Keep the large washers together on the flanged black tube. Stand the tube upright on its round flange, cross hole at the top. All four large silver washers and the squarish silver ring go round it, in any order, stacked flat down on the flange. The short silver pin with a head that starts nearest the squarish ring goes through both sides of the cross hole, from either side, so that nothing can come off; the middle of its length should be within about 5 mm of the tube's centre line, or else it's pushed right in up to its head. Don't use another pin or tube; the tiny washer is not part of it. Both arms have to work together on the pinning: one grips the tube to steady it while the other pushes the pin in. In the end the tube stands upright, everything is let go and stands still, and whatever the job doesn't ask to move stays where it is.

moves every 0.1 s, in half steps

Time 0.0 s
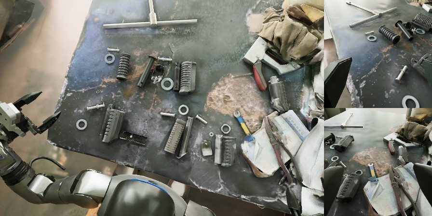C580 R585631230480525595598504520082e560641172 L421653281568528568572495431082e414660219

L508502504504504505460
L514504510507510508460
L535512524512518517474
L551518536514524525493e497494516
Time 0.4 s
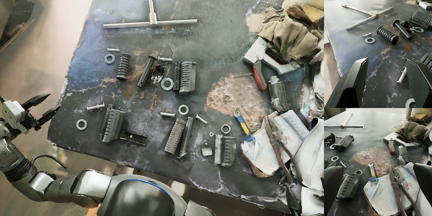C580 R585631230480525595598504520082e560641172 L425654283570528565567502426043e414661221

L571524545519532534500e495490525
L585526548524540536500
L589526547529544539500
L584530545529544545500
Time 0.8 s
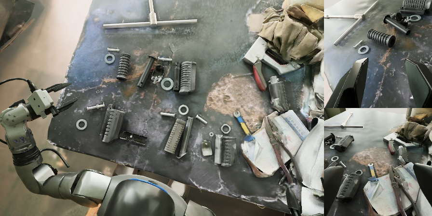C580 R585631230480525595598504520082e560641172 L438659291577536553546526415042e414659227

L576532541530544547500
L571530538530546547500
L565530534530546547500e504464558
L562530531530546549500e506458557
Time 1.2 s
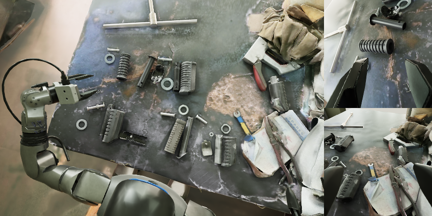C580 R585631230480525595598504520082e560641172 L451663298578550539511550414042e415656238

L560528525530548549500
L558526523532550547500
L552528519530550549500
L547532516528550550500
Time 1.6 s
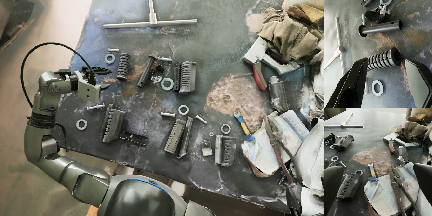C580 R585631230480525595598504520082e560641172 L462666302573563527471564429042e418651249

L542532512527548550500
L540530513527548550500
L537530509527550552500
L537524509530552554500e543484549
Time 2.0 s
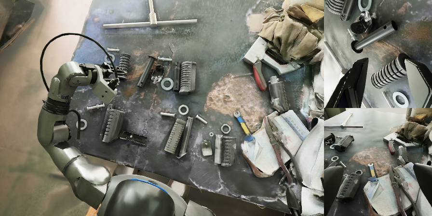C580 R585631230480525595598504520082e560641172 L470670304559578519434561456042e426651259

L534522508532552553500e544478545
L535520506532554553500
L537520503529554552500
L535514504531554551500
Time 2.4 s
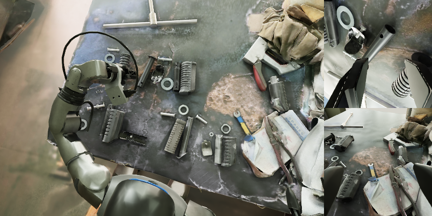C580 R585631230480525595598504520082e560641172 L477673305540590518409542493042e434648266

L531510505533554550500
L531508505532556548500e544468526
L527506504530550543500e538466519
L519508500525544540500
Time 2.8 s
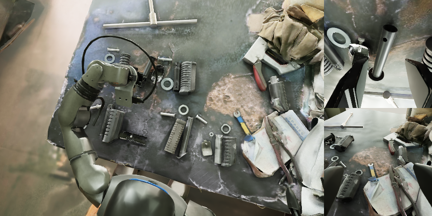C580 R585631230480525595598504520082e560641172 L482675305521595525405514527042e442644270

L515510500518534530500
L515500501517526522500
L509492503512514511500
L508488504509508503500e503482501
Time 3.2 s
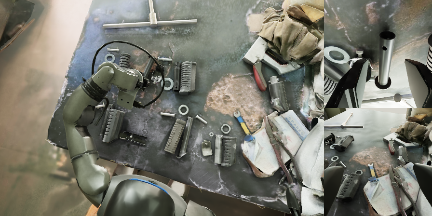C580 R585631230480525595598504520082e560641172 L483678305513595528409500541042e445644272

L510484505506504498500e501480502
L508486504
L509488503
L508486506
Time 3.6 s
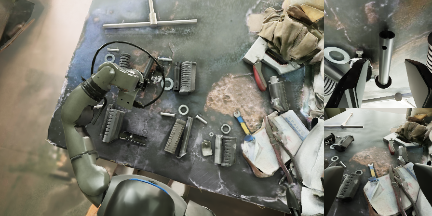C580 R585631230480525595598504520082e560641172 L483677305513595529409499541042e444643272

L508486504
L505492503
L504496501
hold
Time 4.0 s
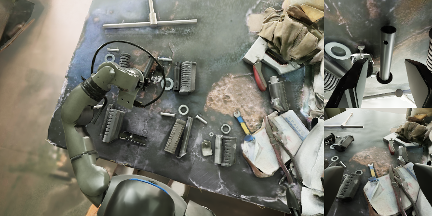C580 R585631230480525595598504520082e560641172 L484676305513594530409500542042e445642272

hold
hold
hold
L498508501
L498516501
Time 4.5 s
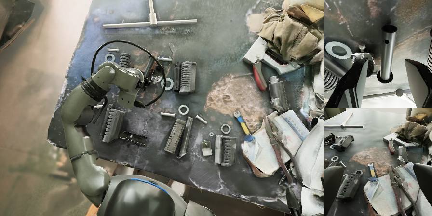C580 R585631230480525595598504520082e560641172 L484676305514594530409500542042e445642272

L496526501
L499530503
L501532504e493504498
L501532504502498499500e495502497
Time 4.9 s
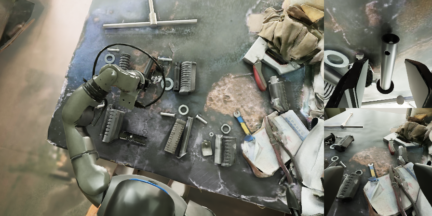C580 R585631230480525595598504520082e560641172 L484681306514594530409501542042e444644271

L497528503
L496524501
L496516501
L498512501
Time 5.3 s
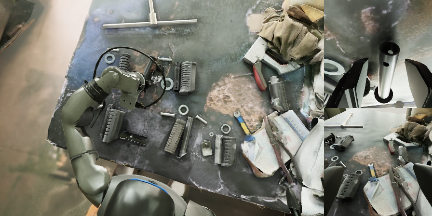C580 R585631230480525595598504520082e560641172 L484685306513594530409500541042e444645271

L498506501
L499504498
hold
hold
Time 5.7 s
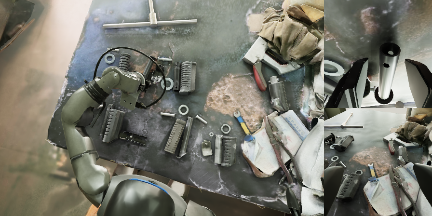C580 R585631230480525595598504520082e560641172 L484685306513594530409500541042e444645271

L497502499498500501460
L497500499500500500460
L498500501500500500472
L500500500500500500481
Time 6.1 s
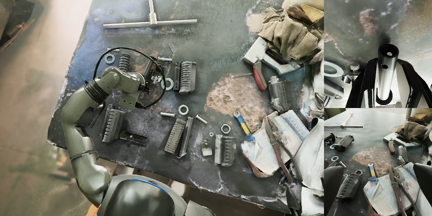C580 R585631230480525595598504520082e560641172 L483685306513594531409499541020e443645271

L500500500500500500481
L500500500500500500481
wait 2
L499486498
L499474498
L504464494496490489490
L508466491493480479490
L515468489490464463490
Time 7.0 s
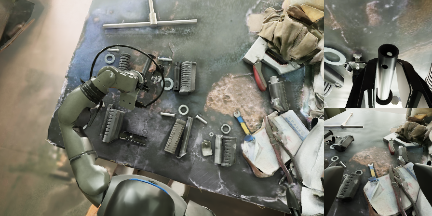C580 R585631230480525595598504520082e560641172 L484681305517594530406506534020e441644270

L524470484489456453490
L528470483487448447490
L531468484487446445490
L531464484482446445490
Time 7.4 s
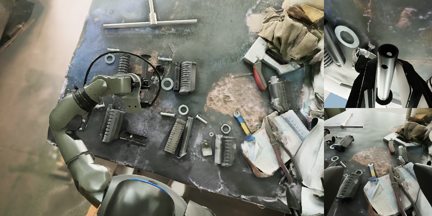C580 R585631230480525595598504520082e560641172 L487678302533590530406533503020e435646267

L527464485479446446490
L524464484475446447490
L522464483470444446490
L519464481465446448490
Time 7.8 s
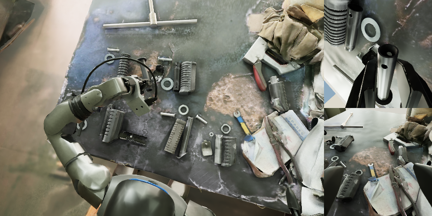C580 R585631230480525595598504520082e560641172 L490674299548582530424556467020e431648264

L517464482462448447490
L515464481458450448490
L510464478454452449490
L507464477451458451490
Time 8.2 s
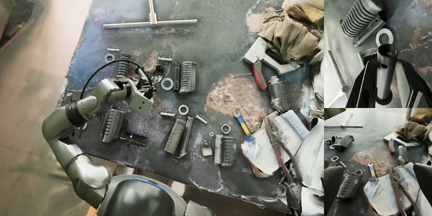C580 R585631230480525595598504520082e560641172 L493669295563573526457561433020e429650262

L505466475448462449490
L503466476446466450490
L502466474446470448490
L498466473446474448490
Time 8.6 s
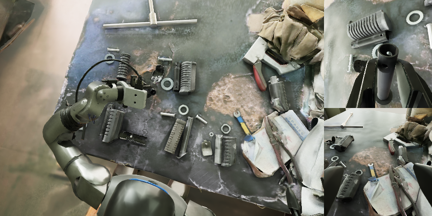C580 R585631230480525595598504520082e560641172 L493664291578560519490542410020e427655259

L495468470445478446490
L490470470445482446490
L488474470447486446490
L490492476458488455490
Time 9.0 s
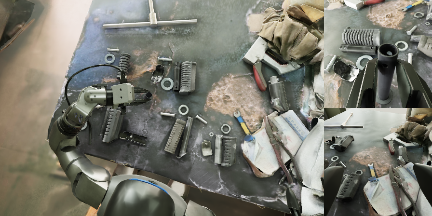C580 R585631230480525595598504520082e560641172 L492661287592538513510509401020e426663253

L492508482468490466490
L496518489484496482490
L500520494496500493490
L503512495
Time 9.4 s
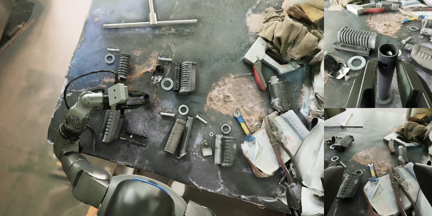C580 R585631230480525595598504520082e560641172 L491663285595528514515498401020e427669249

L501510497
L501506496
L501506496
L501506496
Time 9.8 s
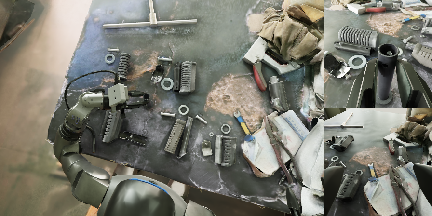C580 R585631230480525595598504520082e560641172 L491663285595528514515498401020e427670248

L501504497
L501502497
hold
hold
hold
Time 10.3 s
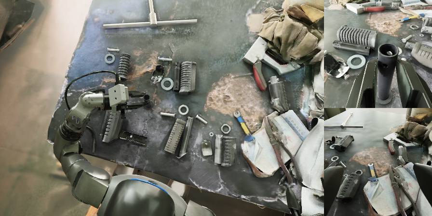C580 R585631230480525595598504520082e560642172 L491664285595528513514498401020e427670248

R494506508504496501475 L500500500500500500531
R487512517508490499475 L500502500500500500531
R470524537517482501485 L489494497500500500526
R458534551521476502500 L478486497500500500506
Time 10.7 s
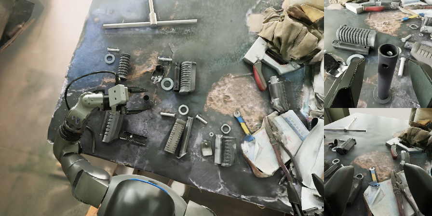C580 R582633233475517595597502525058e560646173 L490664285595529513514499401049e426669247

R441548571526468502500e499558511 L454474494499498503500
R431556585526464502500e502558520 L440466490497496503500
R420558593525460500500 L419484484494490514500
R417556594525460498500 L407502479492484521500
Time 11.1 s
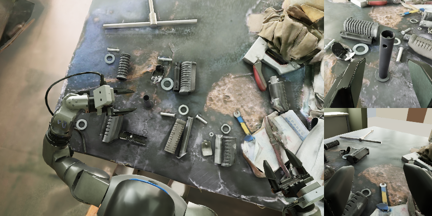C580 R572642247456502590590497544058e561657177 L479662283592536516519496402049e420665242

R416558592518460496500 L395520473489478533500
R415560590512462492500 L390524470489474537500
R413562591505462488500 L383528470490470541500
R411562589500464485500 L381526471490468541500
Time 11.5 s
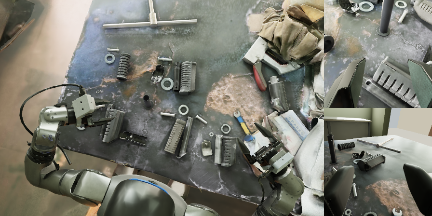C580 R557650263437496578577489562058e564664189 L460668276579557523533492406049e414659229

R409562590491466480500 L381524471490466541500
R407562591488466475500 L381524469490462541500
R406560587481468468500 L394522471491464537500e494458428
R407560582476472466500 L405520474492468534500e496456436
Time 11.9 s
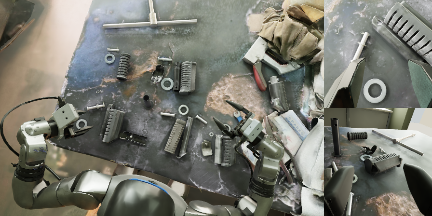C580 R542658278423510563561482577058e566664205 L441674269557576530553494415049e412654217

R411560575469476464500 L434516485497478524500
R415556569466480460500 L454516494499482517500
R421552563463484457500 L472512498499488511500
R424548558462486453500 L482508497498492507500
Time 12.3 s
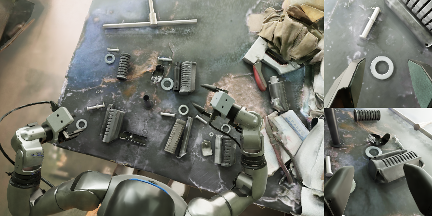C580 R526666291421538549547484587058e564659224 L435676268548581534559499419049e412650212

R427546555461488450500 L489504499
R430544552460490446500 L491502499e499482490
R439540545460492446500 L491502499e499480490
R448536540461496445500 L495500497
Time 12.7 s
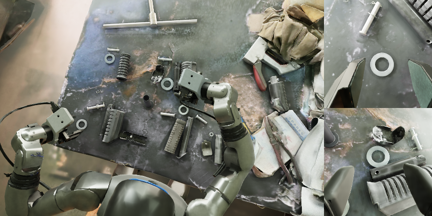C580 R512672300434568530535493593058e552649242 L434677267546582533560499420049e412649211

R464528531468498452500 L497496503
R472522526474498458500
R490514520483500468500
R495506516490498474500
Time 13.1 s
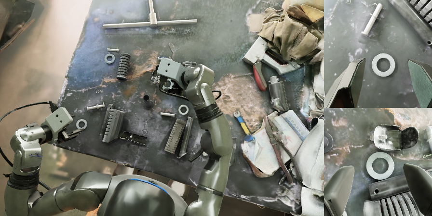C580 R506677303449585516532501595058e536641252 L434676268546582534561499420049e412648211

R502500512495498483500
R501496510498496486500
R505490509503498491500
R502486508506498492500
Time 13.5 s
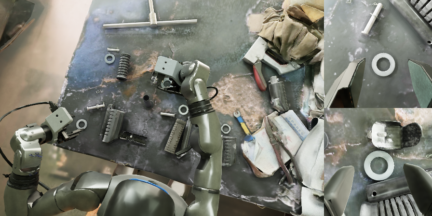C580 R506679304453588512532504595058e530640253 L434676268546582534561499420049e412648211

R502482506506498494500
R500484506504498494500
R499484504504496494500
R500484506506496494500
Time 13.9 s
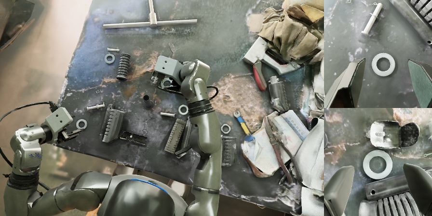C580 R506678304454588513532503595058e529639253 L434676268546582534561499420049e412648211

R499486504505498496500
R499490504
R501494502
hold
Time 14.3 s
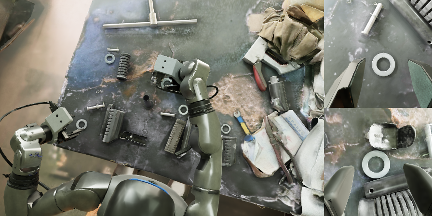C580 R506677304455588514531501595058e529638253 L434676268546582534561499420049e412648211

hold
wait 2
R500508500
R500516500
R499526498
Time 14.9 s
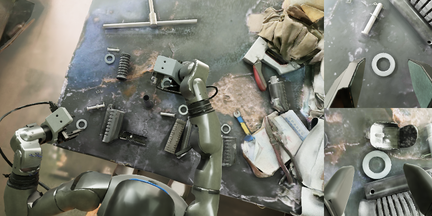C580 R506678304455589513531501595058e530639253 L434676268546582534561499420049e412648211

R497532499
R497532499
R498530501
R496524501
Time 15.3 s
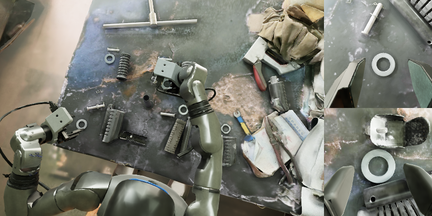C580 R506684304456589513531501595058e531642253 L434676268546582534561499420049e412648211

R498520501
R496514499
R497510499
R500508500
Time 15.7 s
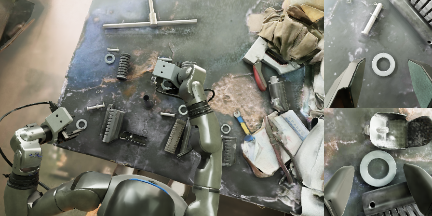C580 R505685304456589514531501595058e531643253 L434676268546582534561499420049e412648211

R500506500
R502506499
R501506497
R501506497
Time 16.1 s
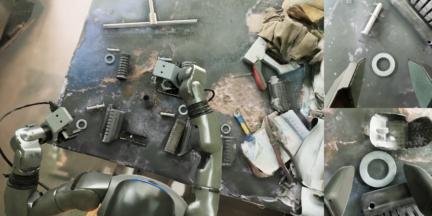C580 R505686304455588514530500595058e531643253 L434676268546582534561499420049e412648211

R501506497
R502504499
hold
R502504499
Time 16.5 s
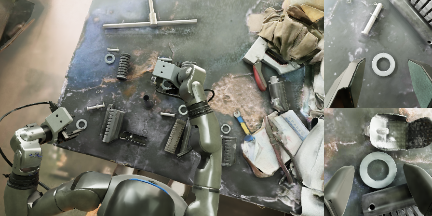C580 R505686304455588514530500595058e531644253 L434676268546582534561499420049e412648211

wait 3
R502504499
R502504499
R503504497
R503504497
R503504497
R504504499
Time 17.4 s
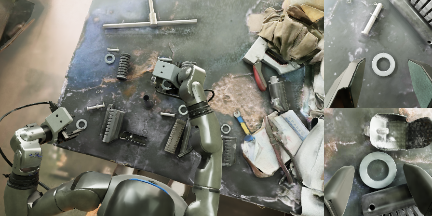C580 R505686304455588514530500595057e531644253 L434676268546582534561499420049e412648211

R504504501
R504504501
R504504499
R504504499
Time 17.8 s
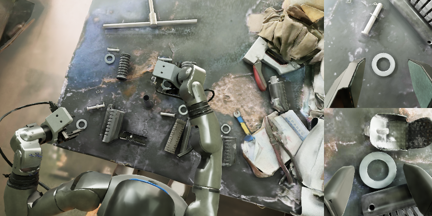C580 R505686304455588514530500595057e531644253 L434676268546582534561499420049e412648211

R504504499
R504504499
R502502499499496498500
R500502500499492496500
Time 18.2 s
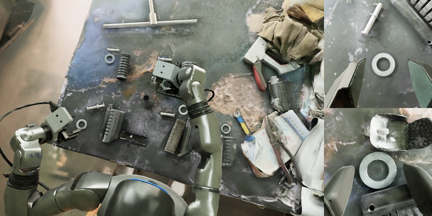C580 R505686304455588514529500596057e530643253 L434676268546582534561499420049e412648211

R502504499498490494500
R502504499498488492500
R502502499498492494500
R506502500
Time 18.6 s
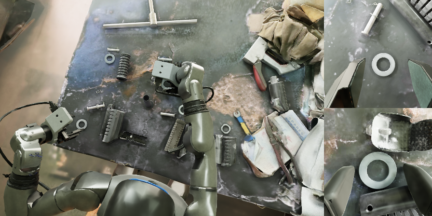C580 R505686304457590510525501597057e525642253 L434676268546582534561499420049e412648211

hold
hold
hold
R500500500500498500460
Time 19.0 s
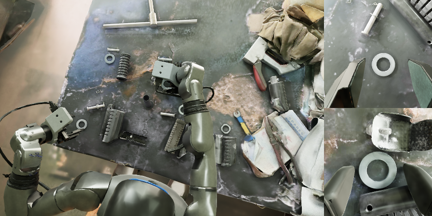C580 R505686304457590510524500597051e525642253 L434676268546582534561499420049e412648211

R500500500500498500460
R499500498500500500460
R497500499500500500460
R497500499500500500460
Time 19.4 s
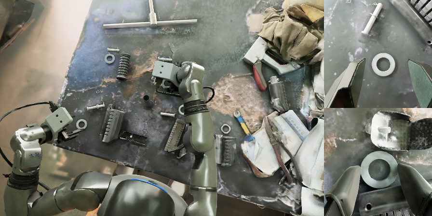C580 R505686304457590511524500597044e525642253 L434676268546582534561499420049e412648211

R497500499500498500460
hold
hold
R496486495
R494474489
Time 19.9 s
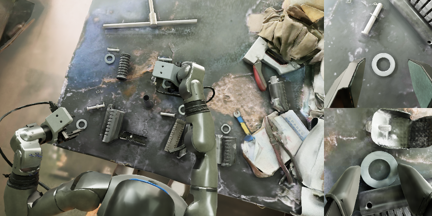C580 R506686304458590510525501597044e527642253 L434676268546582534561499420049e412648211

R490450482503500501490
R486430481505502503490
R479388473508508504490
R468356466511512507490
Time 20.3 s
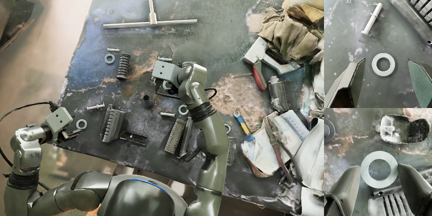C580 R506674300460591513529499596044e534638252 L434676268546582534561499420049e412648211

R455350458509514510490
R444370449505512509490e495414483
R431416442498508507490e479430486
R428454439493504504490
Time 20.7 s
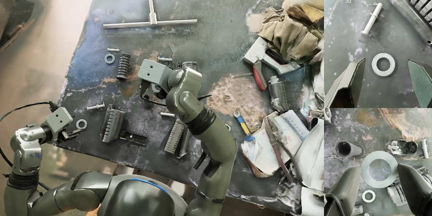C580 R497655292459590518535498593044e534625250 L434676268546582534561499420049e412648211

R436496451490500501490
R449508464496496499490
R469502483
R482492491
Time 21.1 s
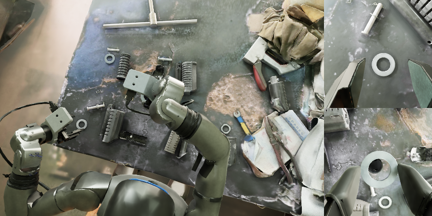C580 R490657286461591513535501594044e530625250 L434676268546582534561499420049e412648211

R491488499504498505490
R492488501504498505490
R492488501504498505490
R492486501
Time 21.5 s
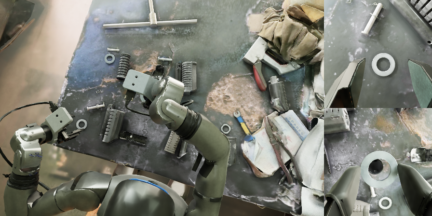C580 R490657286461591514535501594044e530625250 L434676268546582534561499420049e412648211

R494488500
R496492499
R498494501
hold
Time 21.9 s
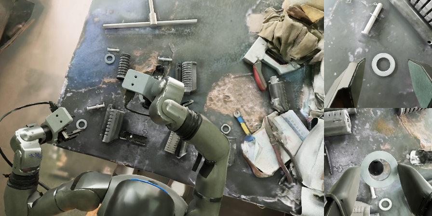C580 R489656286459590515534500594044e530625250 L434676268546582534561499420049e412648211

hold
hold
hold
R499504498 L497510499
R498508494 L497520499
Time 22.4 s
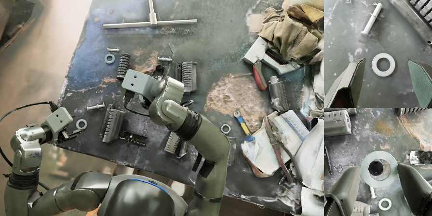C580 R489656286459590515534500594044e530625250 L434677268546582534560499420049e412648211

R498510494 L496532499
R501508497 L494538500
R502508499 L494538500
R503512501 L496536499
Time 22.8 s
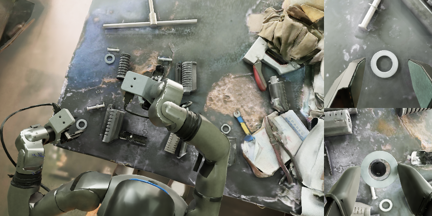C580 R489657285459590515534499594044e530625250 L433683268547582534560498420049e413650210

R502514499e506496498 L498528501
R502514499e506496498 L498522501
R501532496 L498516501
R500548500 L498512501
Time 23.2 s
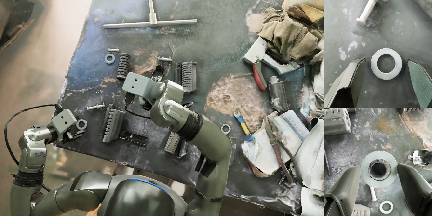C580 R489660286459590515534500594044e532627250 L433686268546582534561498420049e413651210

R500544500499500503490 L500506500
R497532499502500506490
R495528497503498510490
R497530497504498511490
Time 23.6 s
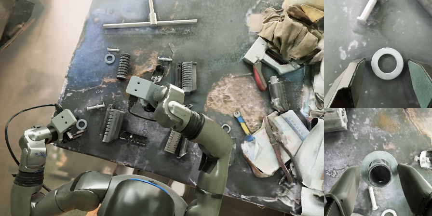C580 R489667285456589515534501594044e534634252 L433686268546582534561498421049e413652210

R498532501504500513490
R498534501507500515490
R498534501507500515490
R497532499509498514490e527538491
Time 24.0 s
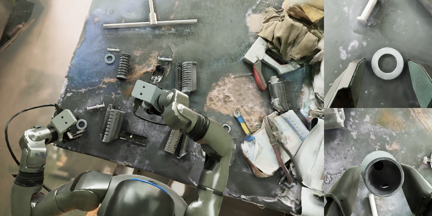C580 R489674285450585518535501594044e538642251 L433686268546582534561499421049e413652210

R496528499507498510490e520524491
R494530496502498506490
R492530494
R495526497
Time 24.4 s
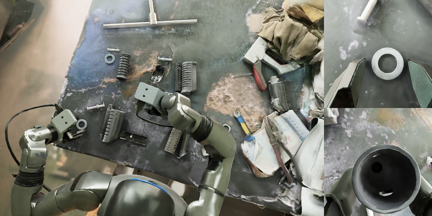C580 R490678286447583520535500594044e541645250 L433686268546582534561499421049e413652210

R494518496
R494514496
R494508496
R494506496
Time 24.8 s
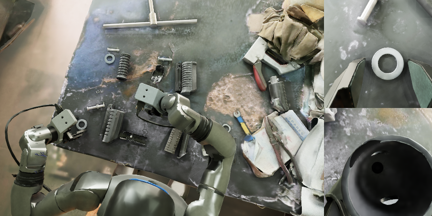C580 R490680286447583519535501594044e541647250 L433686268546582534561499421049e413652210

R494504496
R494504496
R497504497
R497502499
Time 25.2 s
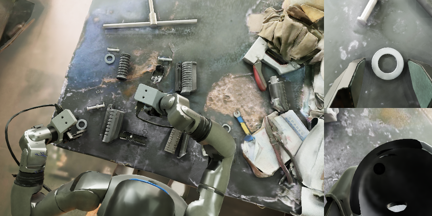C580 R489680285447583519534501594044e541647250 L433686268546582534561499421049e413652210

hold
hold
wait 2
R500500500500500500514 L499500498500500500460
R500500500500500500512 L499500498500500500460
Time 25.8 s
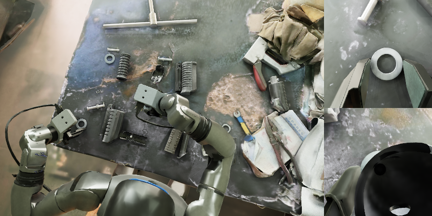C580 R489680285447582518534501594048e541647250 L433687268546582535561499421037e413652210

R500500500500500500510 L497500499500500500463
L498500501500500500464
L498500501500500500464
hold
R511492496
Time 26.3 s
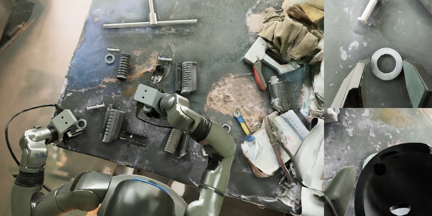C580 R489680285447582519534501594054e541647250 L433687268546582535561500421037e413652209

R523484493
R544472486499500498500 L500488500
R557462482499498496500 L500474500
R579472485496496487500 L511458509502498493490
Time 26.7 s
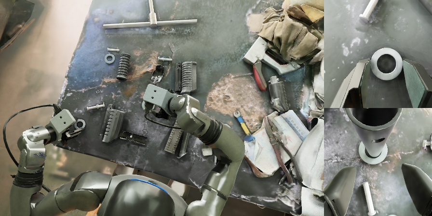C580 R498676284449584519535500594054e547643247 L432685268545582534562499422037e413651210

R593488489491494478500 L527448519503500484490
R602502491489494472500 L555448535505498469490
R607506493491494471500 L572452548506494460490
R586512493493496477500 L591454555504494453490
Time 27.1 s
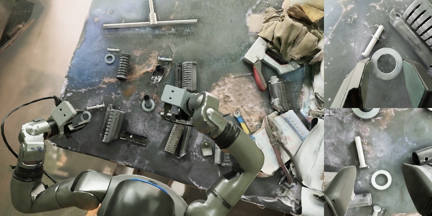C580 R514676281461591512532501595054e554635242 L441676275558572539562492422037e412653218

R563516494495498483500 L601458554499498452490
R531512498497498490500 L608458548495508458490
R518502503 L608458541493514464490
R508498504 L607458531493524479490
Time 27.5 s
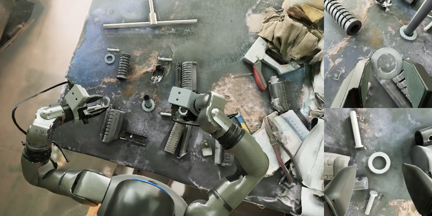C580 R519678280465593508530503595054e556634241 L459668285574555537556479420037e414657234

R506496504 L604458523496528489490
R506494504 L592462513497532503490
R506496504 L582466505497534509490e516424564
R506496504 L563476499499532515490e515418548
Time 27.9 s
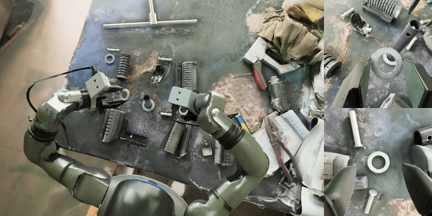C580 R520677281466593509530502595054e556634241 L475660288579557523540482410037e418649248

R503498503 L552480498500528515490
L542486495500524513490
L534490493500522515490
L523498493499518517490
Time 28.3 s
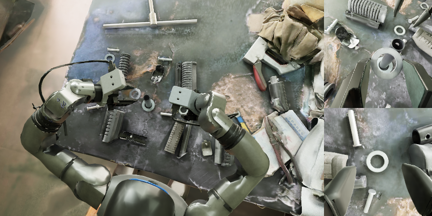C580 R520677281466593509530502595054e556634240 L483656287577563512526486404037e422640255

L518498498502516518490
L522494497503520524490
L526490496507524529490
L525494494510524532490
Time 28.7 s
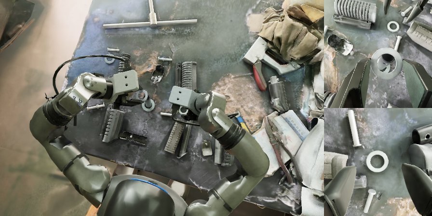C580 R520677281466593509530502595054e556634240 L488655285569572503512493401037e428637262

L519502494508524533490
L513508496509520527490
L510510499508516518490
L505504503507508508490
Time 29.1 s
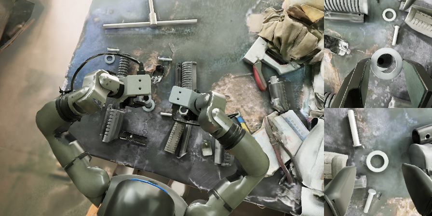C580 R520677281466593509530502595054e556634240 L490657284557582497502496400037e433634266

L507494502507506502490
L505488503506502500490
L505488503
L504488501
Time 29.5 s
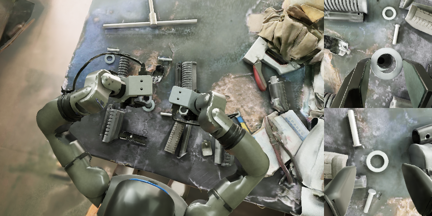C580 R520677281466593509530502595054e556634240 L490658284556583497501496400037e434633266

L504488501
L504488501
L503490501
L503494501
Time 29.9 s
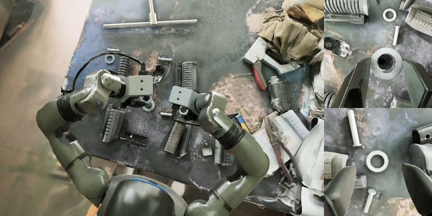C580 R520677281466593509530502595054e556634240 L490656284556583498500498400037e434633266

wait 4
L500502500
L503506501
L503508501
L500512500
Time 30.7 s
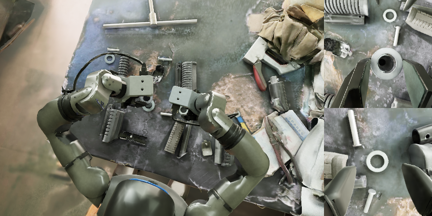C580 R520677281466593509530502595054e556634240 L490657285556583499500498400037e434633266

L500512500
L499512498
L499512498496500499490
L501516497492502501490
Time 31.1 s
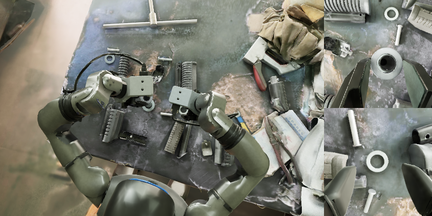C580 R520677281466593509530502595054e556634240 L490659285556583499500499400037e434634266

L501512497492500501490
L500514500486500502490e502494499
L498516501480498502490e504492501
L498516501478500503490
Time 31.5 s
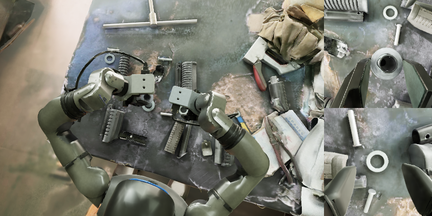C580 R520677281466593509530502595054e556634240 L491661285555583494500493400037e435634266

L497518499484498501490
L499516498492500501490
L499516498
L501508497
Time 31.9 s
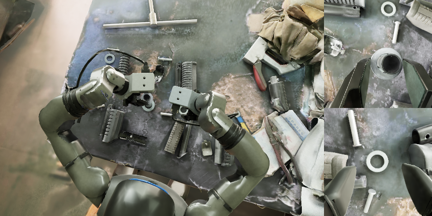C580 R520677281466593509530502595054e556634240 L490663285555583490500488401037e435634267

L501504497
L501500496
L501500496
L501500496
L501500496
hold
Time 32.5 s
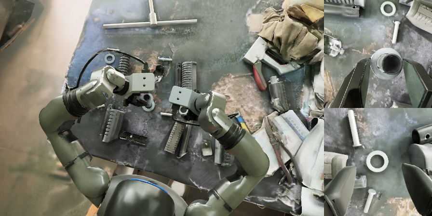C580 R520677281466593509530502595054e556634240 L490664285555583489500487401037e435635267

hold
hold
hold
hold
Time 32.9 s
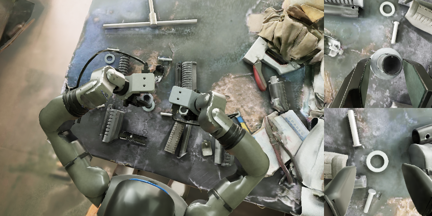C580 R520677281466593509530502595054e556634240 L491664285555583489500487401037e435635267

R500508500500500500489 L500510500508500499490
R500516500500500500489 L499520498516500497490
R497526499500500500493 L501536496520502496490
R497534499 L503542497520502496490
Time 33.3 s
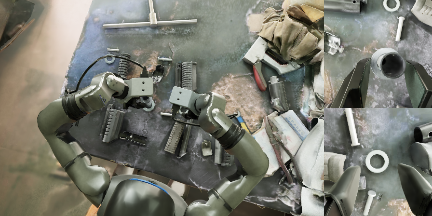C580 R520680281466594509531502595044e556636240 L490669285556583495501493400037e432638265

R496536499 L506546498513502496490
R496534501 L504548499508502498490
R496526501 L503542501
R498522501 L503534501
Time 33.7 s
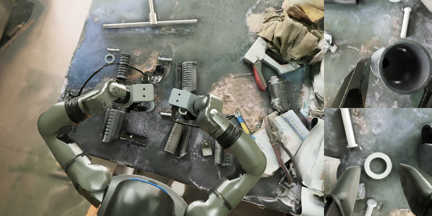C580 R520685281466593509531502595044e556639241 L490677284557582497500497400037e430642264

R497516499 L503526501
R497512499 L501520502
R497508499 L501512502
R497508499 L500506500
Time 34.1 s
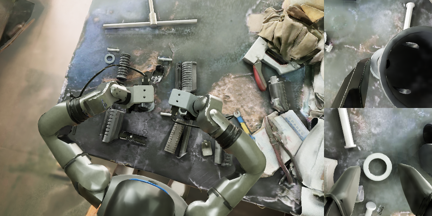C580 R520686281466593510531501595044e556639241 L490680284557582498500497400037e430643264

R497508499
R499506498
R499504498
R499504498
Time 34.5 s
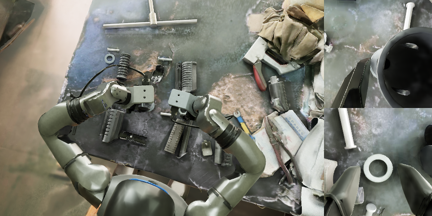C580 R520686281466593510531502595044e556640241 L490680284557582498500497400037e430643264

hold
hold
hold
hold
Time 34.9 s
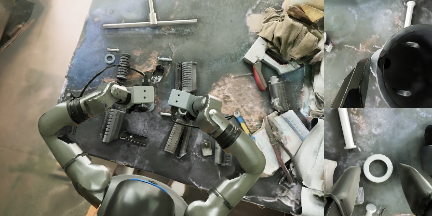C580 R520686281466593510530501595044e556640241 L490680284557582498500498400037e430643264

hold
R499502498500500500460 L500500500500500500514
R499502498500500500460 L500500500500500500514
R499502496498500501466 L500500500500500500513
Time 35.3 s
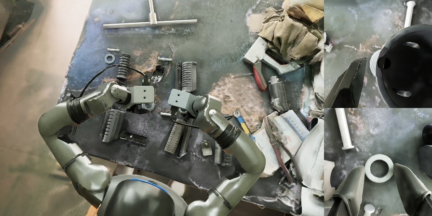C580 R520686281466593511531500595034e556640241 L490680284557582498500498400048e430643264

R499502496498500501466
R499500496498500501466
R499500496
R499502496
L490492501
L477486501
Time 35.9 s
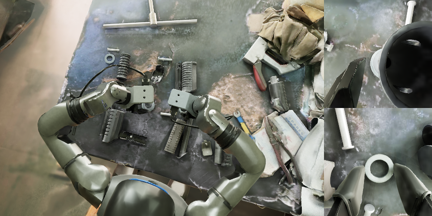C580 R520686281466593511531500595034e556640241 L489680284557582498500498400049e429643263

R499488498 L459474505500496500500
R499476498 L448464508502494499500
R494446500 L446466534501482497500
R487416511503498501490 L449474556499474496500
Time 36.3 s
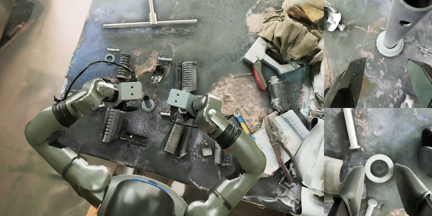C580 R519681281467594509529501596034e555636242 L481675287556583501505498400049e425639259

R464392518503496501490 L446484589499460496500
R440382521501494502490 L435490611500452500500
R414390519500494500490 L428496617498446501500
R405402518501496497490 L426500616498444501500
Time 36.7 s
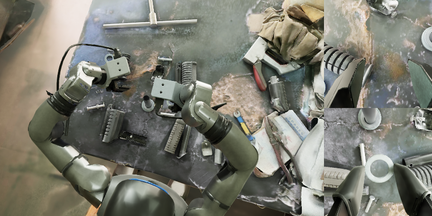C580 R506662283466594507523501597034e544625246 L472674305555582516531497405049e427639261

R406432513500498500490 L422504611499440503500
R414454515502500499490 L420506605499438503500
R437482514 L426510589501442502500
R458496513503502501490 L431514574501448502500
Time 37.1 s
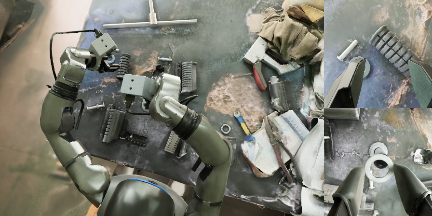C580 R490657284466594504519503598034e529620248 L461675322547582532561497421049e433640266

R485498513503504503490 L451516549501460502500
R495492512505504503490e494484494 L467516534503470503500
R503492510506504500490e499482492 L480510515501482502500
R504494505 L492502507500492500500
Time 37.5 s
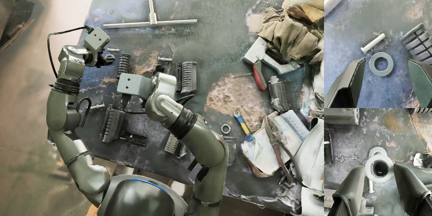C580 R488657284466594505520502598034e527619248 L456678327539583540573499431049e436641268

R506494506 L499498503
R505492509 L501496502
R504492507 L501494502
R502494506 L501494502
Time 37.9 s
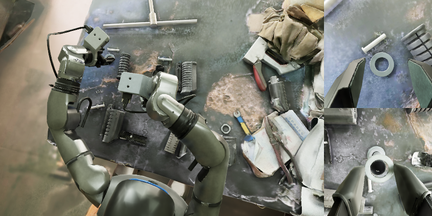C580 R489656285466594506521501598034e527619248 L456678328539583540573498432049e436641268

hold
hold
hold
hold
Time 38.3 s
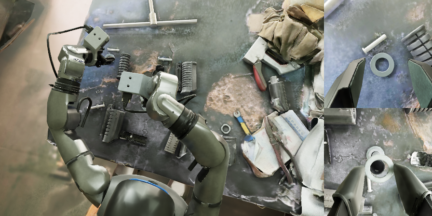C580 R489656285466594507521501598034e527619248 L456678328539583540573499432049e436641268

R501502497
R501506496
R501508496
R499508496
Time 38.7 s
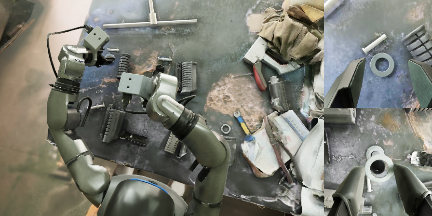C580 R489657285466594508521500598034e527619248 L455678328539583540573499432049e436641268

R499508498
R499508498
R499510498
R499512498
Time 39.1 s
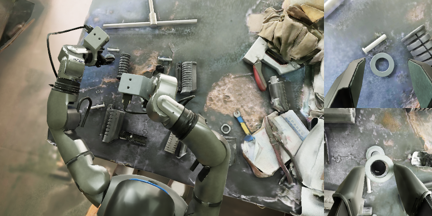C580 R489658285466594508521500598034e528619248 L455678328539583540573498432049e436641268

R499514498494500502490
R502516499492500502490
R502514499492500502490e497498499
R500514500488498502490e490500501
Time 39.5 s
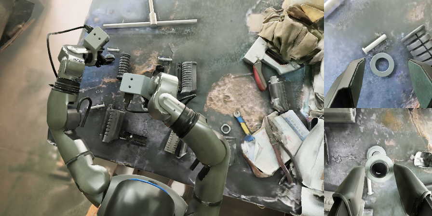C580 R489660285465594504521503598034e527620249 L455678328539583540573499432049e436641268

R500514500482500504490
R501514504482500504490
R503514501488500502490
R505516503
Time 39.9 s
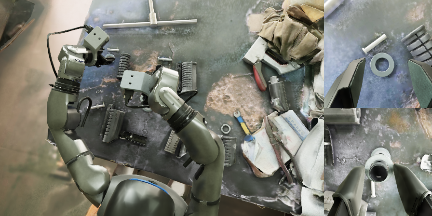C580 R489662285463593497520512597034e525621249 L455678328539583540573499432049e436641268

R504518501
R503516501
R502510499
R502506499
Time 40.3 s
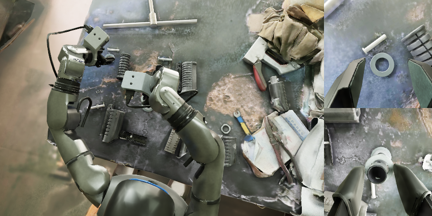C580 R489663285463593496520512597034e525622250 L455678328539583540573498432049e436641268

R502504499
R502504499
R502504499
hold
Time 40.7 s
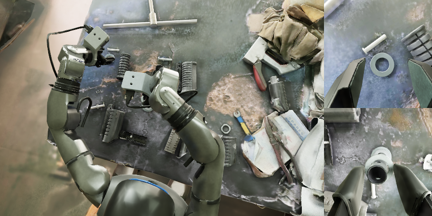C580 R489663285463593495520513597034e525622250 L455678328539583540573498432049e436641268

hold
hold
hold
R500508500509500503490 L498508501
R499516498517502507490 L496516499
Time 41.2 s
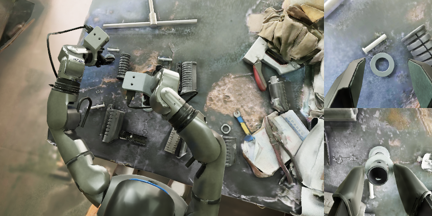C580 R490665286463593499521509597034e527623250 L455678328539583540573499432049e436641268

R496524493521500512490 L494526500
R490526488518498517490 L496530501
R489526491515496520490 L499528503
R487526494510496524490 L503530501
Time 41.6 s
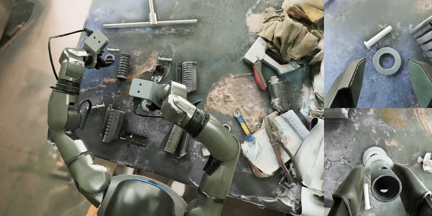C580 R491671285456589509522501598034e537629250 L453683328538583540573499432049e436644267

R487526494508496525490 L506524500
R488524495506496525490 L506520500
R488522495505496517490 L506512500
R486520496504496511490 L506510500
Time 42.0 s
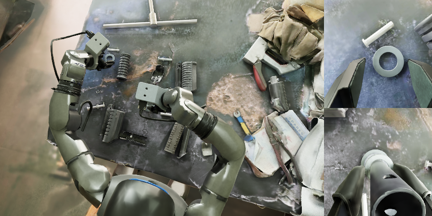C580 R490676285446583512522500598034e543636249 L454686328538583540573499432049e435645267

R490518495 L506506500
R494520496 L506506498
R494512496 L504504499
R492506496 L506504498
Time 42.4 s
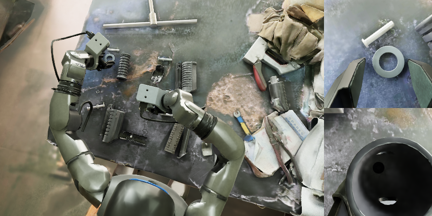C580 R490680285445583511522501598034e544639249 L454687328538583540573499432049e436646267

R491500497 L504502499
R491498497 L504502499
R492498496
R492496496
R492496496
R493496498
R493496498
R495496497
R495498497
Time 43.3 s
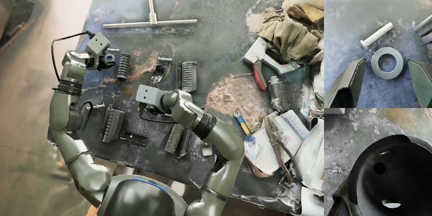C580 R490680285444582511521501598034e543639249 L454687328539583540573499432049e436646267

R497498499
hold
hold
hold
R500500500500500500514 L500502500500500500460
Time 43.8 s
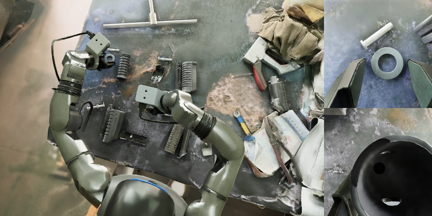C580 R489680285444582511520501598034e543639249 L454687328539583541573499432043e436646267

R500500500500500500513 L500500500500500500460
R500500500500500500511 L499500498500500500463
L499500498500500500464
L499500498500500500464
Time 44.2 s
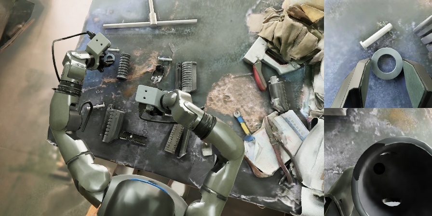C580 R489680285444582511520501598045e543639249 L454687328539583541573499432036e435646267

L498500501500498500464
hold
R512494498
R522486495
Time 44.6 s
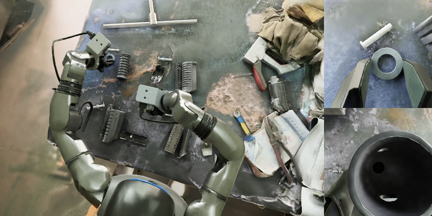C580 R490680285444582511521501598045e544638249 L454687328539582541573499432036e435646267

R541474491500496494500 L498486501
R553466489502492487500 L498474501
R565474488502484466500 L507450489500510500490
R572488488502476447500 L515428482503518501490
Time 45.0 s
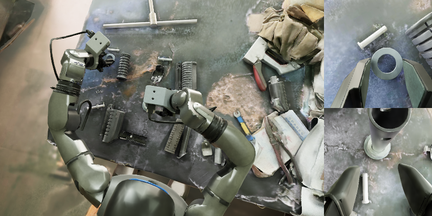C580 R498674283453588508514498599045e547632246 L455682326541583538572497430036e435643267

R577498490500470435500 L532420456503532503490
R584502492501470430500 L547422437503542501490
R587500491499470431500 L564424419502550499490
R591498488500468433500 L579426412501552497490
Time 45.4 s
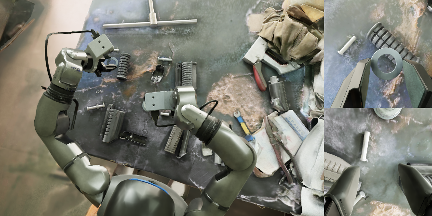C580 R511672280488599503492496600045e543622245 L463669315548583528554497416036e430637264

R594496485498466434500 L583432406501552497490
R596496484498464435500 L581438405501552497490
R604492484498464440500 L585444404501552497490
R607490480494462443500 L587446403503550497490
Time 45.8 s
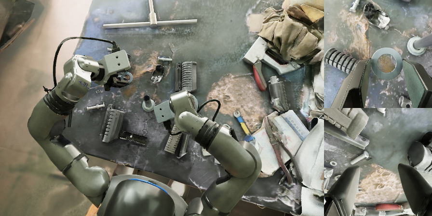C580 R525670277522598504469504595045e544616241 L477659299555583511526496403036e430633263

R614488474491460452500e532468456 L581460413504544499490
R618490469487458460500e542472447 L576472423504538499490
R610496465484464482500 L556488446506528498490
R596506465480468498500 L540496466506522498490
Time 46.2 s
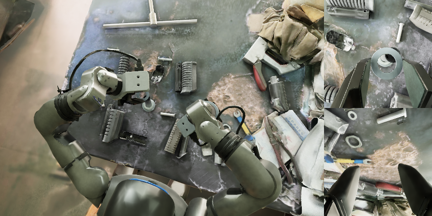C580 R543667272537593505450516585045e551613232 L488656286556583499503496400036e433632265

R572510471480476515500 L520496485505512496490
R559512475478482524500 L511494496503506497490
R546516479479488532500e526514475 L507492502
R538518480479492540500e520516483 L506492504
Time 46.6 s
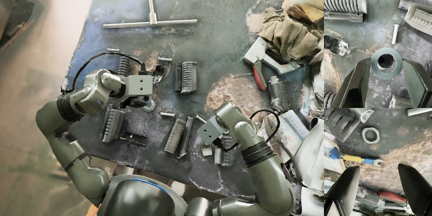C580 R553669268523597498438516577045e559616226 L490657284555583497500496400036e434633266

R527524479477496547500 L506492504
R521528481479500553500 L504490505
R512528484482500550500 L504492505
R507524489487502544500 L503494503
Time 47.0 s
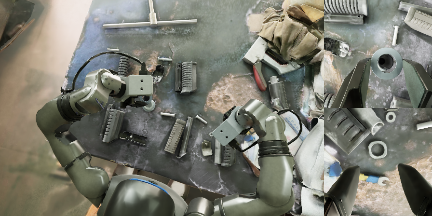C580 R556674264495599486434507575045e562621227 L490656284556583497499497400036e434633266

R503520495491500532500 L501496502
R500520500495498523500
R500512500498498513500e494504514
R500506500500500506500e494496508
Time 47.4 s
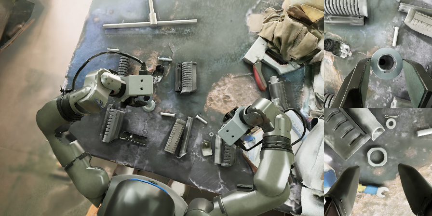C580 R556677264483597482432502573045e562625229 L490656284557582497499498400036e434632266

R503502497
R505504496498506501500
R504502499
R504502499
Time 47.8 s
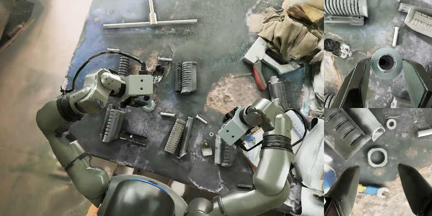C580 R556677264483597482432502573045e561624230 L490656284557582498499498400036e434632266

hold
hold
hold
hold
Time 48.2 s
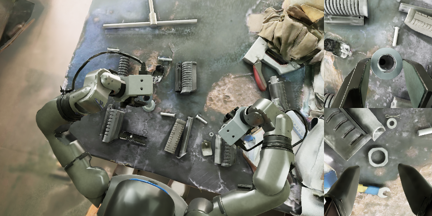C580 R556677264483597482433502574045e561624230 L490656284557582498499498400036e434633266

hold
L502504499
L502508499
L502512499
L503514495
L503514495
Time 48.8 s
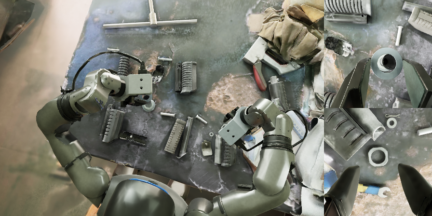C580 R556677264483597482433502574045e561624230 L490657286557582500501498400036e434633266

L504514492
L504516492496502501490
L504516492492502502490
L502518493490502503490
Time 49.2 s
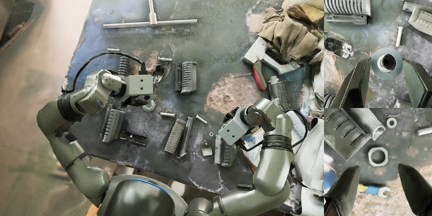C580 R556677264483597482433502574045e561624230 L491658285558582499500499400036e434634266

L500500500500500500490
L500500500
hold
L501502497
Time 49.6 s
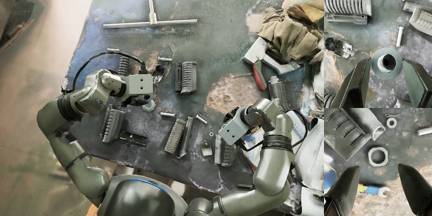C580 R556677264483597482433502574045e561624230 L490658286558582500501499400036e434634266

L503502495
L503502495
L503496495498502501490
L503492495496504501490
L502494493496504501490
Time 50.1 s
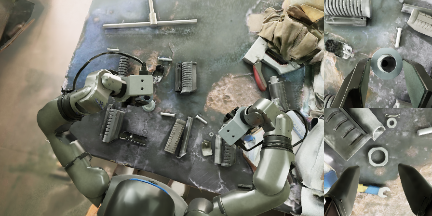C580 R556677264483597482433502574045e561624230 L491657285558582499500499400036e434633266

L501500491
L501502496
L501500496
hold
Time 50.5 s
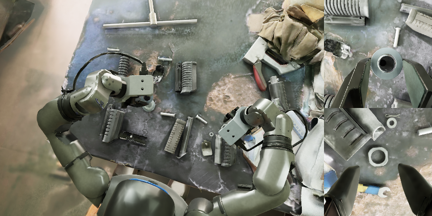C580 R556677264483597482433502574045e561624230 L491657285557582498500498400036e434633266

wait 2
L501504497498502501490
L499506498
L499510498
L499514498
L499514498
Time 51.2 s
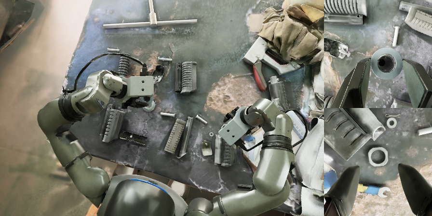C580 R556677264483597482433502574045e561624230 L491658284557582498499497400036e434634266

L500510500
L500514500496500501490
L498518501492500502490
L496520499490500503490e499496498
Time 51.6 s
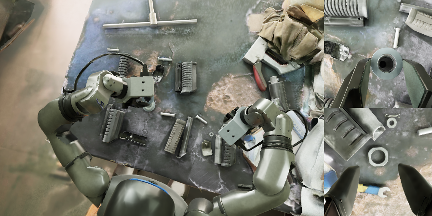C580 R556677264483597482433502574045e561624230 L491659284557582497498497400036e434634266

L500500500500500500490
L500500500500500500490
hold
L498508501
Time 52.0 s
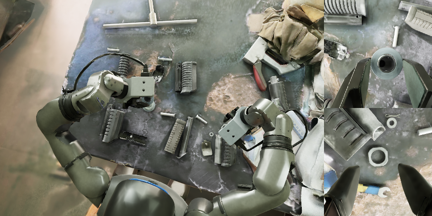C580 R556677264483597482433502574045e561624230 L491659284557582497498497400036e434634266

L498504501
L498504501
L498504501
L498504501492498502490
L497504503489498504490
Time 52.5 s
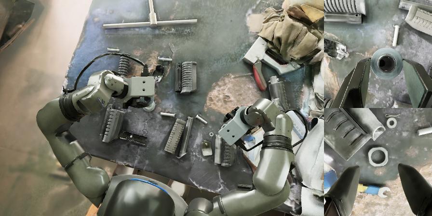C580 R556677264483597482433502574045e561624230 L491660284556582495498495400036e434634266

L497506505487498504490
L496512508490496503490
L497514505492498502490
L497514505494498502490
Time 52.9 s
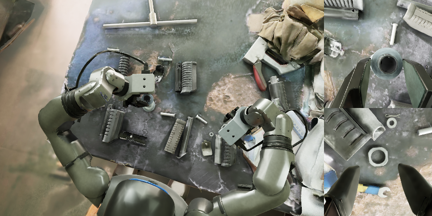C580 R556677264483597482433502574045e561624230 L491662284555583490500488401036e435634267

L499514504
L499516504
L499514504
L501508502
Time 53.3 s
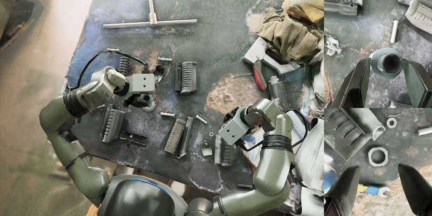C580 R556677264483597482433502574045e561624230 L490664285554583488501486401036e435635267

hold
hold
hold
hold
R497508499 L502508499508502498490
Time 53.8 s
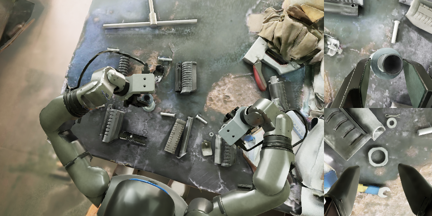C580 R556677264482597482433502574045e561624230 L491665285555583489501487401036e435636267

R497516499 L502516499518502496490
R499528496 L501530497520502496490
R501536496 L501538497519500494490
R499536496 L502544499511500496490
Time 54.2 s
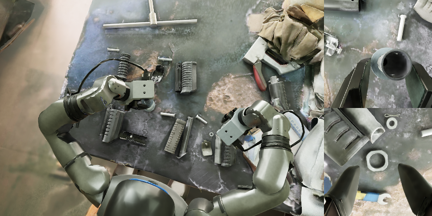C580 R556681264481597482434501575045e562625230 L490672284556583496500495400036e432639265

R499534498 L504544499507502496490
R499526498 L503538501
R500522500 L503534501
R500514500 L501524502
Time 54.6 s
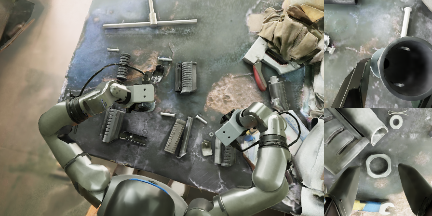C580 R556686263482597482434501575045e562627230 L491678284558582497500497400036e430643264

R500510500 L501518502
R501504502 L500510500
L498506501
L498504501
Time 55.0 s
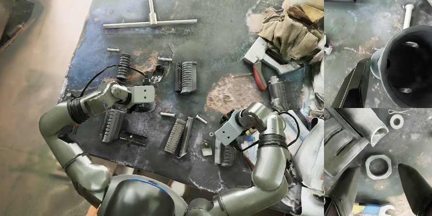C580 R556686263482597482434501575045e562627231 L491680284558581497500497400036e430644264

hold
hold
hold
hold
hold
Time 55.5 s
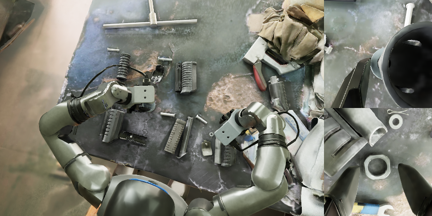C580 R555686264482597482433501574045e562627231 L491680284558582498500497400036e430644264

hold
hold
R499500498500500500460 L500500500501500502514
R499500498500500500460 L500500500501500502514
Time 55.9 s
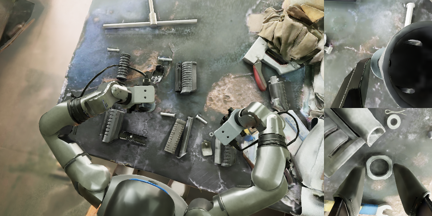C580 R555686264481597483433500575030e562627231 L491680284557582498500498400042e430644264

R501500497500500500467 L500500500500498500512
R501500497498500501473
R501500497500500500473
R501500497500500500473
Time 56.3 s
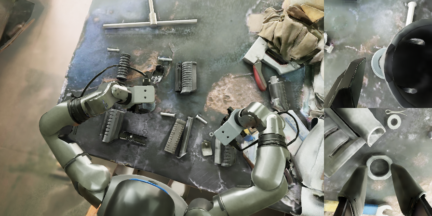C580 R555686264481597483433500574027e562627231 L491680285557582499500498400048e430644264

hold
L489492497
L479484498
R500486500 L466476498499502496500
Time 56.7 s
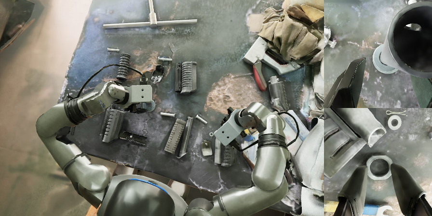C580 R555686263482597483433501574027e562627230 L488678285557582499501498400048e428643262

R500472500 L462470500498502494500
R486454509503504501490 L473474500491506480500
R464442520506506504490 L489476504487510464500
R433438532506514506490 L501478508484512449500
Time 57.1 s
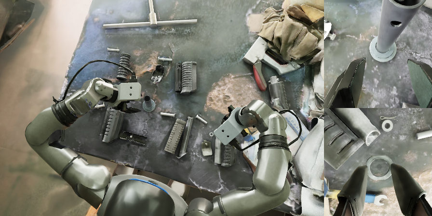C580 R553679265483597484434501575027e561623230 L484676284567574491496491400048e424641258

R408438542506520506490 L504472513485512440500
R383438548506528506490 L502468518491504432500
R373438549506532504490 L498466521495496426500
R368440546504540505490 L491464524508478432500
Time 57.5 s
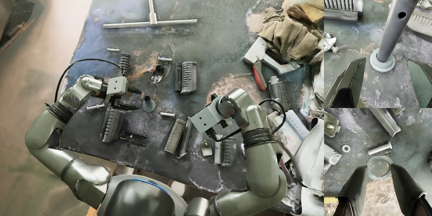C580 R535669272481598489446499584027e553615233 L483673286589543486492485401048e421645254

R365444545502544506490 L484462528517462442500
R368446540500550506490 L475466527522450464500e468482447
R370448539500552506490 L476464522524446478500e474460452
R374448538500556506490 L481466519522452491500
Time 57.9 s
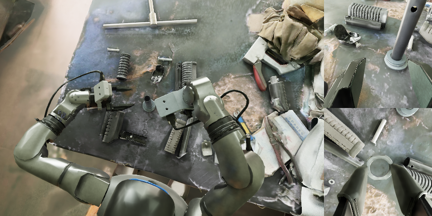C580 R512662279481598493469501595027e538610239 L477673289594528517520492402048e416643246

R375452536500558506490 L488462516522460495500
R392458530501554508490 L496468514515472493500
R407464525499550509490 L499476509510480493500
R437476520501540508490 L499480511508488491500
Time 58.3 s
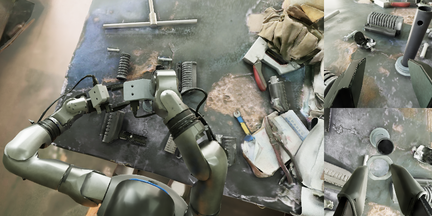C580 R494658283480598497496502600027e522610243 L476669291591525534535500407048e417632245

R455484517502530508490 L497494503503494495500
R480486511504520507490 L495502504
R490488507504510505490 L496506501
R498488507503504503490 L496506499
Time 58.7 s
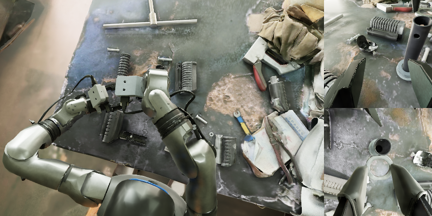C580 R490658284477597499506503600027e517612243 L476668291590522536537500407048e418632245

R498488507 L497506499
R498490507 L496506499
R500492506 L496504501
R500492506
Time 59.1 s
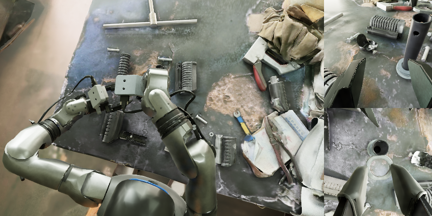C580 R490657285477597500507502600027e517612243 L476668291590523536537500407048e418631245

R501494504
R501496502
hold
hold
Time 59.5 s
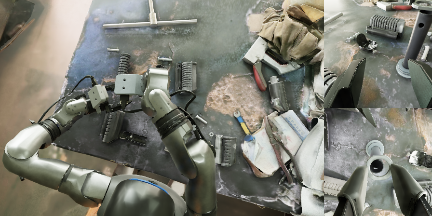C580 R490656285477597501507501600027e517612243 L476668291590523536537500407048e418631245

hold
R501502497
R503506495
R503506495
R501506497
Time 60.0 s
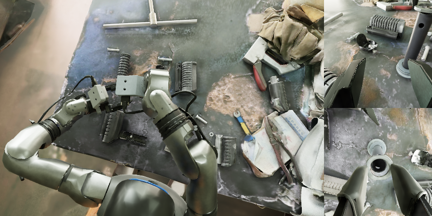C580 R490657284477597500507501600027e518611243 L476668291590523536537500407048e418631246

R498506501
R497508499
R500510500
R499514498
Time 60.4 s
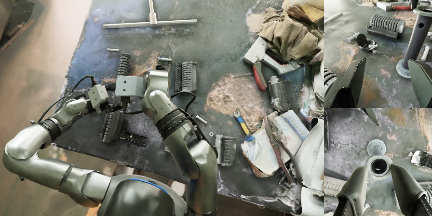C580 R490658284477597501507501600027e518611243 L476668291590523536537500407048e418631246

R500514500
R500516500494500502490
R500514500492500502490
R501512502489500504490
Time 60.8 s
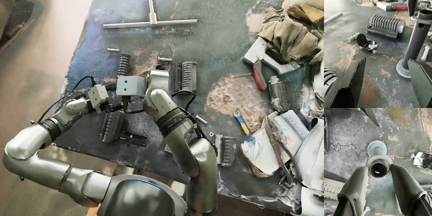C580 R490660285476597498507504600027e518613244 L476668291590523536537500407049e418631246

R501512504484500503490
R501514504484500503490
R504512505492500501490
R506510504
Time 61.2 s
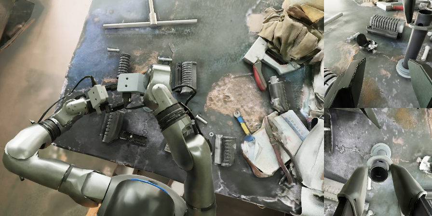C580 R489662285473596490506512599027e516617246 L476668291590523536537500407048e418631246

R505514503
R505514503
R504510501
R503508501
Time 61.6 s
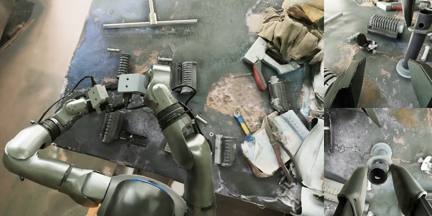C580 R489663285473596490506512599027e516617247 L476668291590523536537500407048e418631246

R503506501
R503504501
R503504501
R503504501
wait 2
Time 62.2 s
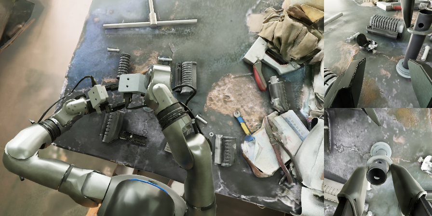C580 R490664285474596490506512599027e517617247 L476668291590523536537500407049e418631246

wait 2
R499506498506500498490
R499514496514500498490
R498524494516502497490
R495532491515500500490
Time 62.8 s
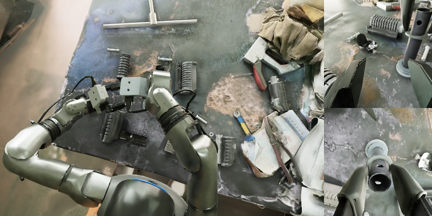C580 R491667285477597498507504600027e519615246 L476668291590523536537500407049e418631246

R493538492508500499490
R494538494
R494534496
R494530496
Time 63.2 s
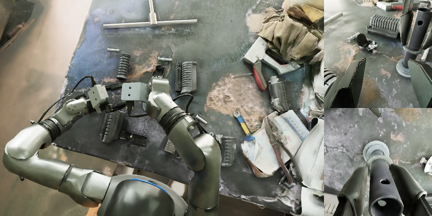C580 R491673285477597501507500600027e521616246 L476668291590523536537500407049e418631246

R494520496
R494514496
R494508496
R494504496
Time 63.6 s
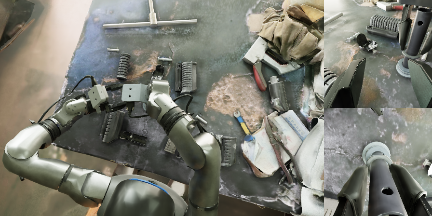C580 R491675285477597501507500600027e521617247 L476668291590523536537500407049e418631246

R494502496
R496502495
R496502495
R497502497
hold
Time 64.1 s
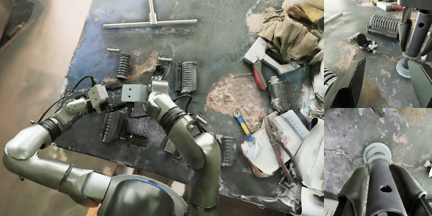C580 R490676284477597501507501600027e521617247 L476668291590523536537500407049e418631246

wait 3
R498498501500500500526
R498498501500500500526
R500498500500500500522
R500500500500500500505
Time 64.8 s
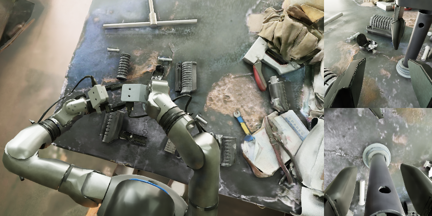C580 R490676285477597501507501600051e521617247 L476668291590523536537500407049e418631246

hold
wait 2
R512492498 L508498491503500497500
R522484497 L515494482506500492500
R544474494500494500500 L528494470508496487500
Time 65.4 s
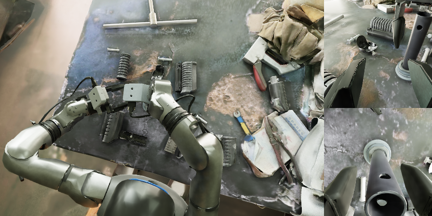C580 R492674284475597501508501600051e524615246 L477668290590520539539500408049e418631245

R560468496502488499500 L536494461508492485500
R573478491503468497500 L537500457505482490500
R575492484503448495500 L533502458501478496500
R579506479502434493500 L528506464496476501500
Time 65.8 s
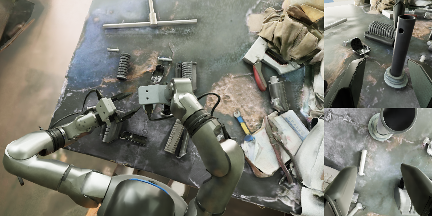C580 R504670283474597497490500599051e533613243 L482668285585515550551499414049e416634244

R582514474501428491500 L526504471495476504500
R585518471503426489500 L521508479496484506500
R586516468503426489500e565524486 L514506485497490505500
R591516469504428486500e563526482 L508504491
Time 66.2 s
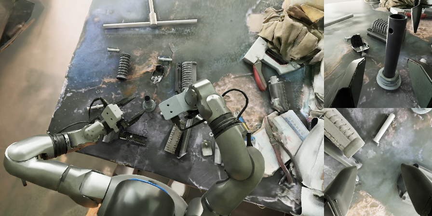C580 R519673278481597488452501588051e545615240 L484669283579519559560499420049e416636243

R591514469508430487500 L506504492
R578512473509436489500 L506500492e496510495
R569514474508444491500 L506498492
R547518483506458492500 L506498492
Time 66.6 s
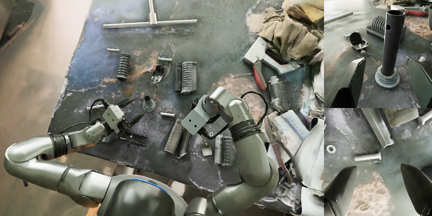C580 R533675273490599488426501567051e553619237 L485670282578520559560499420049e415637243

R532518490505468496500 L503496497
R513514496503480497500
R506506498502490499500
hold
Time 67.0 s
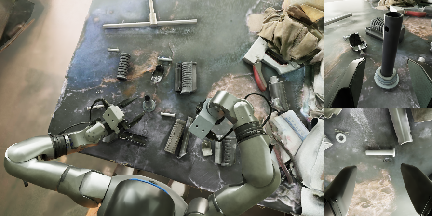C580 R537677272494599488419502559051e554620236 L485669282579519559560499420049e415637243

R496500499
R496500499
R496500499
R496500499
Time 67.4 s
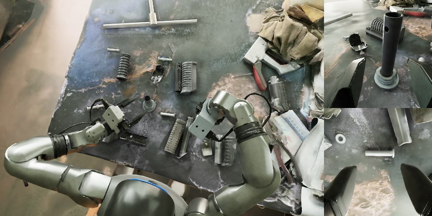C580 R536677272493599488419501559051e555620236 L485669282579519559560499420049e415637243

hold
hold
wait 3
R500508500 L507502502
R497516499 L514504506
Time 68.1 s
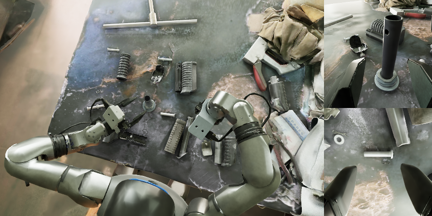C580 R536678272493599489419501558051e555620236 L486668283579517559560499420049e415639242

R497526497 L521510508
R497532497 L524520509
R499536496499498498500 L524522509495500504500
R501534497 L522522510495500504500
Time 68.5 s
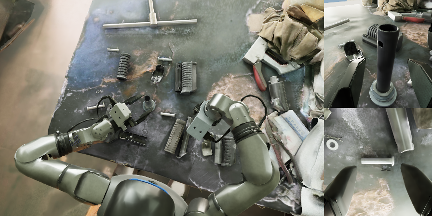C580 R535683271492599489419500558051e555622237 L491668284580515558559498419049e415648243

R501528497 L514520510496498506500
R502522499 L509514510498500507500
R501514497 L504510507
R501510497 L504508505
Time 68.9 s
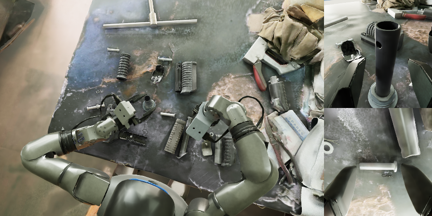C580 R535686271493599489418500558051e555623237 L493670285580518558559500419049e416651244

R501506497 L501506504
R501506497 L501504502
R501504497
R501504497
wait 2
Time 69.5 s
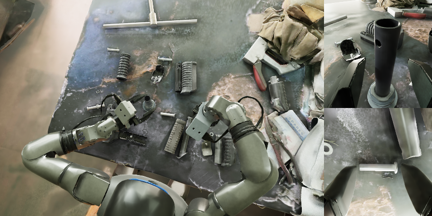C580 R535686271493599489418501558051e555623237 L493670285580518558559500419049e416652244

hold
hold
hold
hold
R500500500500500500485 L499500503499498498460
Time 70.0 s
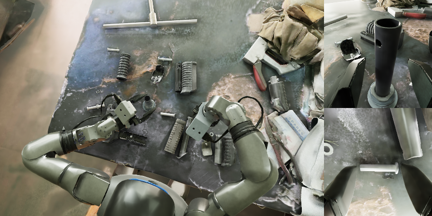C580 R535686271493599489418501558049e555623237 L493670286580518558559499419042e416652244

R500500500500500500485 L498500501499498498460
R502500499498500501490 L500500500500500500464
R502500499500500500494 L500500500500500500481
R500500500500500500494 L500500500500500500481
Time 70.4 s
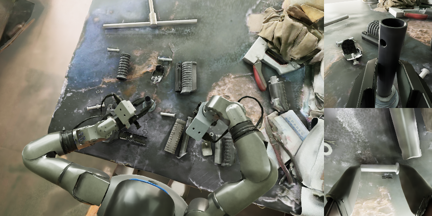C580 R535686271493599489418500557043e555623238 L493670286579518559560499420020e416652244

R500500500500500500494 L500500500500500500481
R500500500500500500504
hold
R500496500500510500500
R499494498500520500500
R500490494500542500500
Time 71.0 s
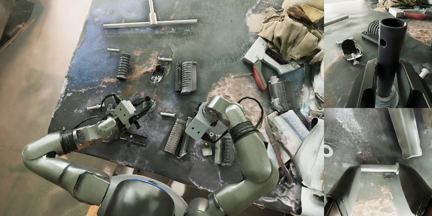C580 R535686271493599489422501563043e555623237 L493670286579518559560499420020e416652244

R498484492501558502500
R495482491501572502500
R493484492499578503500
R495490491499584503500e511492482
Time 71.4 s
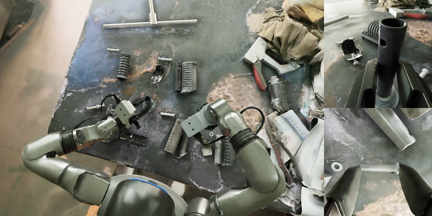C580 R535684269490599493454502589043e556619233 L493670286579518559560499420020e416652244

R495492491499584503500e510498486
R494494494503584501500
R492496494503582501500
R496500493502582499500
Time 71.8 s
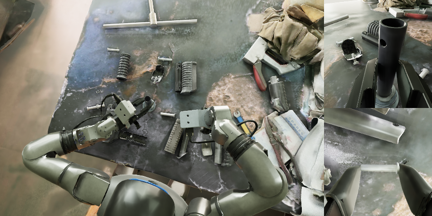C580 R535684268488599499502502600043e557619232 L493670286579518559560499420020e416652244

R496504493500582500500
R496506493500578500500
R495508491501574502500e506524511
R497508490501558502500e507526510
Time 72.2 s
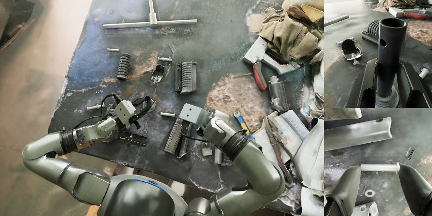C580 R535686267490599504545501589043e557620233 L493670286579518559560499420020e416652244

R497502497503542501500
R497498499500522500500
R496498501500510500500
R497498503
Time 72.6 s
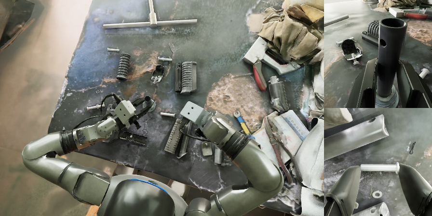C580 R535686266491599505557501582043e557622234 L493670286579518559560499420020e416652244

R497498503
R497498503
R497498503
hold
hold
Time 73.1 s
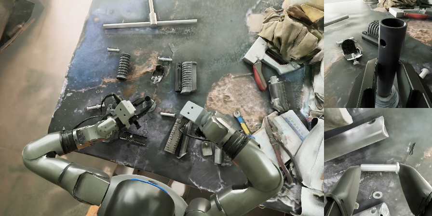C580 R534686266491599505557501582043e557622234 L493670286579518559560499420020e416652244

hold
hold
hold
R500500500500500500514
R500500500500500500510
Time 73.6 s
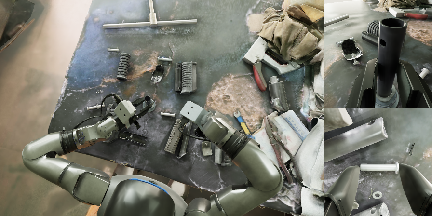C580 R534686266491599505557501582049e557622234 L493670286579518559560499420020e416652244

R500500500500500500506
hold
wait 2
R500486500
R500472500
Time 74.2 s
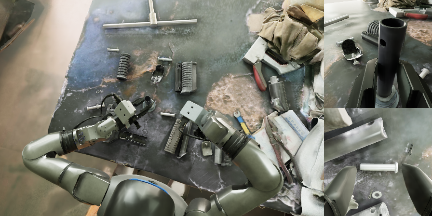C580 R534685267491599506557501582053e557622234 L493670286579518559560499420020e416652244

R503466501503492503500
R503470501506486506500
R506482504512468511500
R504492505512452513500
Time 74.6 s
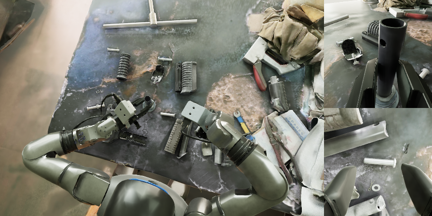C580 R534681267483598508549502587053e559620230 L493670286579518559560499420020e416652244

R507496508512438513500
R504498507511430509500
R506498504508428504500
R508496506506426500500
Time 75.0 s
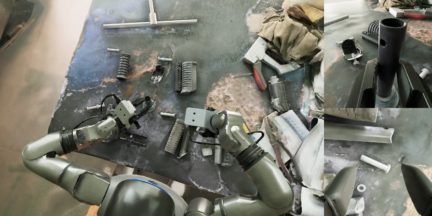C580 R534680268473596504512499599053e562622226 L493670286579518559560499420020e416652244

R511494507505426496500e509524503
R513494506506426494500e507524508
R512488511507424489500
R511482513508420487500
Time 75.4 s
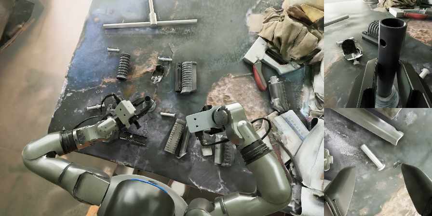C580 R535679269475597495468497595053e563625228 L493670286579518559560499420020e416652244

R510488512506420486500
R511488509505420484500
R511490509505430484500
R511490507506438486500
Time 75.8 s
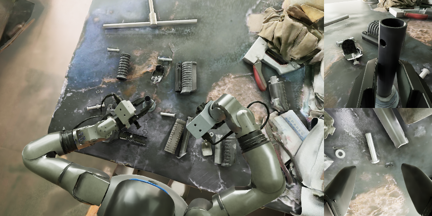C580 R536677270487599489430499571053e560626233 L493670286579518559560499420020e416652244

R510494505503454491500
R507496502502466493500
R504498501501482496500
R504500501501492497500e494488502
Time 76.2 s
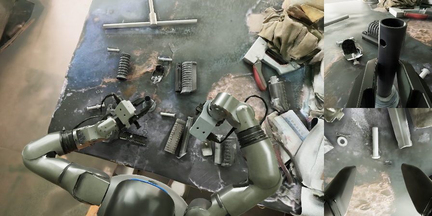C580 R536677271492599488418501557053e559626235 L493670286579518559560499420020e416652244

R502500499e496488499
hold
hold
hold
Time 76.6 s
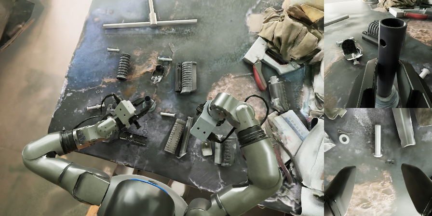C580 R537677271494599488418502557053e558625235 L493670286579518559560499420020e416652244

hold
R499506498500500500477
R499514498500500500477
R500524500502500499486
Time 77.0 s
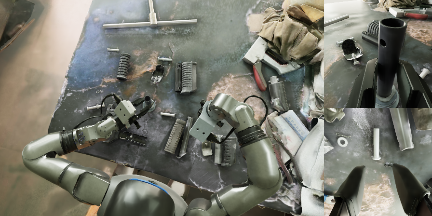C580 R536678270492599488417500556031e558626235 L493670286579518559560499420020e416652244

R504534499
R504536499
R504534499e496500506
R504528501e494498506
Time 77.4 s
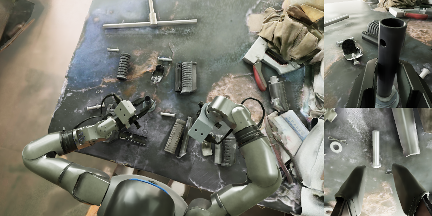C580 R536683270492599489418500557031e559627235 L493670286579518559560499420020e416652244

R506524498
R504516499
R504512499
R504508499
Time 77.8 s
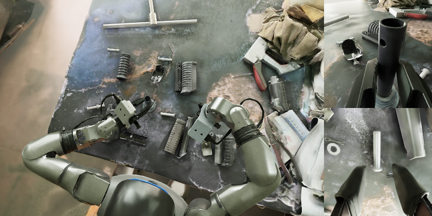C580 R536685270492599489418500557031e558627235 L493670286579518559560499420020e416652244

R504506499
R502504499
R502504499
R502504499
hold
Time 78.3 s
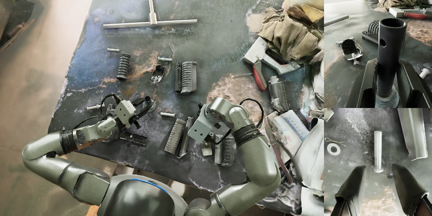C580 R536686270493599489418501557031e558627236 L493670286579518559560499420020e416652244

hold
hold
hold
R500500500498500501469
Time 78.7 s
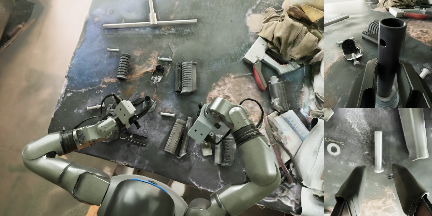C580 R536686270493599489418501557024e558627236 L493670286579518559560499420020e416652244

R500500500500500500469
R502500499500500500482
R503500501500500500488
R500500500500500500488
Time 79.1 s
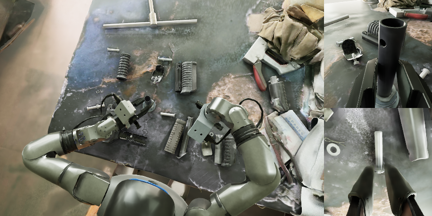C580 R536686270493599488418501557012e558627236 L493670286579518559560499420020e416652244

R500500500500500500488
R500500500
hold
R500486500
R501472502
R491454505497512499490
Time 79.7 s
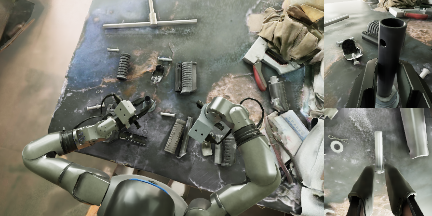C580 R537684270495599488418502557012e558626236 L493670286579518559560499420020e416652244

R478444509494524502490
R456442514492542501490
R439448519490554501490
R429452521490566501490
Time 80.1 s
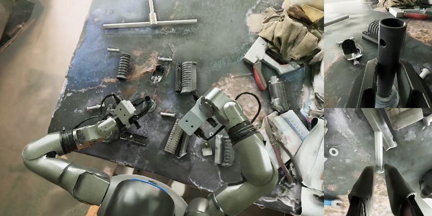C580 R530675273494599486433506574012e553621238 L493670286579518559560499420020e416652244

R427456521492572501490
R428456523497578503490
R428458525499578504490
R431460526504580505490e440464509
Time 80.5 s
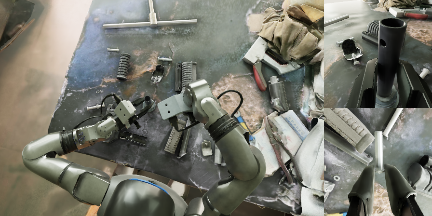C580 R517668276489599487469509595012e544616241 L493670286579518559560499420020e416652244

R431462526508578506490e437468507
R442470523510572505490
R452478522511566507490
R459480517508548506490
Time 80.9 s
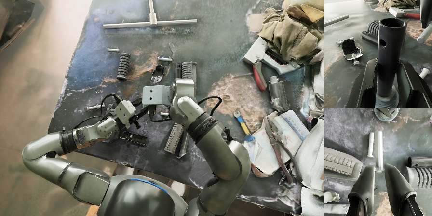C580 R507664280484599498508503600012e535612242 L493670286579518559560499420020e416652244

R467484515506536504490
R481488512505520503490
R492492509505510503490
R500492506503504503490
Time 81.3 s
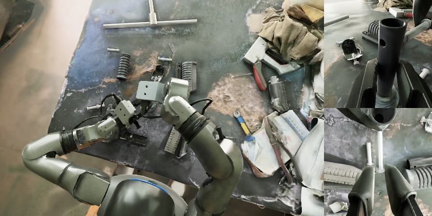C580 R504663281483599501519502598012e531611243 L493670286579518559560499420020e416652244

R499494504
R501494504
R502494506
R499494504
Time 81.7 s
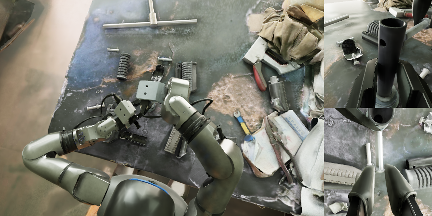C580 R504663282482598502519502598012e531611243 L493670286579518559560499420020e416652244

R499496504
hold
hold
hold
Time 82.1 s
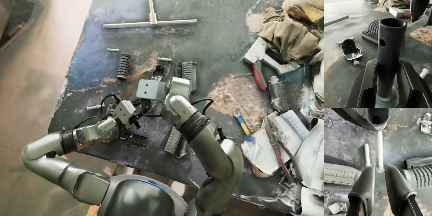C580 R504662282482598503520501598012e531611243 L493670286579518559560499420020e416652244

hold
R499498498
R499496496
R499498496
R497500497
R495502497
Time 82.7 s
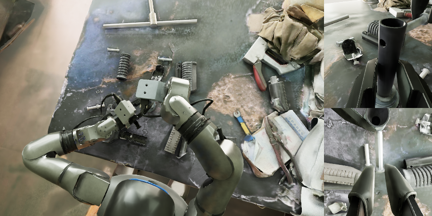C580 R504662282482598503520500598012e531611243 L493670286579518559560499420020e416652244

R496502499
R494500500
R494500500
R493502498
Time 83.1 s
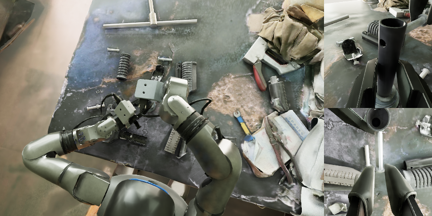C580 R503662282482598503520500598012e530611243 L493670286579518559560499420020e416652244

R493504498
R493506498
R492506496
R492506494
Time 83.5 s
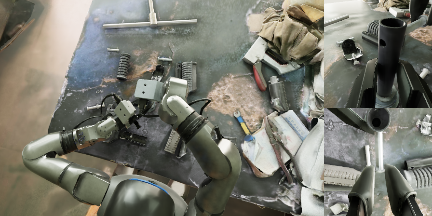C580 R503662282483598503521501598012e530611243 L493670286579518559560499420020e416652244

R489506493
R489504493
R492502496
R494500500
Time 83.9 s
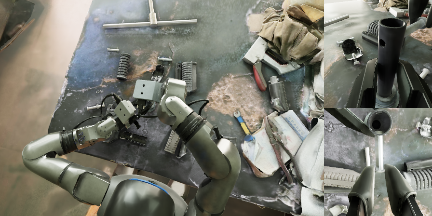C580 R502663282482598504520500598012e530611243 L493671286579518559560499420020e416652244

R493500504
R496500506
R492500502
R490500503
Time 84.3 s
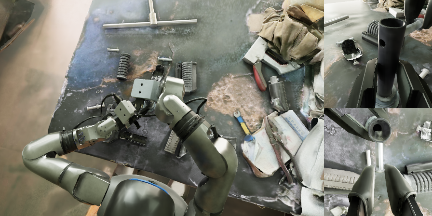C580 R500662282482598502520501598012e528612244 L493670286579518559560499420020e416652244

R492500501
R490500501
R490500501
R490498501
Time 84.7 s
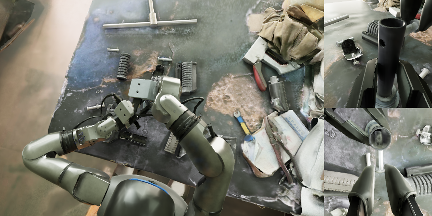C580 R499662283482598503520501598012e527612244 L493671286579518559560499420020e416652244

R490498501
R488500502
R488500502
R488498502
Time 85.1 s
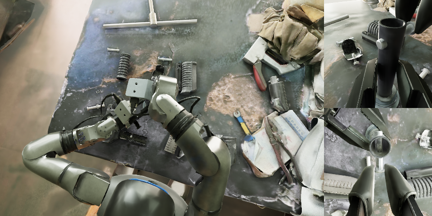C580 R497663283482598503520501598012e525612244 L493671286579518559560499420020e416652244

R487498500
R490498501
R492498501
R492498501
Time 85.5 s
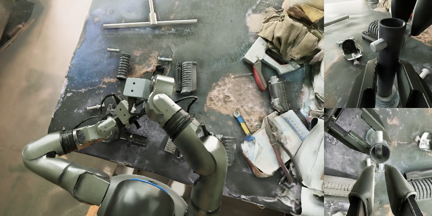C580 R495663283482598503520501598012e523613245 L493670286579518559560499420020e416652244

R494498500
R496498499
hold
hold
R497498499502498499523 L500500500500500500536
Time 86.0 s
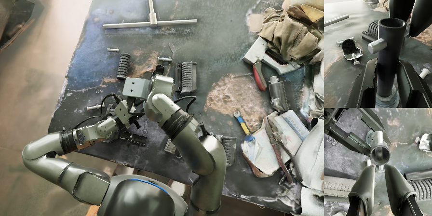C580 R495662283482598503520501598014e523613245 L493670286579518559560499420022e416652244

R497500499502498499523 L500500500500500500536
R500500500501500497519 L500500500500500500529
R503504501 L500500500500500500509
R503502501
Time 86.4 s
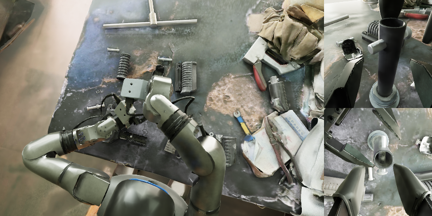C580 R494662283482598503519501598034e523613245 L493670286579518559560499420053e416652244

R505502503
R505502503
hold
hold
R516496497 L489496491
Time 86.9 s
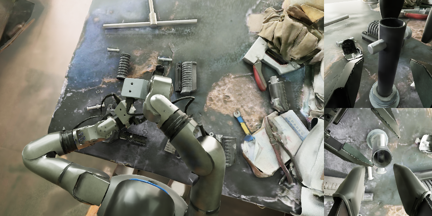C580 R495662283483598503520501598034e523612244 L493671286579518559560499420053e416650244

R530490495 L475492481504502499500
R552476492 L457474465508504493500
R565466488 L448452456515506489500
R559464487 L460438460519508486500
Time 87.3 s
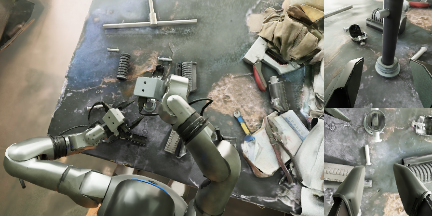C580 R504657282482598504522500598034e530610242 L483672279579522558559503419053e416635243

R544472488 L482428470520510477500e469508417
R519486494 L480452490510498478500e427572376
R508494498 L478518484488494495500e425590383
L481560479471496509500e440584406
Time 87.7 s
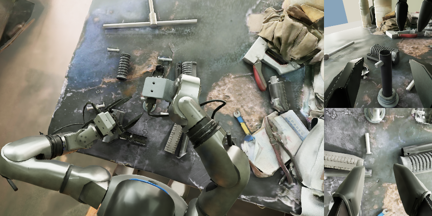C580 R508655281483598503521501598034e533608240 L483656279583500556556510418053e417628242

L482564483470496512500e451574419
L482564483470494512500e459566429
L482566485467494508500e466560448
L490566482466496507500e475544474
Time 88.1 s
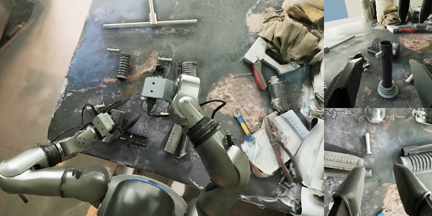C580 R508655281483598503521501598034e533608240 L481660278581506558557507418053e414633234

L494542489480498504500e479528488
L498516494492500502500e480528490
L499506498e481530485
L499506498e480530483
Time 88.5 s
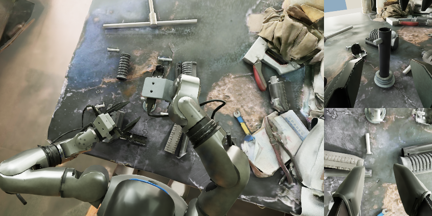C580 R508655281483598503520501598034e533608240 L481663277581510558558504418053e414633234

L501508497e480528490
L499504498e479528488
Le481528485
Le481530485
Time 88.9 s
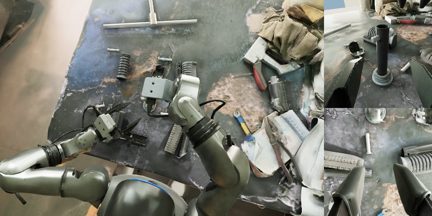C580 R508655281483598503520501598034e533608240 L481664276582511557557503418053e414633234

Le479528488
Le479528488
Le479528488
Le479528488
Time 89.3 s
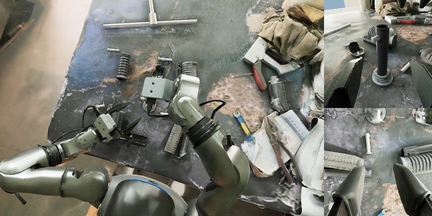C580 R508655281483598503520501598034e533608240 L481664276582511557557503418053e414633234

Le479528488
Le479528488
Le479528488
Le479528488
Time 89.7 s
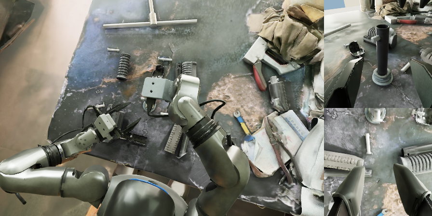C580 R508655281483598503520501598034e533608240 L481664276582511557557503418053e414633234

Le479528488
Le479528488
Le479528488
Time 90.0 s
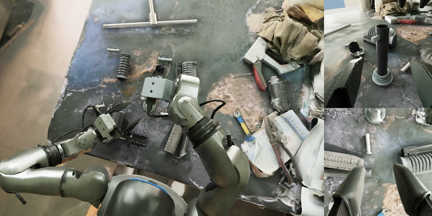C580 R508655281483598503520501598034e533608240 L481664276582511557557503418053e414633234

done
